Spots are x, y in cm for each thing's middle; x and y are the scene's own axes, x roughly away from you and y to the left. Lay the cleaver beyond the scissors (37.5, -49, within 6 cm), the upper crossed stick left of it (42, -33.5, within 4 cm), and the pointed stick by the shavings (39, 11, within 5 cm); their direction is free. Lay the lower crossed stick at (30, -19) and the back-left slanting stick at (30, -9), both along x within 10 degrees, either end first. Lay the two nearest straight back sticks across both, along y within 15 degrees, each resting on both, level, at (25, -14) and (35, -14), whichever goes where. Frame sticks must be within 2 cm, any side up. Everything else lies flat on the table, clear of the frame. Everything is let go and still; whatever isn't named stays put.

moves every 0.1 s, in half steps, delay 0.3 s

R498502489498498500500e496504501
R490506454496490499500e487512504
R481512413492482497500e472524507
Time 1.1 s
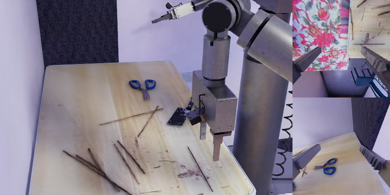C527 R511621663407533483493529596077e641579674 L536628438501600500480500598078e589581420

R478516374489476496500e458536509
R480520338489468494500e444542508
R491520313495458493500e431548512
R507522298497452491500e419548512
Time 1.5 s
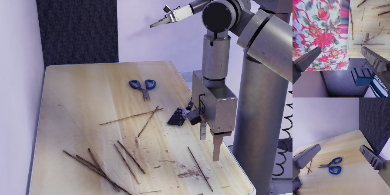C527 R508624647411535471484535592077e635583675 L536628438501600500480500598078e589581420

R531528294501446492500e411546511
R553534304511442494500e405540509
R574546324519442493500e399534508
R589562355527442497500e399526506
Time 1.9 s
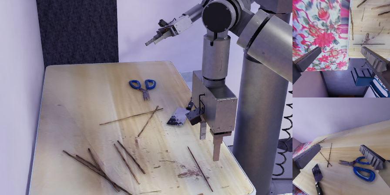C527 R508629611425539447460538584077e622591677 L536628438501600500480500598078e589581420

R594576395533444500500e402518505
R589586433538448501500e406512504
R579592469542452503500e410506502
R563592499542460505500e422500502
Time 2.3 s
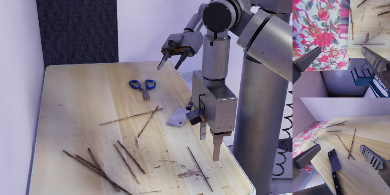C527 R523641576454552428430528565077e601598678 L536628438501600500480500598078e589581420

R547586521537466507500e435498503
R531570530531474508500e447496503
R519552530526482505500e461496501
R513530519516488503500e478498500
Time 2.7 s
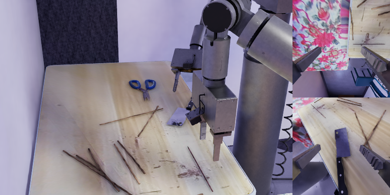C527 R539662572476574437410507543077e583599678 L536628438501600500480500598078e589581420

R507512505504494501500e494498501
R508504501
R508500499
R508500499
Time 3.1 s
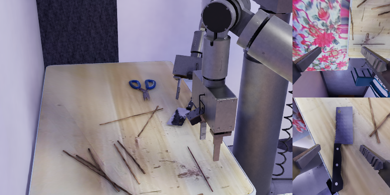C527 R541670576479581445406500535077e576599678 L536628438501600500480500598078e589581420

R508502499
R506502499
R504500499
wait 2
R504508499500502500500e511502496
R511526498500506500500e526504488
R515530497500506500500e529504487
R511514496e514502492
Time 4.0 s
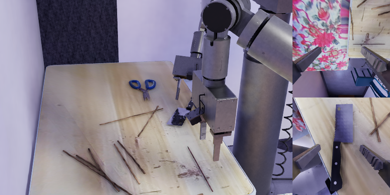C527 R541671577479581446406499535077e577599678 L536628438501600500480500598078e589581420

R504502499
hold
hold
hold
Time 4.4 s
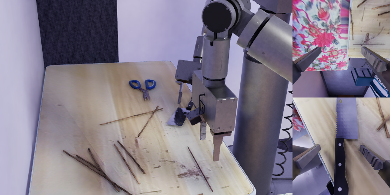C527 R543674576478581446407499537077e580599676 L536628438501600500480500598078e589581420

R500502500500502500470
R500502500500502500470
R500502500500500500489e475496506
R498504500e464496508
R498504502
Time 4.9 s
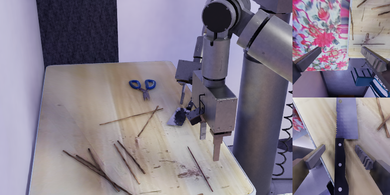C527 R543675576477581446407499538054e580599676 L536628438501600500480500598078e589581420

R500504500
R500504502
R500504502e479496504
Re475496504
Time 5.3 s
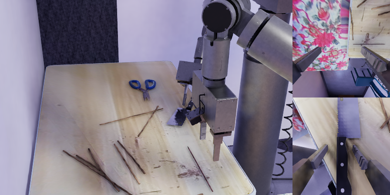C527 R544675576478581446407500538048e576599677 L536628438501600500480500598078e589581420

R500500500
R500500500
hold
hold
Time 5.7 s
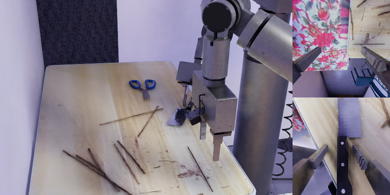C527 R544676576478581446408500538048e573598678 L536628438501600500480500598078e589581420

R500498500500500500488
R500498500500500500488
R500500500500500500460
R500498500500500500462
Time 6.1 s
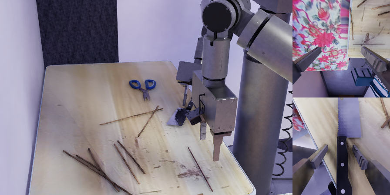C527 R544676576478581446407500538044e573598678 L536628438501600500480500598078e589581420

R500498500500500500479
R500500500500500500479
R500500500500500500479
R500494500
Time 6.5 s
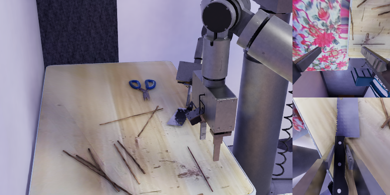C527 R544676576478581446407500538021e573598678 L536628438501600500480500598078e589581420

R500490500
R478460508
R458432517e440480530
R469456513e453484522
R491490506
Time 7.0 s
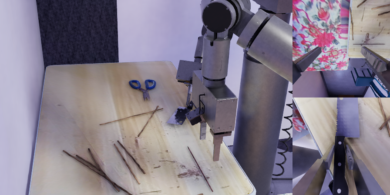C527 R543673576478581446407501538021e572598678 L536628438501600500480500598078e589581420

hold
hold
hold
R484502501500506500490e497500495
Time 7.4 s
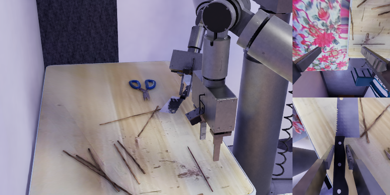C527 R537665578477581445407499538021e565596682 L536628438501600500480500598078e589581420

R440506506502520502490e493502484
R386508514503536505490e489502470
R345504525503550507490e483502458
R327500538501562506490e479500447
R326500554501570504490e478498441
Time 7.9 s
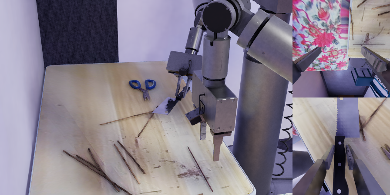C527 R530667579472581449412499547021e564596680 L536628438501600500480500598078e589581420

R340498565498574502490e479496437
R366500570496570501490e480494440
R397504567496564499490e484492444
R429506558496554497490e486492451
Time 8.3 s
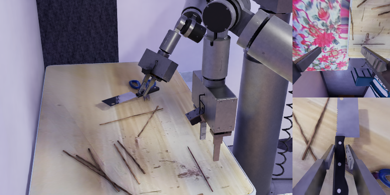C527 R494668590450581470445497583022e561596669 L536628438501600500480500598078e589581420

R456506543496540497490e490494464
R477504524498524498490e496496479
R492500509500508500490e499498492
hold
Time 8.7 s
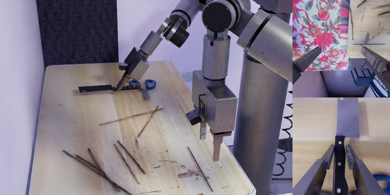C527 R474670603442581492486499599022e557595659 L536628438501600500480500598078e589581420

hold
hold
hold
R500512500
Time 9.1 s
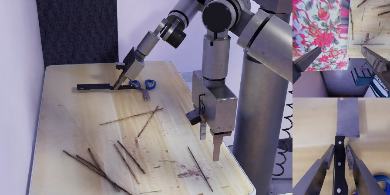C527 R472670606442581496493500600021e557594656 L536628438501600500480500598078e589581420

R500524498
R500522500
R498516498
R498516500
R500508500498500500527
R500500498498500500527e493498507
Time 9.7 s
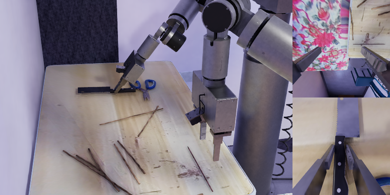C527 R472675606442582497494499600021e557594655 L536628438501600500480500598078e589581420

R500500500500500500517
hold
hold
hold
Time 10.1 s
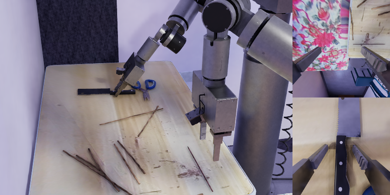C527 R472676606442581496494500600048e556593654 L536628438501600500480500598078e589581420

R500484500
R500468500
R505456505500500500478
R513450508500500500478
R514448511500500500492
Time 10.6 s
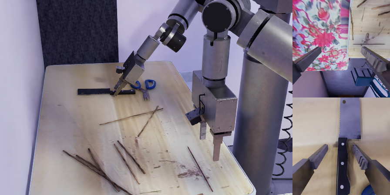C527 R472673605442581496493500600048e556594656 L536628438501600500480500598078e589581420

R514450511
R509472508
R504494503
hold
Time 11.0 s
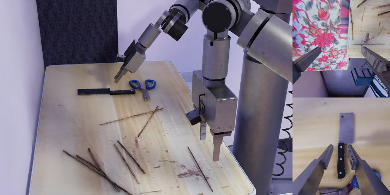C527 R473661606441581495493501600027e557594660 L536628438501600500480500598078e589581420

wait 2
R506508479500496500500e500500490
R525526427501482504500e505498470
R550542369498466510500e511498449
R572550336496454511500e517496436
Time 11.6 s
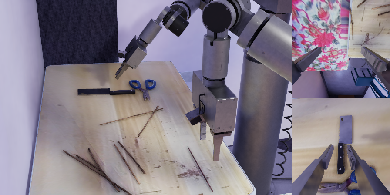C527 R474660607441581496493500600026e558595660 L536628438501600500480500598078e589581420

R587546333496450511500e520492432
R584534360496456509500e519492440
R558520413499470506500e513494462
R524508466500488502500e505498485
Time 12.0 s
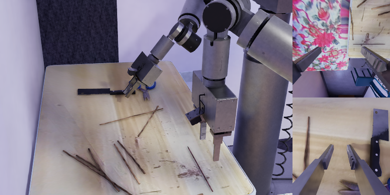C527 R486668580439577479467500595026e559594652 L536628438501600500480500598078e589581420

R505502493
hold
hold
hold
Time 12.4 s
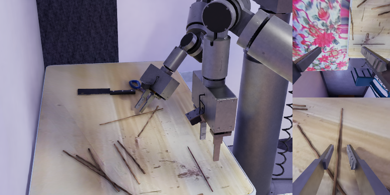C527 R495672564441574468451500587026e562593644 L536628438501600500480500598078e589581420

R500502500
R502502500
R502502498
R502504500
R502506500
R502506500e486494501
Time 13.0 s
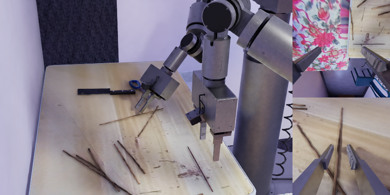C527 R496673564441574468452500587026e562593644 L536628438501600500480500598078e589581420

R502504498e484494501
R500504502
R500504500
R500504500
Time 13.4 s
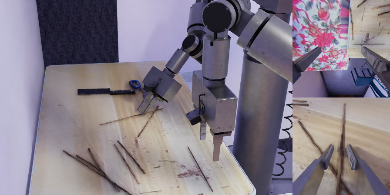C527 R498674564442575467451500587026e562593644 L536628438501600500480500598078e589581420

R502504500
R500504500
R502504500e488496500
R504504501e487496502
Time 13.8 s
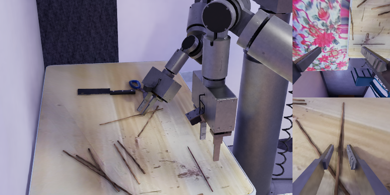C527 R497675564442575468452500587026e560592644 L536628438501600500480500598078e589581420

R500504502
R500502502
R502502502
hold
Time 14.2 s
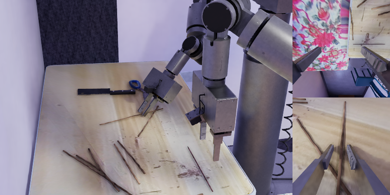C527 R498676564442575467451500587026e559592644 L536628438501600500480500598078e589581420

R502502500
R504504501
Re487496502
Re485496503
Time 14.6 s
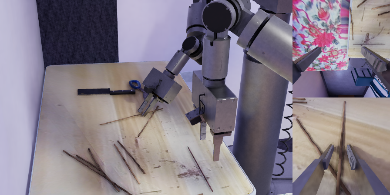C527 R498676564442575467451500587026e559592644 L536628438501600500480500598078e589581420

R500500500
R500500500
hold
hold
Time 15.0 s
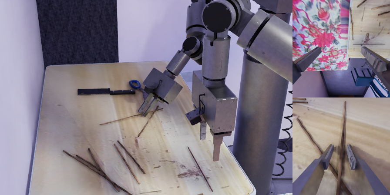C527 R498676564442574467451500587026e558591644 L536628438501600500480500598078e589581420

R502502502500500500492
R506502503500500500492
R508502503500500500489
R506502503500500500491
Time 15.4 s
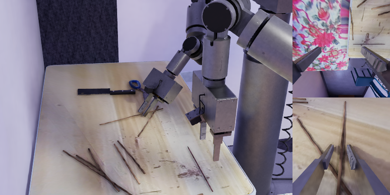C527 R498676564442574467451500587023e558591644 L536628438501600500480500598078e589581420

R506502503500500500486
R504502503500500500488
R504502503
R506500503
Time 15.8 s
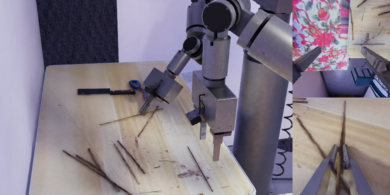C527 R499676564441574467451500587008e558591645 L536628438501600500480500598078e589581420

R504492503e484496509
R502486502e480494511
R484468511
R469450517
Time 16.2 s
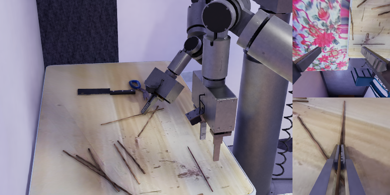C527 R501676565442574467451500587004e557592647 L536628438501600500480500598078e589581420

R477470514
R493494505
hold
hold
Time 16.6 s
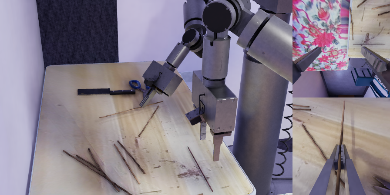C527 R498669566442574467450500587004e553591650 L536628438501600500480500598078e589581420

hold
R476502510494510499496e498500500
R428508530483530495496e496498497
R398514549475542492496e495496495
R419512545481532493496e494496497
R466504520492512497496e498498500
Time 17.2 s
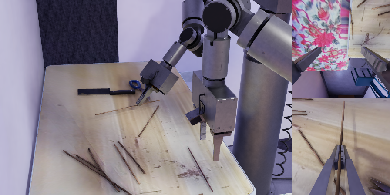C527 R493669569441574468457504590004e552590651 L536628438501600500480500598078e589581420

R495500503
hold
hold
hold
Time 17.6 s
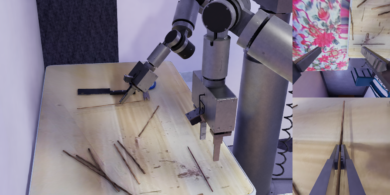C527 R480671577438573472475515596004e551590651 L536628438501600500480500598078e589581420

hold
R500512500
R498522498
R500516498
R500510498
R500506498500502502514
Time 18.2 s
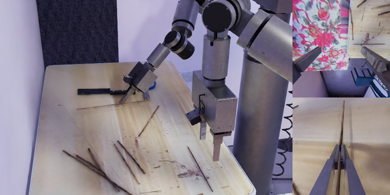C527 R479673576438573472475515596004e551590650 L536628438501600500480500598078e589581420

R500502498500502502510
hold
hold
hold
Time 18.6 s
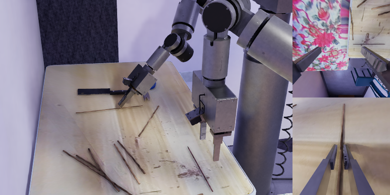C527 R479674576437572472475515596015e552590647 L536628438501600500480500598078e589581420

hold
R500490500
R500482500
R505468505500500500512
R510454512500500500512e479500547
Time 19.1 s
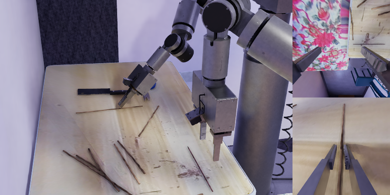C527 R479673575437572471474515595014e552590649 L536628438501600500480500598078e589581420

R511452516e479498549
R509452516
R505472509
R501494504
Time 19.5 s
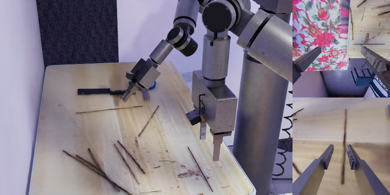C527 R482667576438573471474516595026e550590654 L536628438501600500480500598078e589581420

hold
hold
R499500496500496500500e500500502
R499500484499488504500e502502502
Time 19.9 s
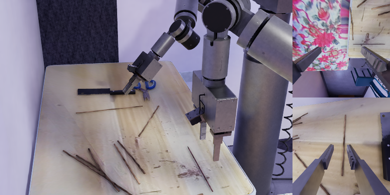C527 R483662577438573471474516595026e549590658 L536628438501600500480500598078e589581420

R500500467499478508500e506504501
R504502454498468512500e510506502
R513504448498458514500e512506502
R528512444501452516500e514508502
R542518447503450515500e516508499
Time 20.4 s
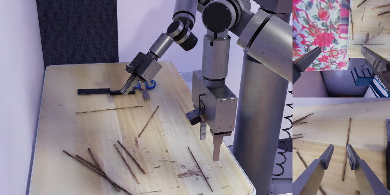C527 R482661572438569461459514590026e549590658 L536628438501600500480500598078e589581420

R557524453506446513500e516508501
R567530463504448511500e514508502
R572534472505452507500e514506500
R568534484507458505500e512506500
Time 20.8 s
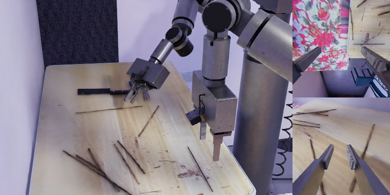C527 R490665560450564441427506569026e552592658 L536628438501600500480500598078e589581420

R554526491506468503500e508504499
R533516498502482502500e506502501
R512508500e504502499
R504504499
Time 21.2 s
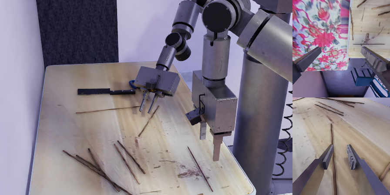C527 R502671556465564432411500545026e555593658 L536628438501600500480500598078e589581420

Re492496501
Re489496502
Re489496504
R502502500500498498500e491496503
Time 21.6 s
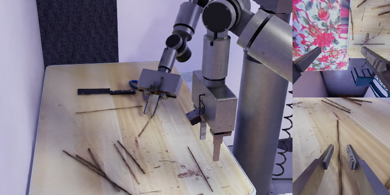C527 R505672556468564430409499541026e556594658 L536628438501600500480500598078e589581420

R502502502e494498501
R500502502
R502504500502498500500
R504504501
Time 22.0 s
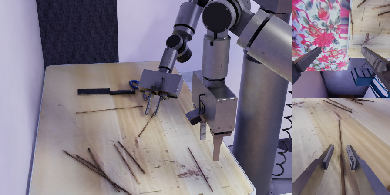C527 R507673556470564430408500540026e556594658 L536628438501600500480500598078e589581420

hold
R502502500498498500500
R502504500
R504504499500498500500
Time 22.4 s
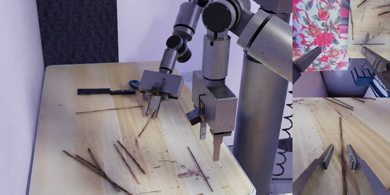C527 R507674556470565430408500539026e556594658 L536628438501600500480500598078e589581420

R504502499
R502504500500496498500
R500504500
R500504500
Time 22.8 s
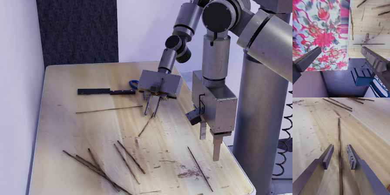C527 R506674557470564430408499539026e557594657 L536628438501600500480500598078e589581420

R502504500
R502504502
hold
R502502502
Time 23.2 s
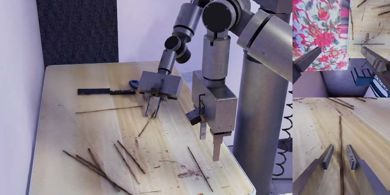C527 R506675557471565429407500537026e558594657 L536628438501600500480500598078e589581420

hold
hold
R502502502
R502504502
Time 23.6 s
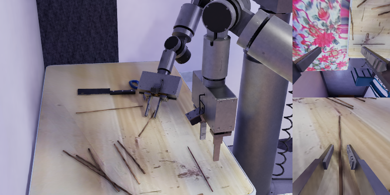C527 R506675557471565429407500537026e558594656 L536628438501600500480500598078e589581420

hold
R502502502
R500500500
R500500500
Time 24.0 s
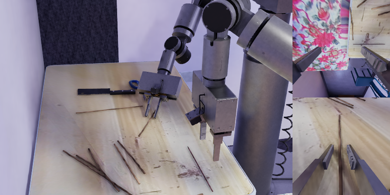C527 R506676558471565429407500537026e558594656 L536628438501600500480500598078e589581420

R500498502
R501498504
hold
hold
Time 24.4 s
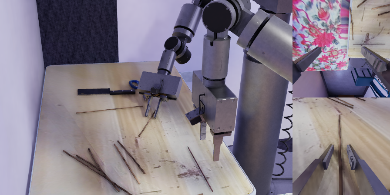C527 R506676558471565429407500537026e559595656 L536628438501600500480500598078e589581420

hold
hold
R502500502500500500492
R505502507500500500492
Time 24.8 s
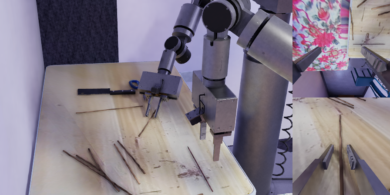C527 R507675558472565429407500537026e558594657 L536628438501600500480500598078e589581420

R504504511500500500489
R504504511500500500491
R503502509500500500486
R503502509500500500488
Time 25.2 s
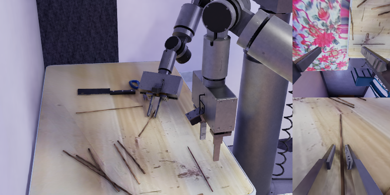C527 R507676558472565429407500537016e558595658 L536628438501600500480500598078e589581420

R503502507
R503502507
R501490504
R502482502
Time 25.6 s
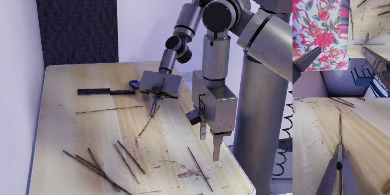C527 R508676560472564429407501537000e559595660 L536628438501600500480500598078e589581420

R511466494
R522450480
R512472490
R500494502
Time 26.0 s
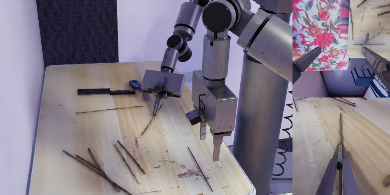C527 R510674560473565429407501537000e556594663 L536628438501600500480500598078e589581420

hold
hold
hold
hold
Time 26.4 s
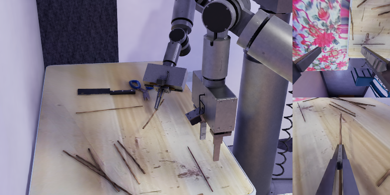C527 R511668558472564429407500537000e548590666 L536628438501600500480500598078e589581420

R499500496498506500500e505504495
R497502485495522495500e526514480
R499504473492538490500e551524462
R503504470484554485500e572530448
R510506479481564482500e588528440
R520506491483566481500e592520439
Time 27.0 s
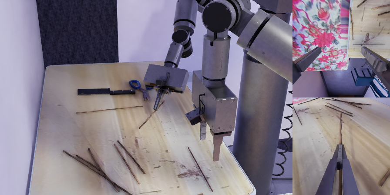C527 R510668556466563431412504547000e552592663 L536628438501600500480500598078e589581420

R528508503483562481500e587512444
R529508509486550485500e570504458
R521504506493528493500e543500473
R510500502496510497500e518500491
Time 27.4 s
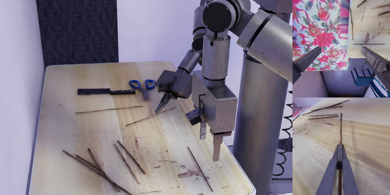C527 R513670554442561446450525583000e569597652 L536628438501600500480500598078e589581420

hold
hold
hold
hold
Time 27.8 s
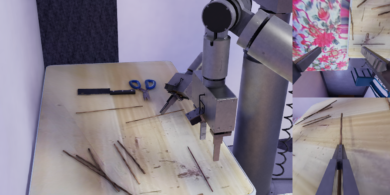C527 R516670555438562452461529587000e577597647 L536628438501600500480500598078e589581420

R500510500
R500520500
R500516500
R498510498
R500504498500500500514
R500500500500500500513
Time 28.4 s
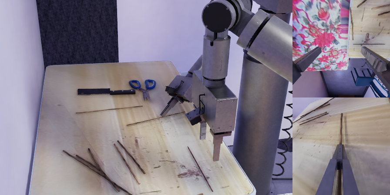C527 R516674556438562453463529588000e577597646 L536628438501600500480500598078e589581420

R500500500500500500505
hold
hold
hold
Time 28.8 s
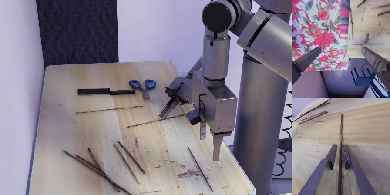C527 R516675556438562453463529588013e577597645 L536628438501600500480500598078e589581420

R500492500
R500482500
R514458523500502498513e505514552
R528436546500502498513e516518582
R534434559
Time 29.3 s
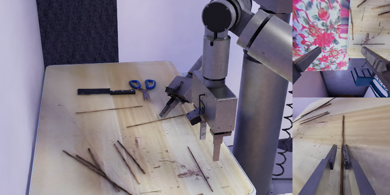C527 R516673554438562452461529588013e577597647 L536628438501600500480500598078e589581420

R532432559
R533432557
R533430557
R533430557
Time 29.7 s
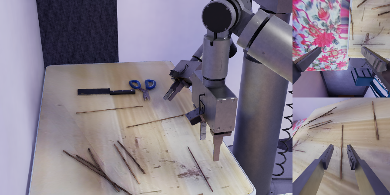C527 R521658563438562452461529588026e581600660 L536628438501600500480500598078e589581420

R533430555
R521462532
R506494509
hold
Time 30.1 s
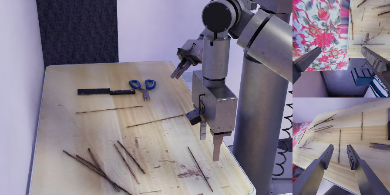C527 R529641575437562452462529588026e588600672 L536628438501600500480500598078e589581420

hold
L493510505502498502500e501506508
L475534514503492505500e503522531
L457566525505484507500e504540560
L453596534505480509500e509552585
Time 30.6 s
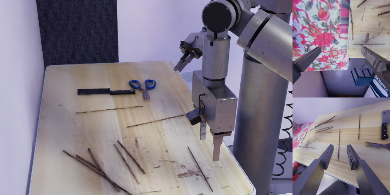C527 R529639577437562452462529588026e589600675 L535629438501600501479500598078e590583422

L465616538503480509500e518556603
L484628544499484504500e523552612
L504626547496490499500e523540612
L521612551495496495500e523528602
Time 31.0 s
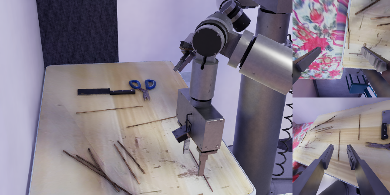C527 R529639577437562452462529588026e589600675 L526647444494600503467496594078e591591436

L528588548497500493500e518516582
L521552532e513508551
L508520514e507504519
L502504502
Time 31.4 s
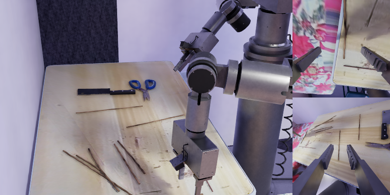C527 R529639577437562452462529588026e589600675 L529671453497600499463500593078e595598455

hold
hold
hold
L500502500498502500460
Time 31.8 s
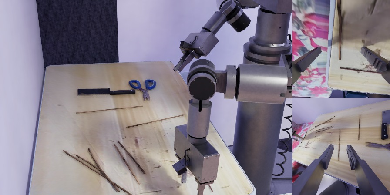C527 R529639577437562452462529588026e589600675 L530673456497600500463499593078e596599460

L500504498498502500460
L500502500500500500462
L500502500500500500478
L500504498500500500492e500500478
Le501500474
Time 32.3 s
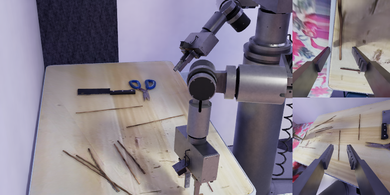C527 R529639577437562452462529588026e589600675 L530674455497600499463500593036e596598460

L500504498
L500504500
hold
L500504498
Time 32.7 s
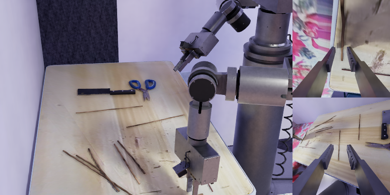C527 R529639577437562452462529588026e589600675 L530674454497600499463500593022e597598457

L500504498
L500504500
L500506500e499498484
L500504500e499498484
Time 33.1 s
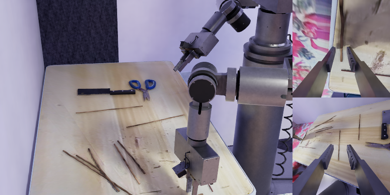C527 R529639577437562452462529588026e589600675 L530675454497600499463500593022e597598456

L502504498
L502504500
L504504503
L504504503
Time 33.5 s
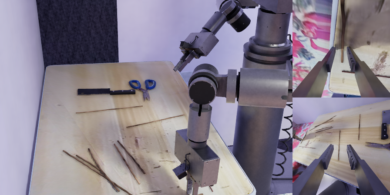C527 R529639577437562452462529588026e589600675 L530676454497600499463500593022e597598454

L504504501
L502504500
L502504500
L502502502
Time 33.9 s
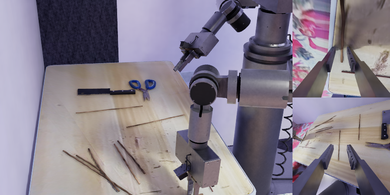C527 R529639577437562452462529588026e589600675 L531677455497600499463500593022e597599455

L504504503
L504504501e502500488
L500500500
L500500500
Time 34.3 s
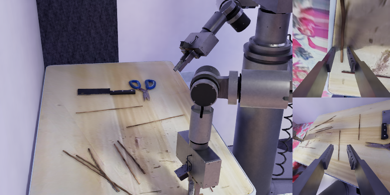C527 R529639577437562452462529588026e589600675 L531677455497600499463500593022e598599454

hold
hold
L502500500500500500494
L504502501500500500494
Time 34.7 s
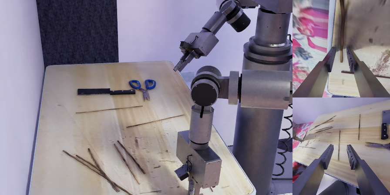C527 R529639577437562452462529588026e589600675 L531678455497600499463500593021e598599453

L504502501500500500492
L506502501500500500494
L506502501500500500486
L511504504500500498488
L508502501
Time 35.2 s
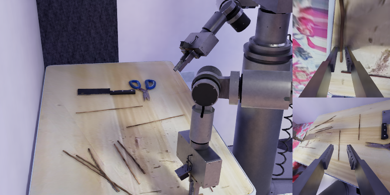C527 R529639577437562452462529588026e589600675 L531678455496600499463500593013e598599454

L504500501
L502492500
L502486500
L501466516
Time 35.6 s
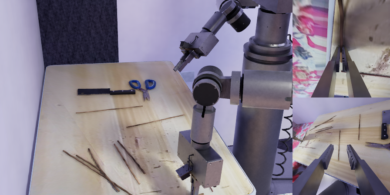C527 R529639577437562452462529588026e589600675 L532678455496600499463500593004e599599454

L500450533
L500470524
L501492506
hold
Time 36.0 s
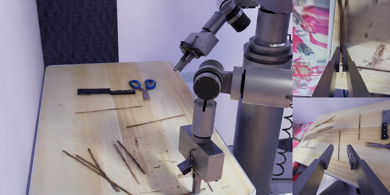C527 R529639577437562452462529588026e589600675 L533673457497600499463500593004e599599454

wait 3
L498502514e498500502
L490506547504500501497e490498508
L482510588508500501497e482498519
L480512624509500504497e475496528
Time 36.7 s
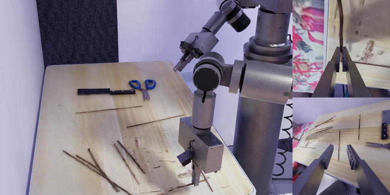C527 R529639577437562452462529588026e589600675 L533670460497600499463500593004e599599457

L483510651509500504497e469492535
L493508665510500502497e462490540
L500504669510498502497e462486544
L508500662508498503497e463484546
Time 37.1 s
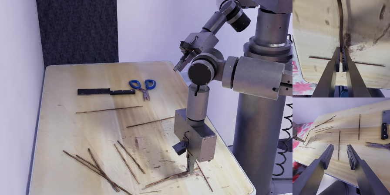C527 R529639577437562452462529588026e589600675 L531673480497600504462495592004e596599461

L515496647508498503497e468482545
L520496625506498503497e473482540
L519496599503498505497e478484535
L514496572e483488525
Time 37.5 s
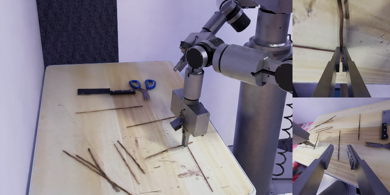C527 R529639577437562452462529588026e589600675 L532674515495599510459488591004e588596470

L509498540e489492516
L503498515e497498504
hold
hold
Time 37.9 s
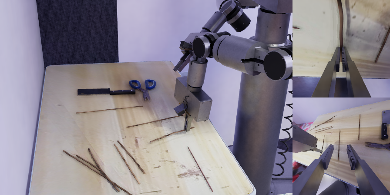C527 R529639577437562452462529588026e589600675 L535673534492599512459485590004e584593476

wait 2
L498510500502498502497
L498520500
L500520500
L500512502e524508523
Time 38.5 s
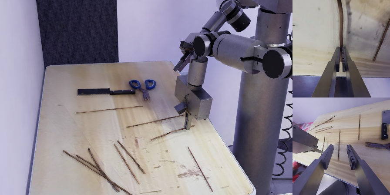C527 R529639577437562452462529588026e589600675 L535673536491599514458484589004e583593478

L500506500500500500514e523508520
L504502501500500500510
hold
hold
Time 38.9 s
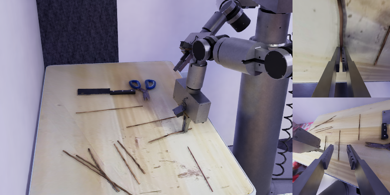C527 R529639577437562452462529588026e589600675 L534676536490599514458483589012e585593479

hold
hold
L500492500
L500482500
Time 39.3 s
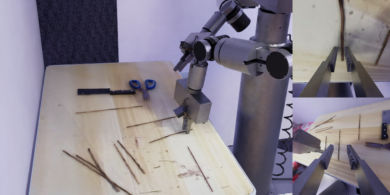C527 R529639577437562452462529588026e589600675 L535676536490599514458484589015e586594480

L507466495500500500512
L512454492500500500512
L514452488e524510500
L514452488e524510504
L509474495
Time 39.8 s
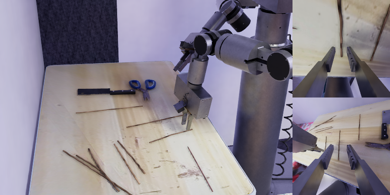C527 R529639577437562452462529588026e589600675 L535671535490599513459484590025e587594479

L500494498
hold
hold
L499500494500494498500e502500500
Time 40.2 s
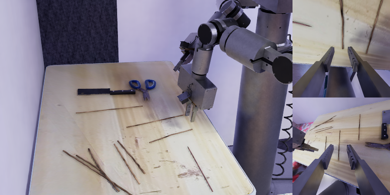C527 R529639577437562452462529588026e589600675 L537663534490599514458483589027e590596479

L494504477501476496500e507502497
L488512453499456494500e513506494
L486518430499440492500e519508493
L489522411498426489500e524510490
L496526396496418487500e526510488
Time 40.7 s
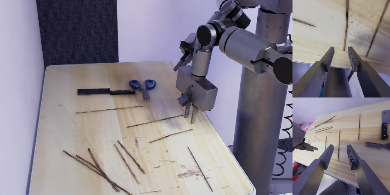C527 R529639577437562452462529588026e589600675 L536665528491599512443485581027e592597478

L504528387496414489500e528510489
L514528385494416489500e532510489
L523526392492422488500e528508493
L527522407492434490500e525506494
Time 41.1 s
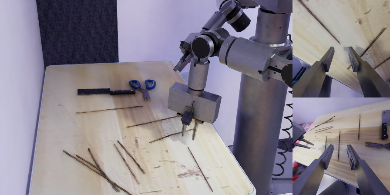C527 R529639577437562452462529588026e589600675 L534670507494600505406492533027e597598476

L525518427493450495500e521506496
L516510456494470497500e515504497
L507504483498490498500e504502499
hold
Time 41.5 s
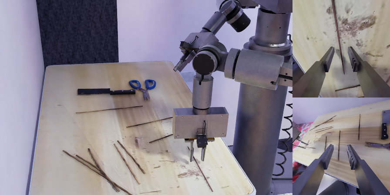C527 R529639577437562452462529588026e589600675 L539674489499600499401499488027e601600475

hold
hold
hold
L500502502
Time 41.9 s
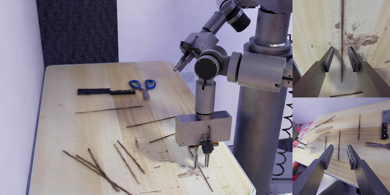C527 R529639577437562452462529588026e589600675 L540675485501600497402500479027e602600474

L500504500
Le493502470
L500502500e491502460
L498504498
L498504500
L498502500
L498504500e489500470
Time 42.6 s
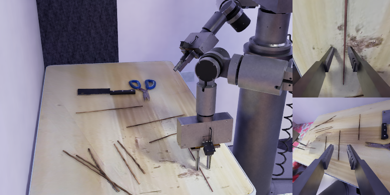C527 R529639577437562452462529588026e589600675 L541676485502600497402501479027e602601469

Le488500463
L498502498
L496504499
hold
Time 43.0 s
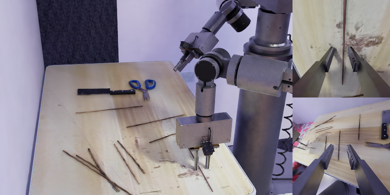C527 R529639577437562452462529588026e589600675 L541677484502600497402501479027e600601466

L500502500e494498479
L500504500e492498474
L500504498
L500500500
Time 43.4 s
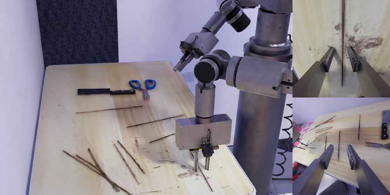C527 R529639577437562452462529588026e589600675 L541677485502600497402501479027e599600464

L500500500
hold
hold
L502502498500500500492
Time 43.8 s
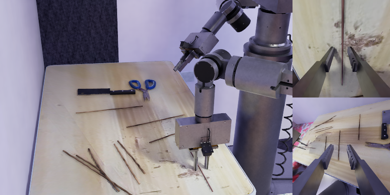C527 R529639577437562452462529588026e589600675 L540677485501600497402501479026e598600462

L504502499500500500492
L506504499500500500489
L506504499500500500491
L504502499500500500487e497498483
L504500499500500500488e495498481
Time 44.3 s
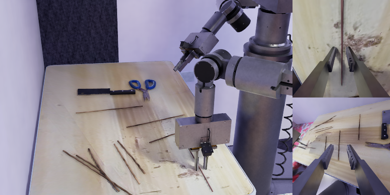C527 R529639577437562452462529588026e589600675 L541677485501600497402501479017e598600461

L505500497
hold
L502492498
L502484500
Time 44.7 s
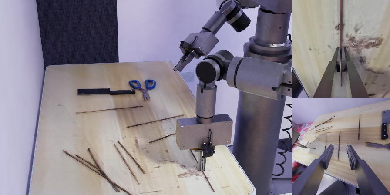C527 R529639577437562452462529588026e589600675 L541677484500600497402500479003e598600459

L485466493
L470448485
L478466488e476490486
L494492497e490496488
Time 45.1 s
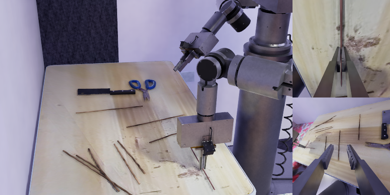C527 R529639577437562452462529588026e589600675 L542674484502600497402501479003e598600458

hold
hold
hold
L489502494500490500499e493498505
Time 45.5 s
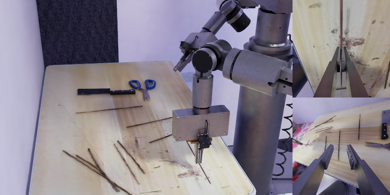C527 R529639577437562452462529588026e589600675 L538669482500600497402500479003e595599457

L462506483498466502499e481492517
L442510473497442504499e466488531
L439514475502434502499e463484536
L454514484502440500499e465482534
L473508493502460498499e475486524
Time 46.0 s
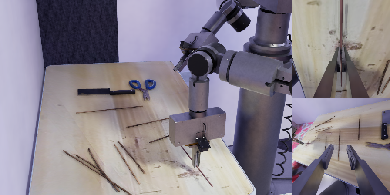C527 R529639577437562452462529588026e589600675 L533672479501600496410500456003e592597460

L490502500502486498499e490494510
hold
hold
hold
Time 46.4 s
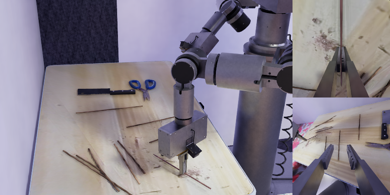C527 R529639577437562452462529588026e589600675 L527674476503600498427501432003e587595465

hold
L500510500
L500520500
L500518500
L498512500
L498506500500500502519e504502513
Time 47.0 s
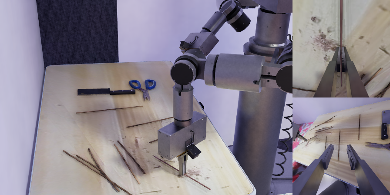C527 R529639577437562452462529588026e589600675 L526675476503600498427501432003e586595465

L500502500500500502519e506502513
L502500502500500500506
hold
hold
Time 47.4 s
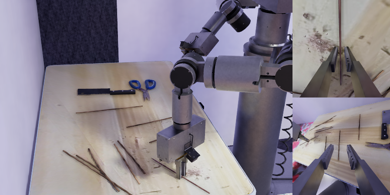C527 R529639577437562452462529588026e589600675 L525677476502600497427500431017e586595466

hold
L500492500
L500482500
L508466499500500500506
L514454499500500500506
L517452497
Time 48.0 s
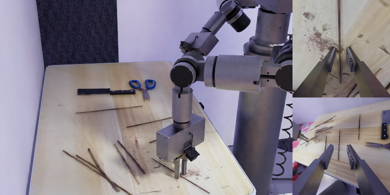C527 R529639577437562452462529588026e589600675 L525675476501600498427499431021e587595467

L517450497
L512472500
L504494501
hold
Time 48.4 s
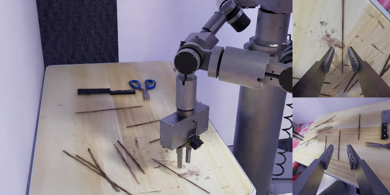C527 R529639577437562452462529588026e589600675 L527666476501600498427500431026e589596467

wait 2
L498502500e500500500
L488504498497506504500e498500498
L476504496497514508500e497500493
L464508496496518511500e495498491
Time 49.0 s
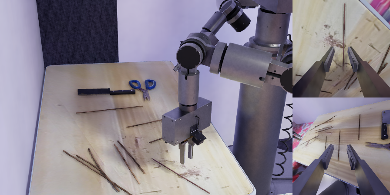C527 R529639577437562452462529588026e589600675 L529664476502600498427500431026e590596467

L454510494495524515500e494498489
L445510492495532517500e495498485
L436510493492536521500e491496482
L430508496490540523500e491496480
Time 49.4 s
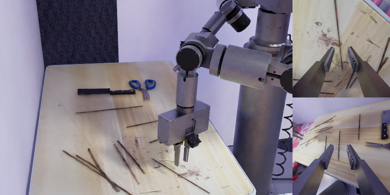C527 R529639577437562452462529588026e589600675 L522666476494600496419492442026e589596466

L425508497486546524500e487494479
L421506498485552526500e488494478
L420504502483556525500e488494476
L422500506481558527500e486492475
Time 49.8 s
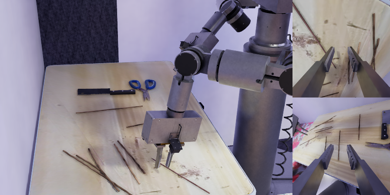C527 R529639577437562452462529588026e589600675 L510668475478597494409477466026e588596462

L425498511479562529500e488492474
L430498514475564528500e486490473
L436496517473566526500e485488473
L443496522473568526500e485488473
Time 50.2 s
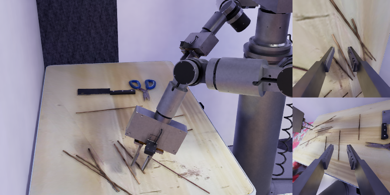C527 R529639577437562452462529588026e589600675 L491668477454589496412455518026e585594456

L455496526473568526500e488488474
L466498529471570525500e489488472
L476502530471568525500e489488472
L488504530471566525500e488486474
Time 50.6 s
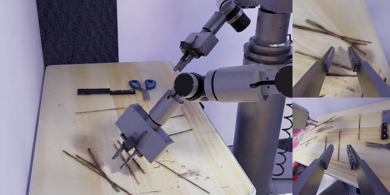C527 R529639577437562452462529588026e589600675 L480668481440579506439449561026e582592451

L499506530471566523500e490486474
L510508526474566522500e490486476
L519508522476562520500e492488474
L527512517478556519500e492488476
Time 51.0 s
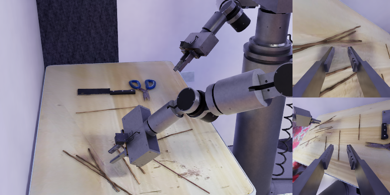C527 R529639577437562452462529588026e589600675 L476668488433570523489459591026e580589446

L532512514480554519500e494488479
L537512511483552517500e493488481
L538512505485546514500e493488482
L538510501488540512500e495490485
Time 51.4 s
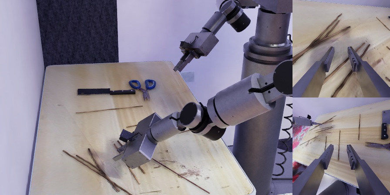C527 R529639577437562452462529588026e589600675 L482671493438565544542480589026e578586440

L536510500490536510500e497492485
L533508498490530508500e496492489
L525504498493522507500e498494489
L519504497495516505500e499496494
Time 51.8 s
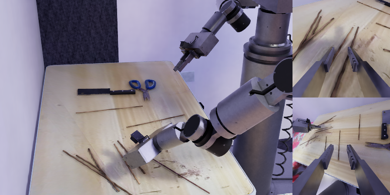C527 R529639577437562452462529588026e589600675 L490673494448565556569493572026e577584437

L511502498497510504500e498498498
L503502496e498498500
hold
hold
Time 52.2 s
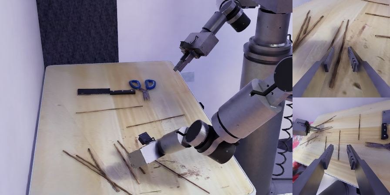C527 R529639577437562452462529588026e589600675 L494674494452565559577499564026e577584436

hold
hold
L498500498500500500494
L499502496500500500494
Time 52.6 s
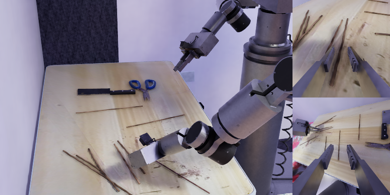C527 R529639577437562452462529588026e589600675 L494674494453565560578500562026e576583436

hold
L500502498
L500502498
L498502498e508512512
L498502498e510512514
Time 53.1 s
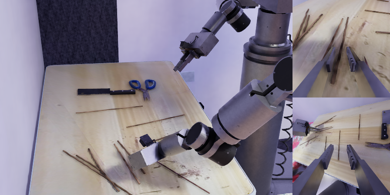C527 R529639577437562452462529588026e589600675 L494675493453565559578500562022e576584436

L502506498
L500504498
L500502498
L500502498
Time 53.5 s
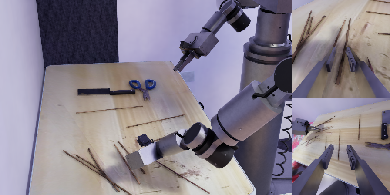C527 R529639577437562452462529588026e589600675 L493674492452565559578500562022e577584437

L498502498502500498500
L498502498
L500502498e505506509
L500500500
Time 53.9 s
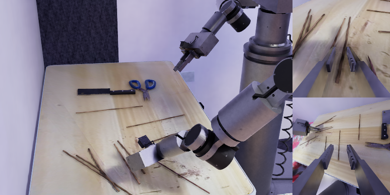C527 R529639577437562452462529588026e589600675 L494675492453565560578500562022e577585438

L500500500
hold
hold
hold
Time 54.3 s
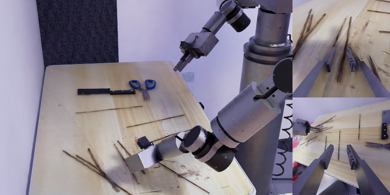C527 R529639577437562452462529588026e589600675 L493675491453565560578499563022e577585439

L500502498
L503504496
hold
hold
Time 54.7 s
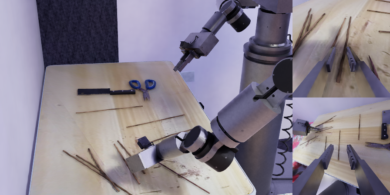C527 R529639577437562452462529588026e589600675 L493675491453565560578499563022e577585439

L502502498
hold
L500502498
L503504496
hold
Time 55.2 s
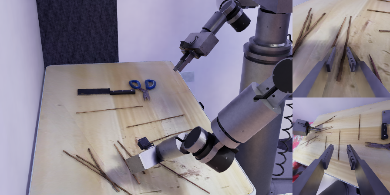C527 R529639577437562452462529588026e589600675 L493675491453564560578499563022e577585440

hold
L500502498
L502504498
L500500500
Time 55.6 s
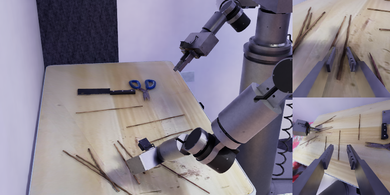C527 R529639577437562452462529588026e589600675 L494676490453565560578499562022e577585440

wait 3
L503502496500500500494
L505502495500500500494
L507502493500500500492
L505502493500500500493
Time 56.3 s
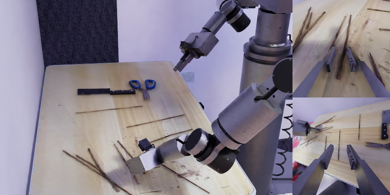C527 R529639577437562452462529588026e589600675 L494676490453564560578499562020e577585440

L505504493500500500487
L505502495500500500489
L507502495
L505502493
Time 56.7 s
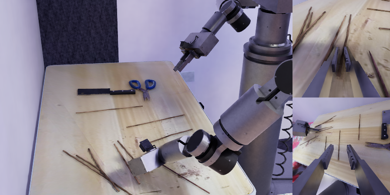C527 R529639577437562452462529588026e589600675 L494676489452564560578499563006e578586439

L503494494
L502484498
L508462514
L513444529
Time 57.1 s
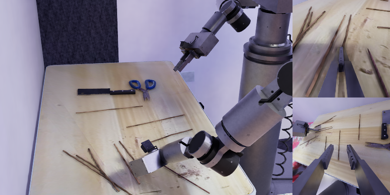C527 R529639577437562452462529588026e589600675 L495676488453564561578499562000e579586437

L517438531
L517438531
L515438531e495468459
L512434533e488464465
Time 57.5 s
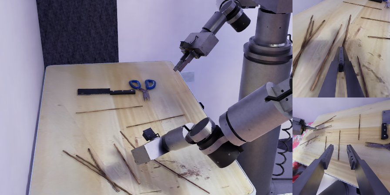C527 R529639577437562452462529588026e589600675 L498666494453564561578498563000e582582427

L507462518
L500490500
hold
hold
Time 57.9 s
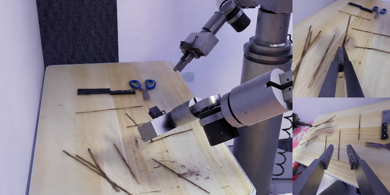C527 R529639577437562452462529588026e589600675 L501654500453564561578498563000e581577420

hold
L503512515e502512513
L513536553500504502500e508540544
L528560594499508504500e516566580
L542572615500508502500e525572600
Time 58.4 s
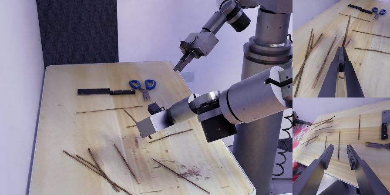C527 R529639577437562452462529588026e589600675 L500654500453564560578499562000e581578421

L549566610500506498500e530562597
L539544576e523538567
L519518532e509514528
L503504505
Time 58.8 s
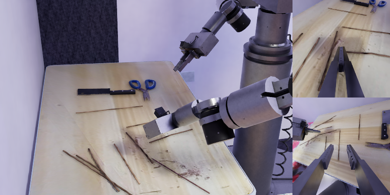C527 R529639577437562452462529588026e589600675 L508668521455564562581501558000e585589436

hold
hold
hold
L493502493e500500502
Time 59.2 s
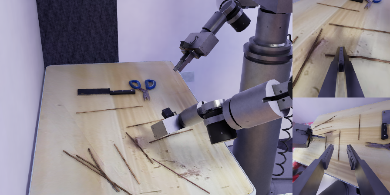C527 R529639577437562452462529588026e589600675 L512671526456565563582499558000e587593442

L472504473498500502500e497500508
L454508449494500501500e492498511
L448508436e489496514
L454508437e489496518
L467506445e489496518
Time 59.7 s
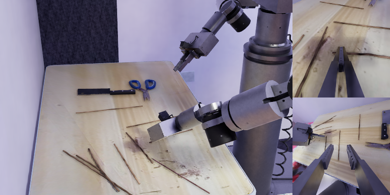C527 R529639577437562452462529588026e589600675 L506672519456566561581501558000e586592443

L481502460505500497500e491496519
L492500478507502497500e491496519
L497500491506502499500e494498511
Le497498504
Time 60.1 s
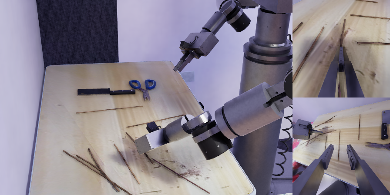C527 R529639577437562452462529588026e589600675 L499674507456566561582501558000e585592446

hold
hold
hold
hold
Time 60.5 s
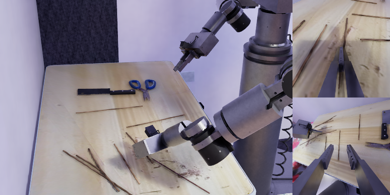C527 R529639577437562452462529588026e589600675 L499674505457565563582499557000e584592448

L500500500500500500526
L502502500500500500526
L502504500500500500512
L502504500
L502504500
L502504500
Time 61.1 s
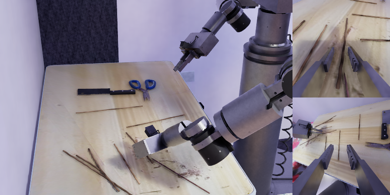C527 R529639577437562452462529588026e589600675 L499675505457565563583499556027e584592448

L502504500
L502504500
L502504500
L502504498
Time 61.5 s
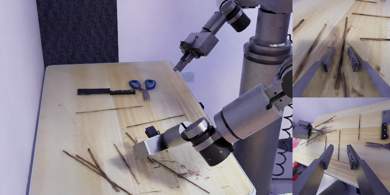C527 R529639577437562452462529588026e589600675 L499675506457565563583500556027e583592449

L502504498
L502504500
L500500500
hold
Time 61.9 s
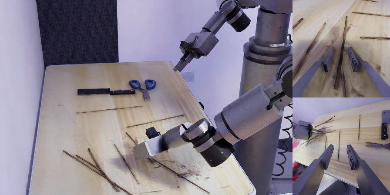C527 R529639577437562452462529588026e589600675 L499676505457565563582499557027e583592449

hold
hold
L500502498
L500504498
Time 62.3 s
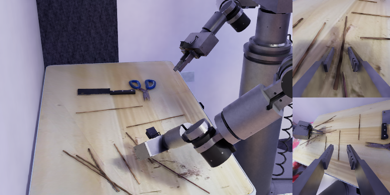C527 R529639577437562452462529588026e589600675 L500676506457565563582499557027e583592450

hold
L500500500
hold
L500500498
L502498498
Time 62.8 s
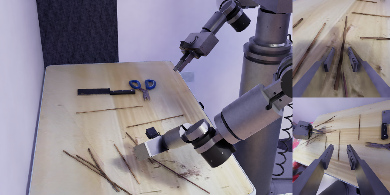C527 R529639577437562452462529588026e589600675 L499676506457564564583499556026e583592450

hold
hold
hold
hold
L503502496500500500492
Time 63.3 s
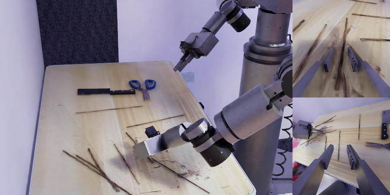C527 R529639577437562452462529588026e589600675 L499675506457564563582499557026e583592449

L505502493500500500492
L506502491500500500489
L506504491500500500490
L505502493500500500486
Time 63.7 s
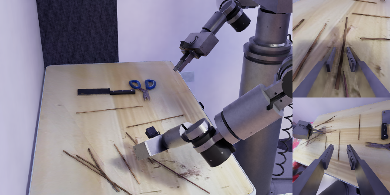C527 R529639577437562452462529588026e589600675 L499675505457564563582499557021e584592449

L505500495500500500489
L503502494
L503500494
L501490496
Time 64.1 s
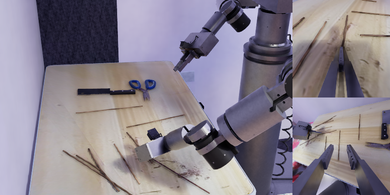C527 R529639577437562452462529588026e589600675 L500676503457564563582500557000e585592448

L502484498
L507466516
L515450529
L513472519
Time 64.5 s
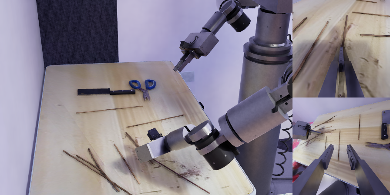C527 R529639577437562452462529588026e589600675 L501674503457564563582499557000e587593445

L506496503
hold
hold
hold
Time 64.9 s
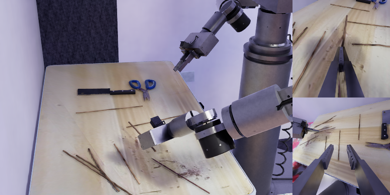C527 R529639577437562452462529588026e589600675 L503667507457564563582499557000e590593441

L502502513e497500504
L510506545500504500500e490500510
L523510577500506500500e485500518
L531510591500506500500e484500522
L532508583500506500500e486500522
L523506555e489500516
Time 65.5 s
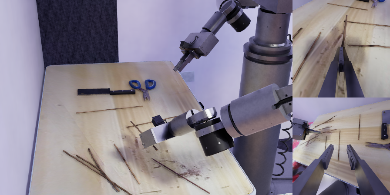C527 R529639577437562452462529588026e589600675 L505669512458565564584500555000e589593442

L508502522e495500507
hold
hold
hold
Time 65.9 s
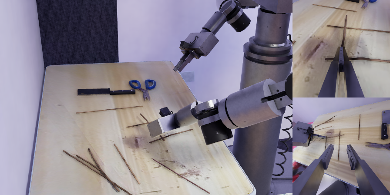C527 R529639577437562452462529588026e589600675 L511671527461565565585499552000e586593446

hold
L500510500500502500500
L500520500
L502516502
L502512502
L500506500502502500520
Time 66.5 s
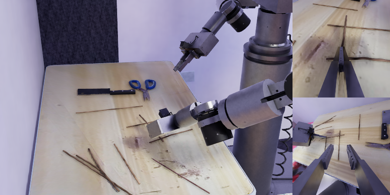C527 R529639577437562452462529588026e589600675 L509672526460565565586501552000e587594447

L500500500502502500520
L500500500500500498508
hold
hold
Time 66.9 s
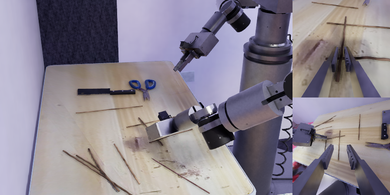C527 R529639577437562452462529588026e589600675 L509674526461564566586500551017e587594450

hold
L500490500
L500482500
L507468495500500502506
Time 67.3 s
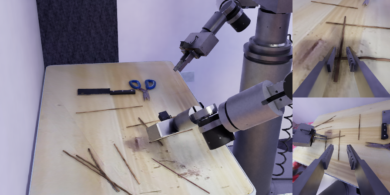C527 R529639577437562452462529588026e589600675 L510674527461564566586499551021e587594449

L512454492500500502506
L514452488
L514452488
L508474491e499488473
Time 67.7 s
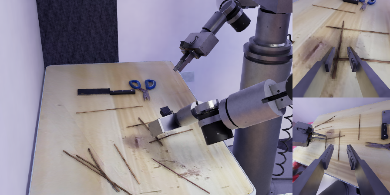C527 R529639577437562452462529588026e589600675 L512668527461564566585498552026e586592443

L501494494e510506500
hold
hold
hold
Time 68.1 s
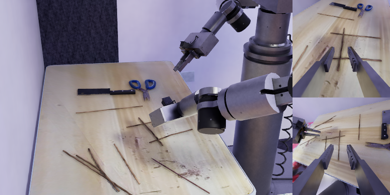C527 R529639577437562452462529588026e589600675 L512661524460564566586500552026e584588435

hold
L495502495e498498502
L485510481496498499500e496498501
L473518467494496497500e495498503
L466522453494496499500e495498505
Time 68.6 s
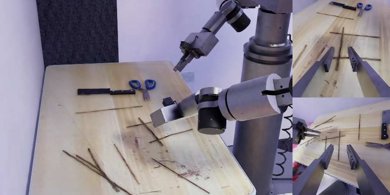C527 R529639577437562452462529588026e589600675 L512661524461564566586500551026e585589435

L460524442494494499500e493498505
L457526433496494497500e493498507
L457524431498494498500e492498509
L461520432500492498500e492498511
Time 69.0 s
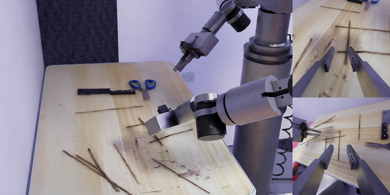C527 R529639577437562452462529588026e589600675 L508666517460567562585501553026e584589436

L465518435502492498500e492498509
L470516442504490499500e490496510
L475510449506490501500e492498509
L480508454506492501500e494498509
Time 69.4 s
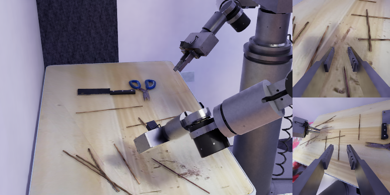C527 R529639577437562452462529588026e589600675 L499671502458569559582501557026e583588438

L486506465506492501500e495498507
L490502476504494503500e497498506
L495502485e497498504
L497500495e495498503
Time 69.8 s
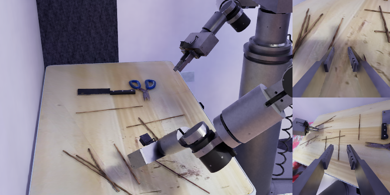C527 R529639577437562452462529588026e589600675 L494673490453566559578500563026e581588440

hold
hold
hold
hold
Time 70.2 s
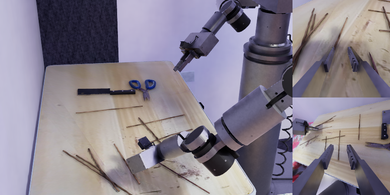C527 R529639577437562452462529588026e589600675 L493674488452565559577500563026e581588440

L500502500502500500537
L500504498502498500537
L500504500500498498517
L502506500
L500504500
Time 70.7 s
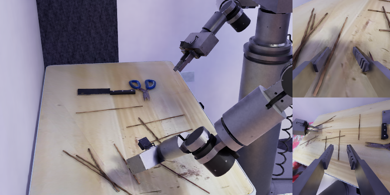C527 R529639577437562452462529588026e589600675 L493674488452565559577499563055e581588440

L500504500500498500500
L500506500
L500506498
L500506498
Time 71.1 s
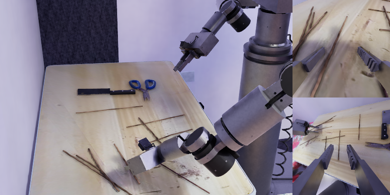C527 R529639577437562452462529588026e589600675 L494675488452565559577499564064e580588441

L500506500
L500500500
L500500500
hold
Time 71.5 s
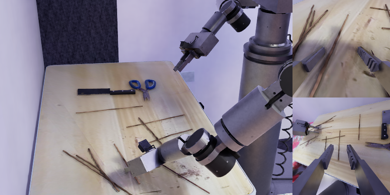C527 R529639577437562452462529588026e589600675 L493676488452565559576499565064e580588442

hold
hold
hold
hold
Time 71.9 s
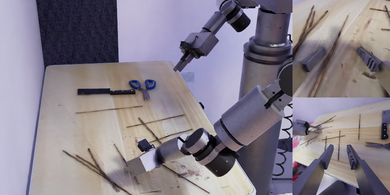C527 R529639577437562452462529588026e589600675 L493676488452565559576498565064e580588442

hold
hold
L502500498500500500487
L503502496500500500487
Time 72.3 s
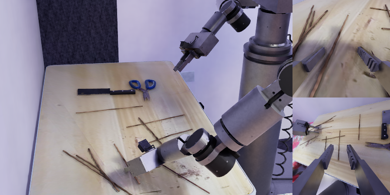C527 R529639577437562452462529588026e589600675 L493676488452565558577499564064e580588442

L503502496500500500481
L503502496500500500485
L503502496500500500481
L503500494500500500485
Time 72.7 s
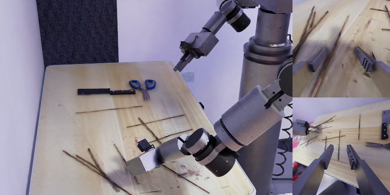C527 R529639577437562452462529588026e589600675 L493676488452565558576499564048e580588442

L503500494500500500481
L505502497500500500485
L503500496500500500484
L503500496500500500488
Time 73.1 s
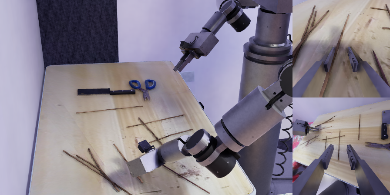C527 R529640577437562452462529588026e589600675 L493676487451565558576499565016e580588442

L503500496
L503500496
L500492498
L500484498
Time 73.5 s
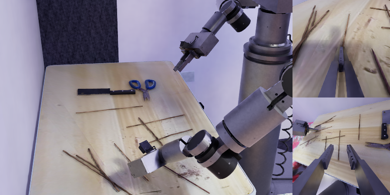C527 R529639577437562452462529588026e589600675 L494675486451565558576499565000e581588441

L512466512
L522452524
L518474515
L506496501
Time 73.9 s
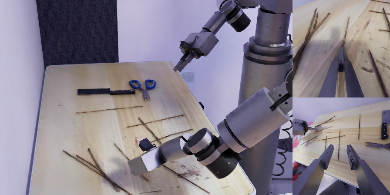C527 R529639577437562452462529588026e589600675 L494672487451564559576498565000e583588438

hold
hold
L500502500500500500520
L500504500500500500520
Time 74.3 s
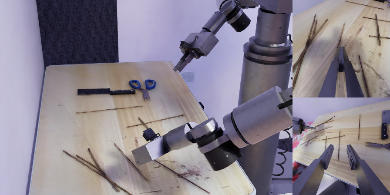C527 R529639577437562452462529588026e589600675 L497667489451565559576499565000e587588432

L500502500500500500508
hold
hold
hold
L496500501e500500502
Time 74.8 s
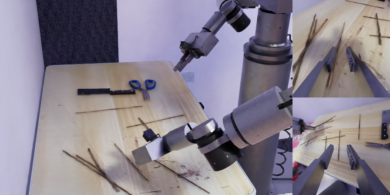C527 R529639577437562452462529588026e589600675 L497668489451565558576499565021e587588432

L483496503497498506500e495500505
L467488504496498511500e492500509
L452484506493496515500e485498516
L440480508491494519500e480498519
L432476506486492520500e477498524
L426476503484490522500e473496528
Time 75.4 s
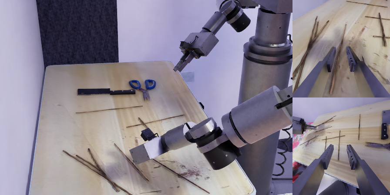C527 R529639577437562452462529588026e589600675 L491667490446564555575506566021e585588435

L425476501480492523500e470494531
L428478495477488516500e467490535
L432480494473488515500e465488538
L439482491467492512500e464486540
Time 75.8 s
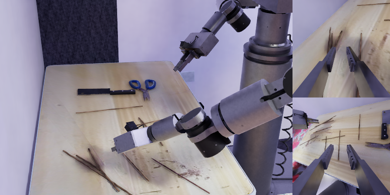C527 R529639577437562452462529588026e589600675 L476662490433560544569527567021e580587440

L449488489466492506500e463482538
L458492484465490502500e466484543
L472496487464492498500e468482545
L482496489463496493500e468478543
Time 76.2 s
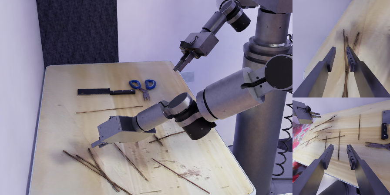C527 R529639577437562452462529588026e589600675 L464659489426561527562546563021e574585447

L492498488464498487500e470478541
L502498490464500485500e473476540
L509498494468502484500e475478536
L515498495471504483500e480478533
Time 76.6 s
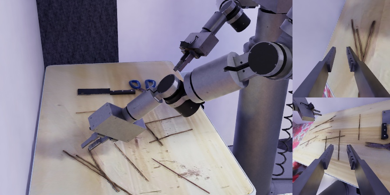C527 R529639577437562452462529588026e589600675 L459659485427568506561561550021e567581456

L517498497475502483500e482480531
L519498497478504484500e485482528
L516496499482504487500e489486518
L514498499488502490500e491488515
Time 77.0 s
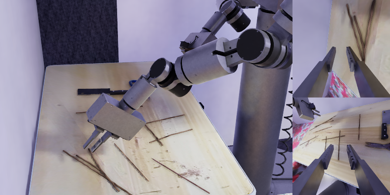C527 R529639577437562452462529588026e589600675 L462659484437577488571563532021e562576464

L508498499493502495500e495494507
Le498498502
hold
hold
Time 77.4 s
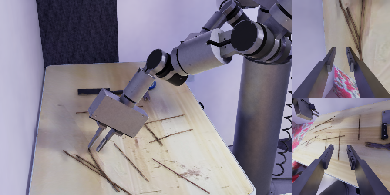C527 R529639577437562452462529588026e589600675 L465658483443580482576560524021e560574467

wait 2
L505504493501498496500e500500500
L523518474504490487500e501502494
L548536456508482475500e504504489
L574548452514480466500e507508483
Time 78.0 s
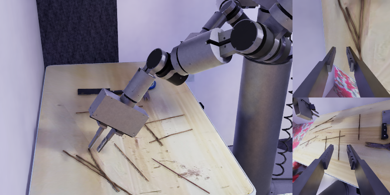C527 R529639577437562452462529588026e589600675 L465659483443580482577559524021e560574467

L592554464523480459500e509512481
L601552479530482457500e511510484
L599542503534484459500e511508486
L586528521535490466500e510508488
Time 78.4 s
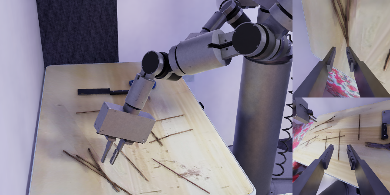C527 R529639577437562452462529588026e589600675 L477666475463591483583541537021e561575465

L564514528530494477500e510508492
L535506520521496487500e507508493
L513502506507498495500e500500498
hold
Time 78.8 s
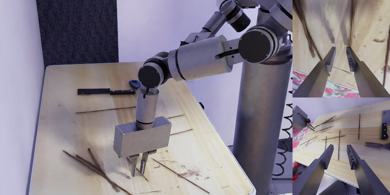C527 R529639577437562452462529588026e589600675 L496674476490599504586506550021e563576462

hold
hold
hold
L500502500500500500506
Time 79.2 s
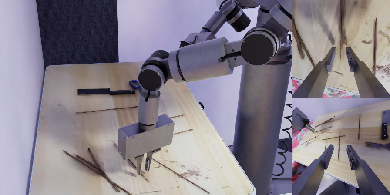C527 R529639577437562452462529588026e589600675 L499674478494599510585500552021e563577462

L502504498500500500506
L502504498
L500504498
L500504498
L500504498
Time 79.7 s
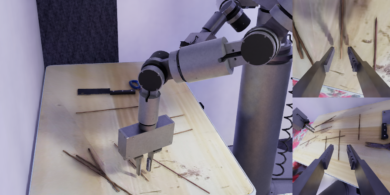C527 R529639577437562452462529588026e589600675 L499674478494599510585500552026e563577462

L500504498e494494487
L500504498e495494485
L503504496
L502504498
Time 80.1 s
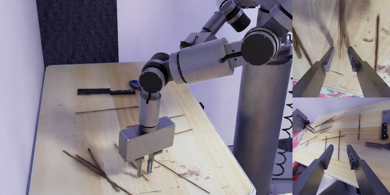C527 R529639577437562452462529588026e589600675 L500676478494599510585500552026e563577461

L500506498
L500504500
L500502500
L500504498
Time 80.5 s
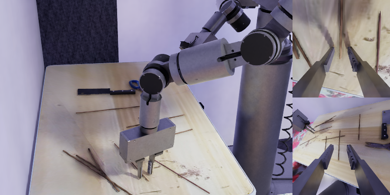C527 R529640577437562452462529588026e589600675 L500677476494599510585500552026e563577460

L501504496
L503504496
L500500500
L500500500
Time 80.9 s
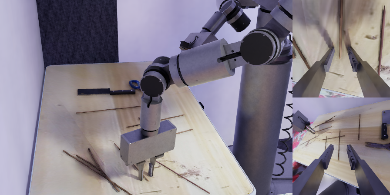C527 R529639577437562452462529588026e589600675 L501677476495599510585500552026e563577460

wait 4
L500502498
L500502498
hold
L502502498
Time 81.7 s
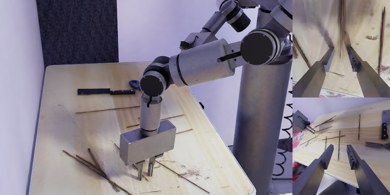C527 R529639577437562452462529588026e589600675 L500677476494599510585500552026e563577459

L503504496
L501504496
hold
L502502498
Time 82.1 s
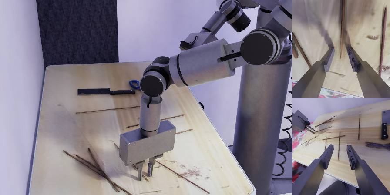C527 R529639577437562452462529588026e589600675 L500677476494599510585500552026e563577459

L500500500
hold
hold
hold
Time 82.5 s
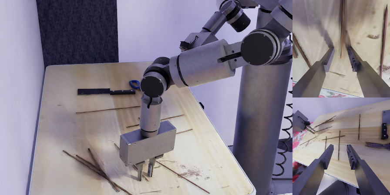C527 R529639577437562452462529588026e589600675 L500677476494599510585500552026e563577459

L502500498500500500492
L504502499500500500492
L506504499500500500488
L504502501500500500490
L504502499500500500484
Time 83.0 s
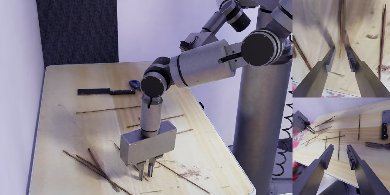C527 R529640577437562452462529588026e589600675 L501677476494599510586500552021e564577459

L504500499500500500487
L504500499
L504500499
L502494498e501500482
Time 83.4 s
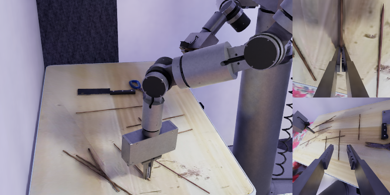C527 R529640577437562452462529588026e589600675 L501677476494599511585500552003e565579458

L502486500e502500478
L510466512
L520450526
L515470517
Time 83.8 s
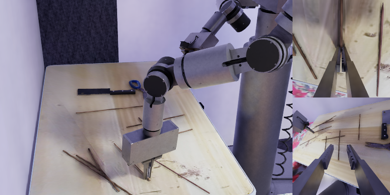C527 R529640577437562452462529588026e589600675 L502676475493599510585501552003e566580456

L506496503
hold
hold
hold
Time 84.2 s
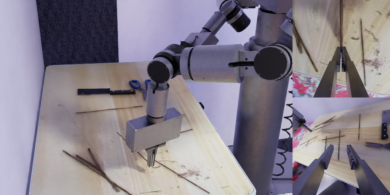C527 R529640577437562452462529588026e589600675 L504669479493599511585500552003e569583453

hold
L510502524503502496499e497500506
L540506586510504490499e494500521
L579506652516506480499e491500537
L616504683515510472499e491498549
L634500674513510470499e493498554
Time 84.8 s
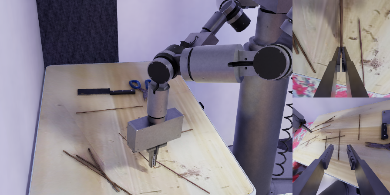C527 R529640577437562452462529588026e589600675 L508670486497599513586496551003e569583456

L624496638509508473499e496498544
L583496582505506483499e497498530
L533498530501504494499e500500510
L507500505
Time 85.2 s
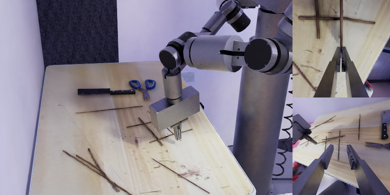C527 R529640577437562452462529588026e589600675 L530671518515596522586476546003e567582463

hold
hold
hold
L500510500
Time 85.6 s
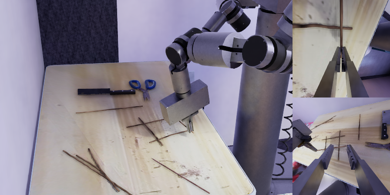C527 R529640577437562452462529588026e589600675 L537670526521595523585471543003e567582467

L500520498
L500518500
L500512500e521518518
L500504502500500500514e522516516
L504502503500500500512
hold
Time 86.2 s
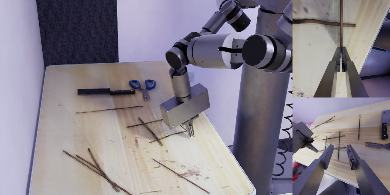C527 R529640577437562452462529588026e589600675 L537673525521595522585471543003e568582468

hold
hold
hold
L500490500
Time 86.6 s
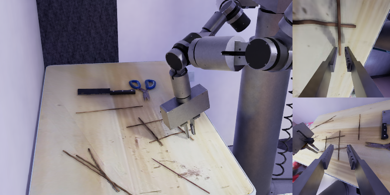C527 R529640577437562452462529588026e589600675 L538674525521595523585471543015e570584470

L500482500
L521458483500500500526
L542434469500500500526e550540450
L554430459500500500508e557542455
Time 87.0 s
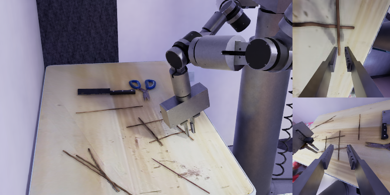C527 R529640577437562452462529588026e589600675 L538673526521595523585471543015e571585469

L554430461
L552432460
L550430460
L552430460e535518484
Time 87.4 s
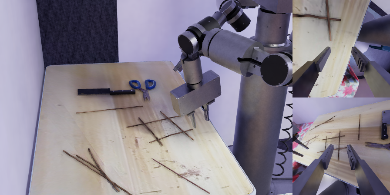C527 R529640577437562452462529588026e589600675 L546659520520595523585471543041e578591460

L551430462e530516489
L530460481
L507490493
hold
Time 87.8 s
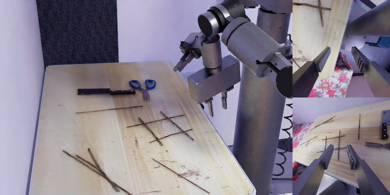C527 R529640577437562452462529588026e589600675 L558642511521595523585471544041e585594453

hold
hold
hold
hold
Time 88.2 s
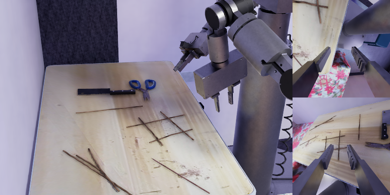C527 R529640577437562452462529588026e589600675 L559640510521595523585471543041e586595453

hold
hold
hold
hold
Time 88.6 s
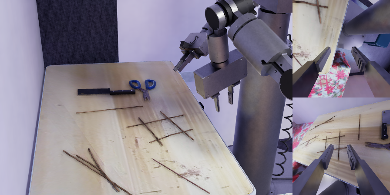C527 R529640577437562452462529588026e589600675 L559640510521595523585471543041e586595453

hold
hold
hold
hold
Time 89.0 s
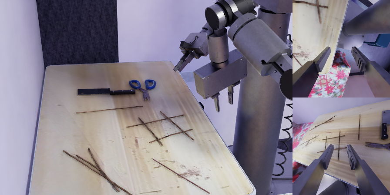C527 R529640577437562452462529588026e589600675 L559640510521595523585471543041e586595453

done
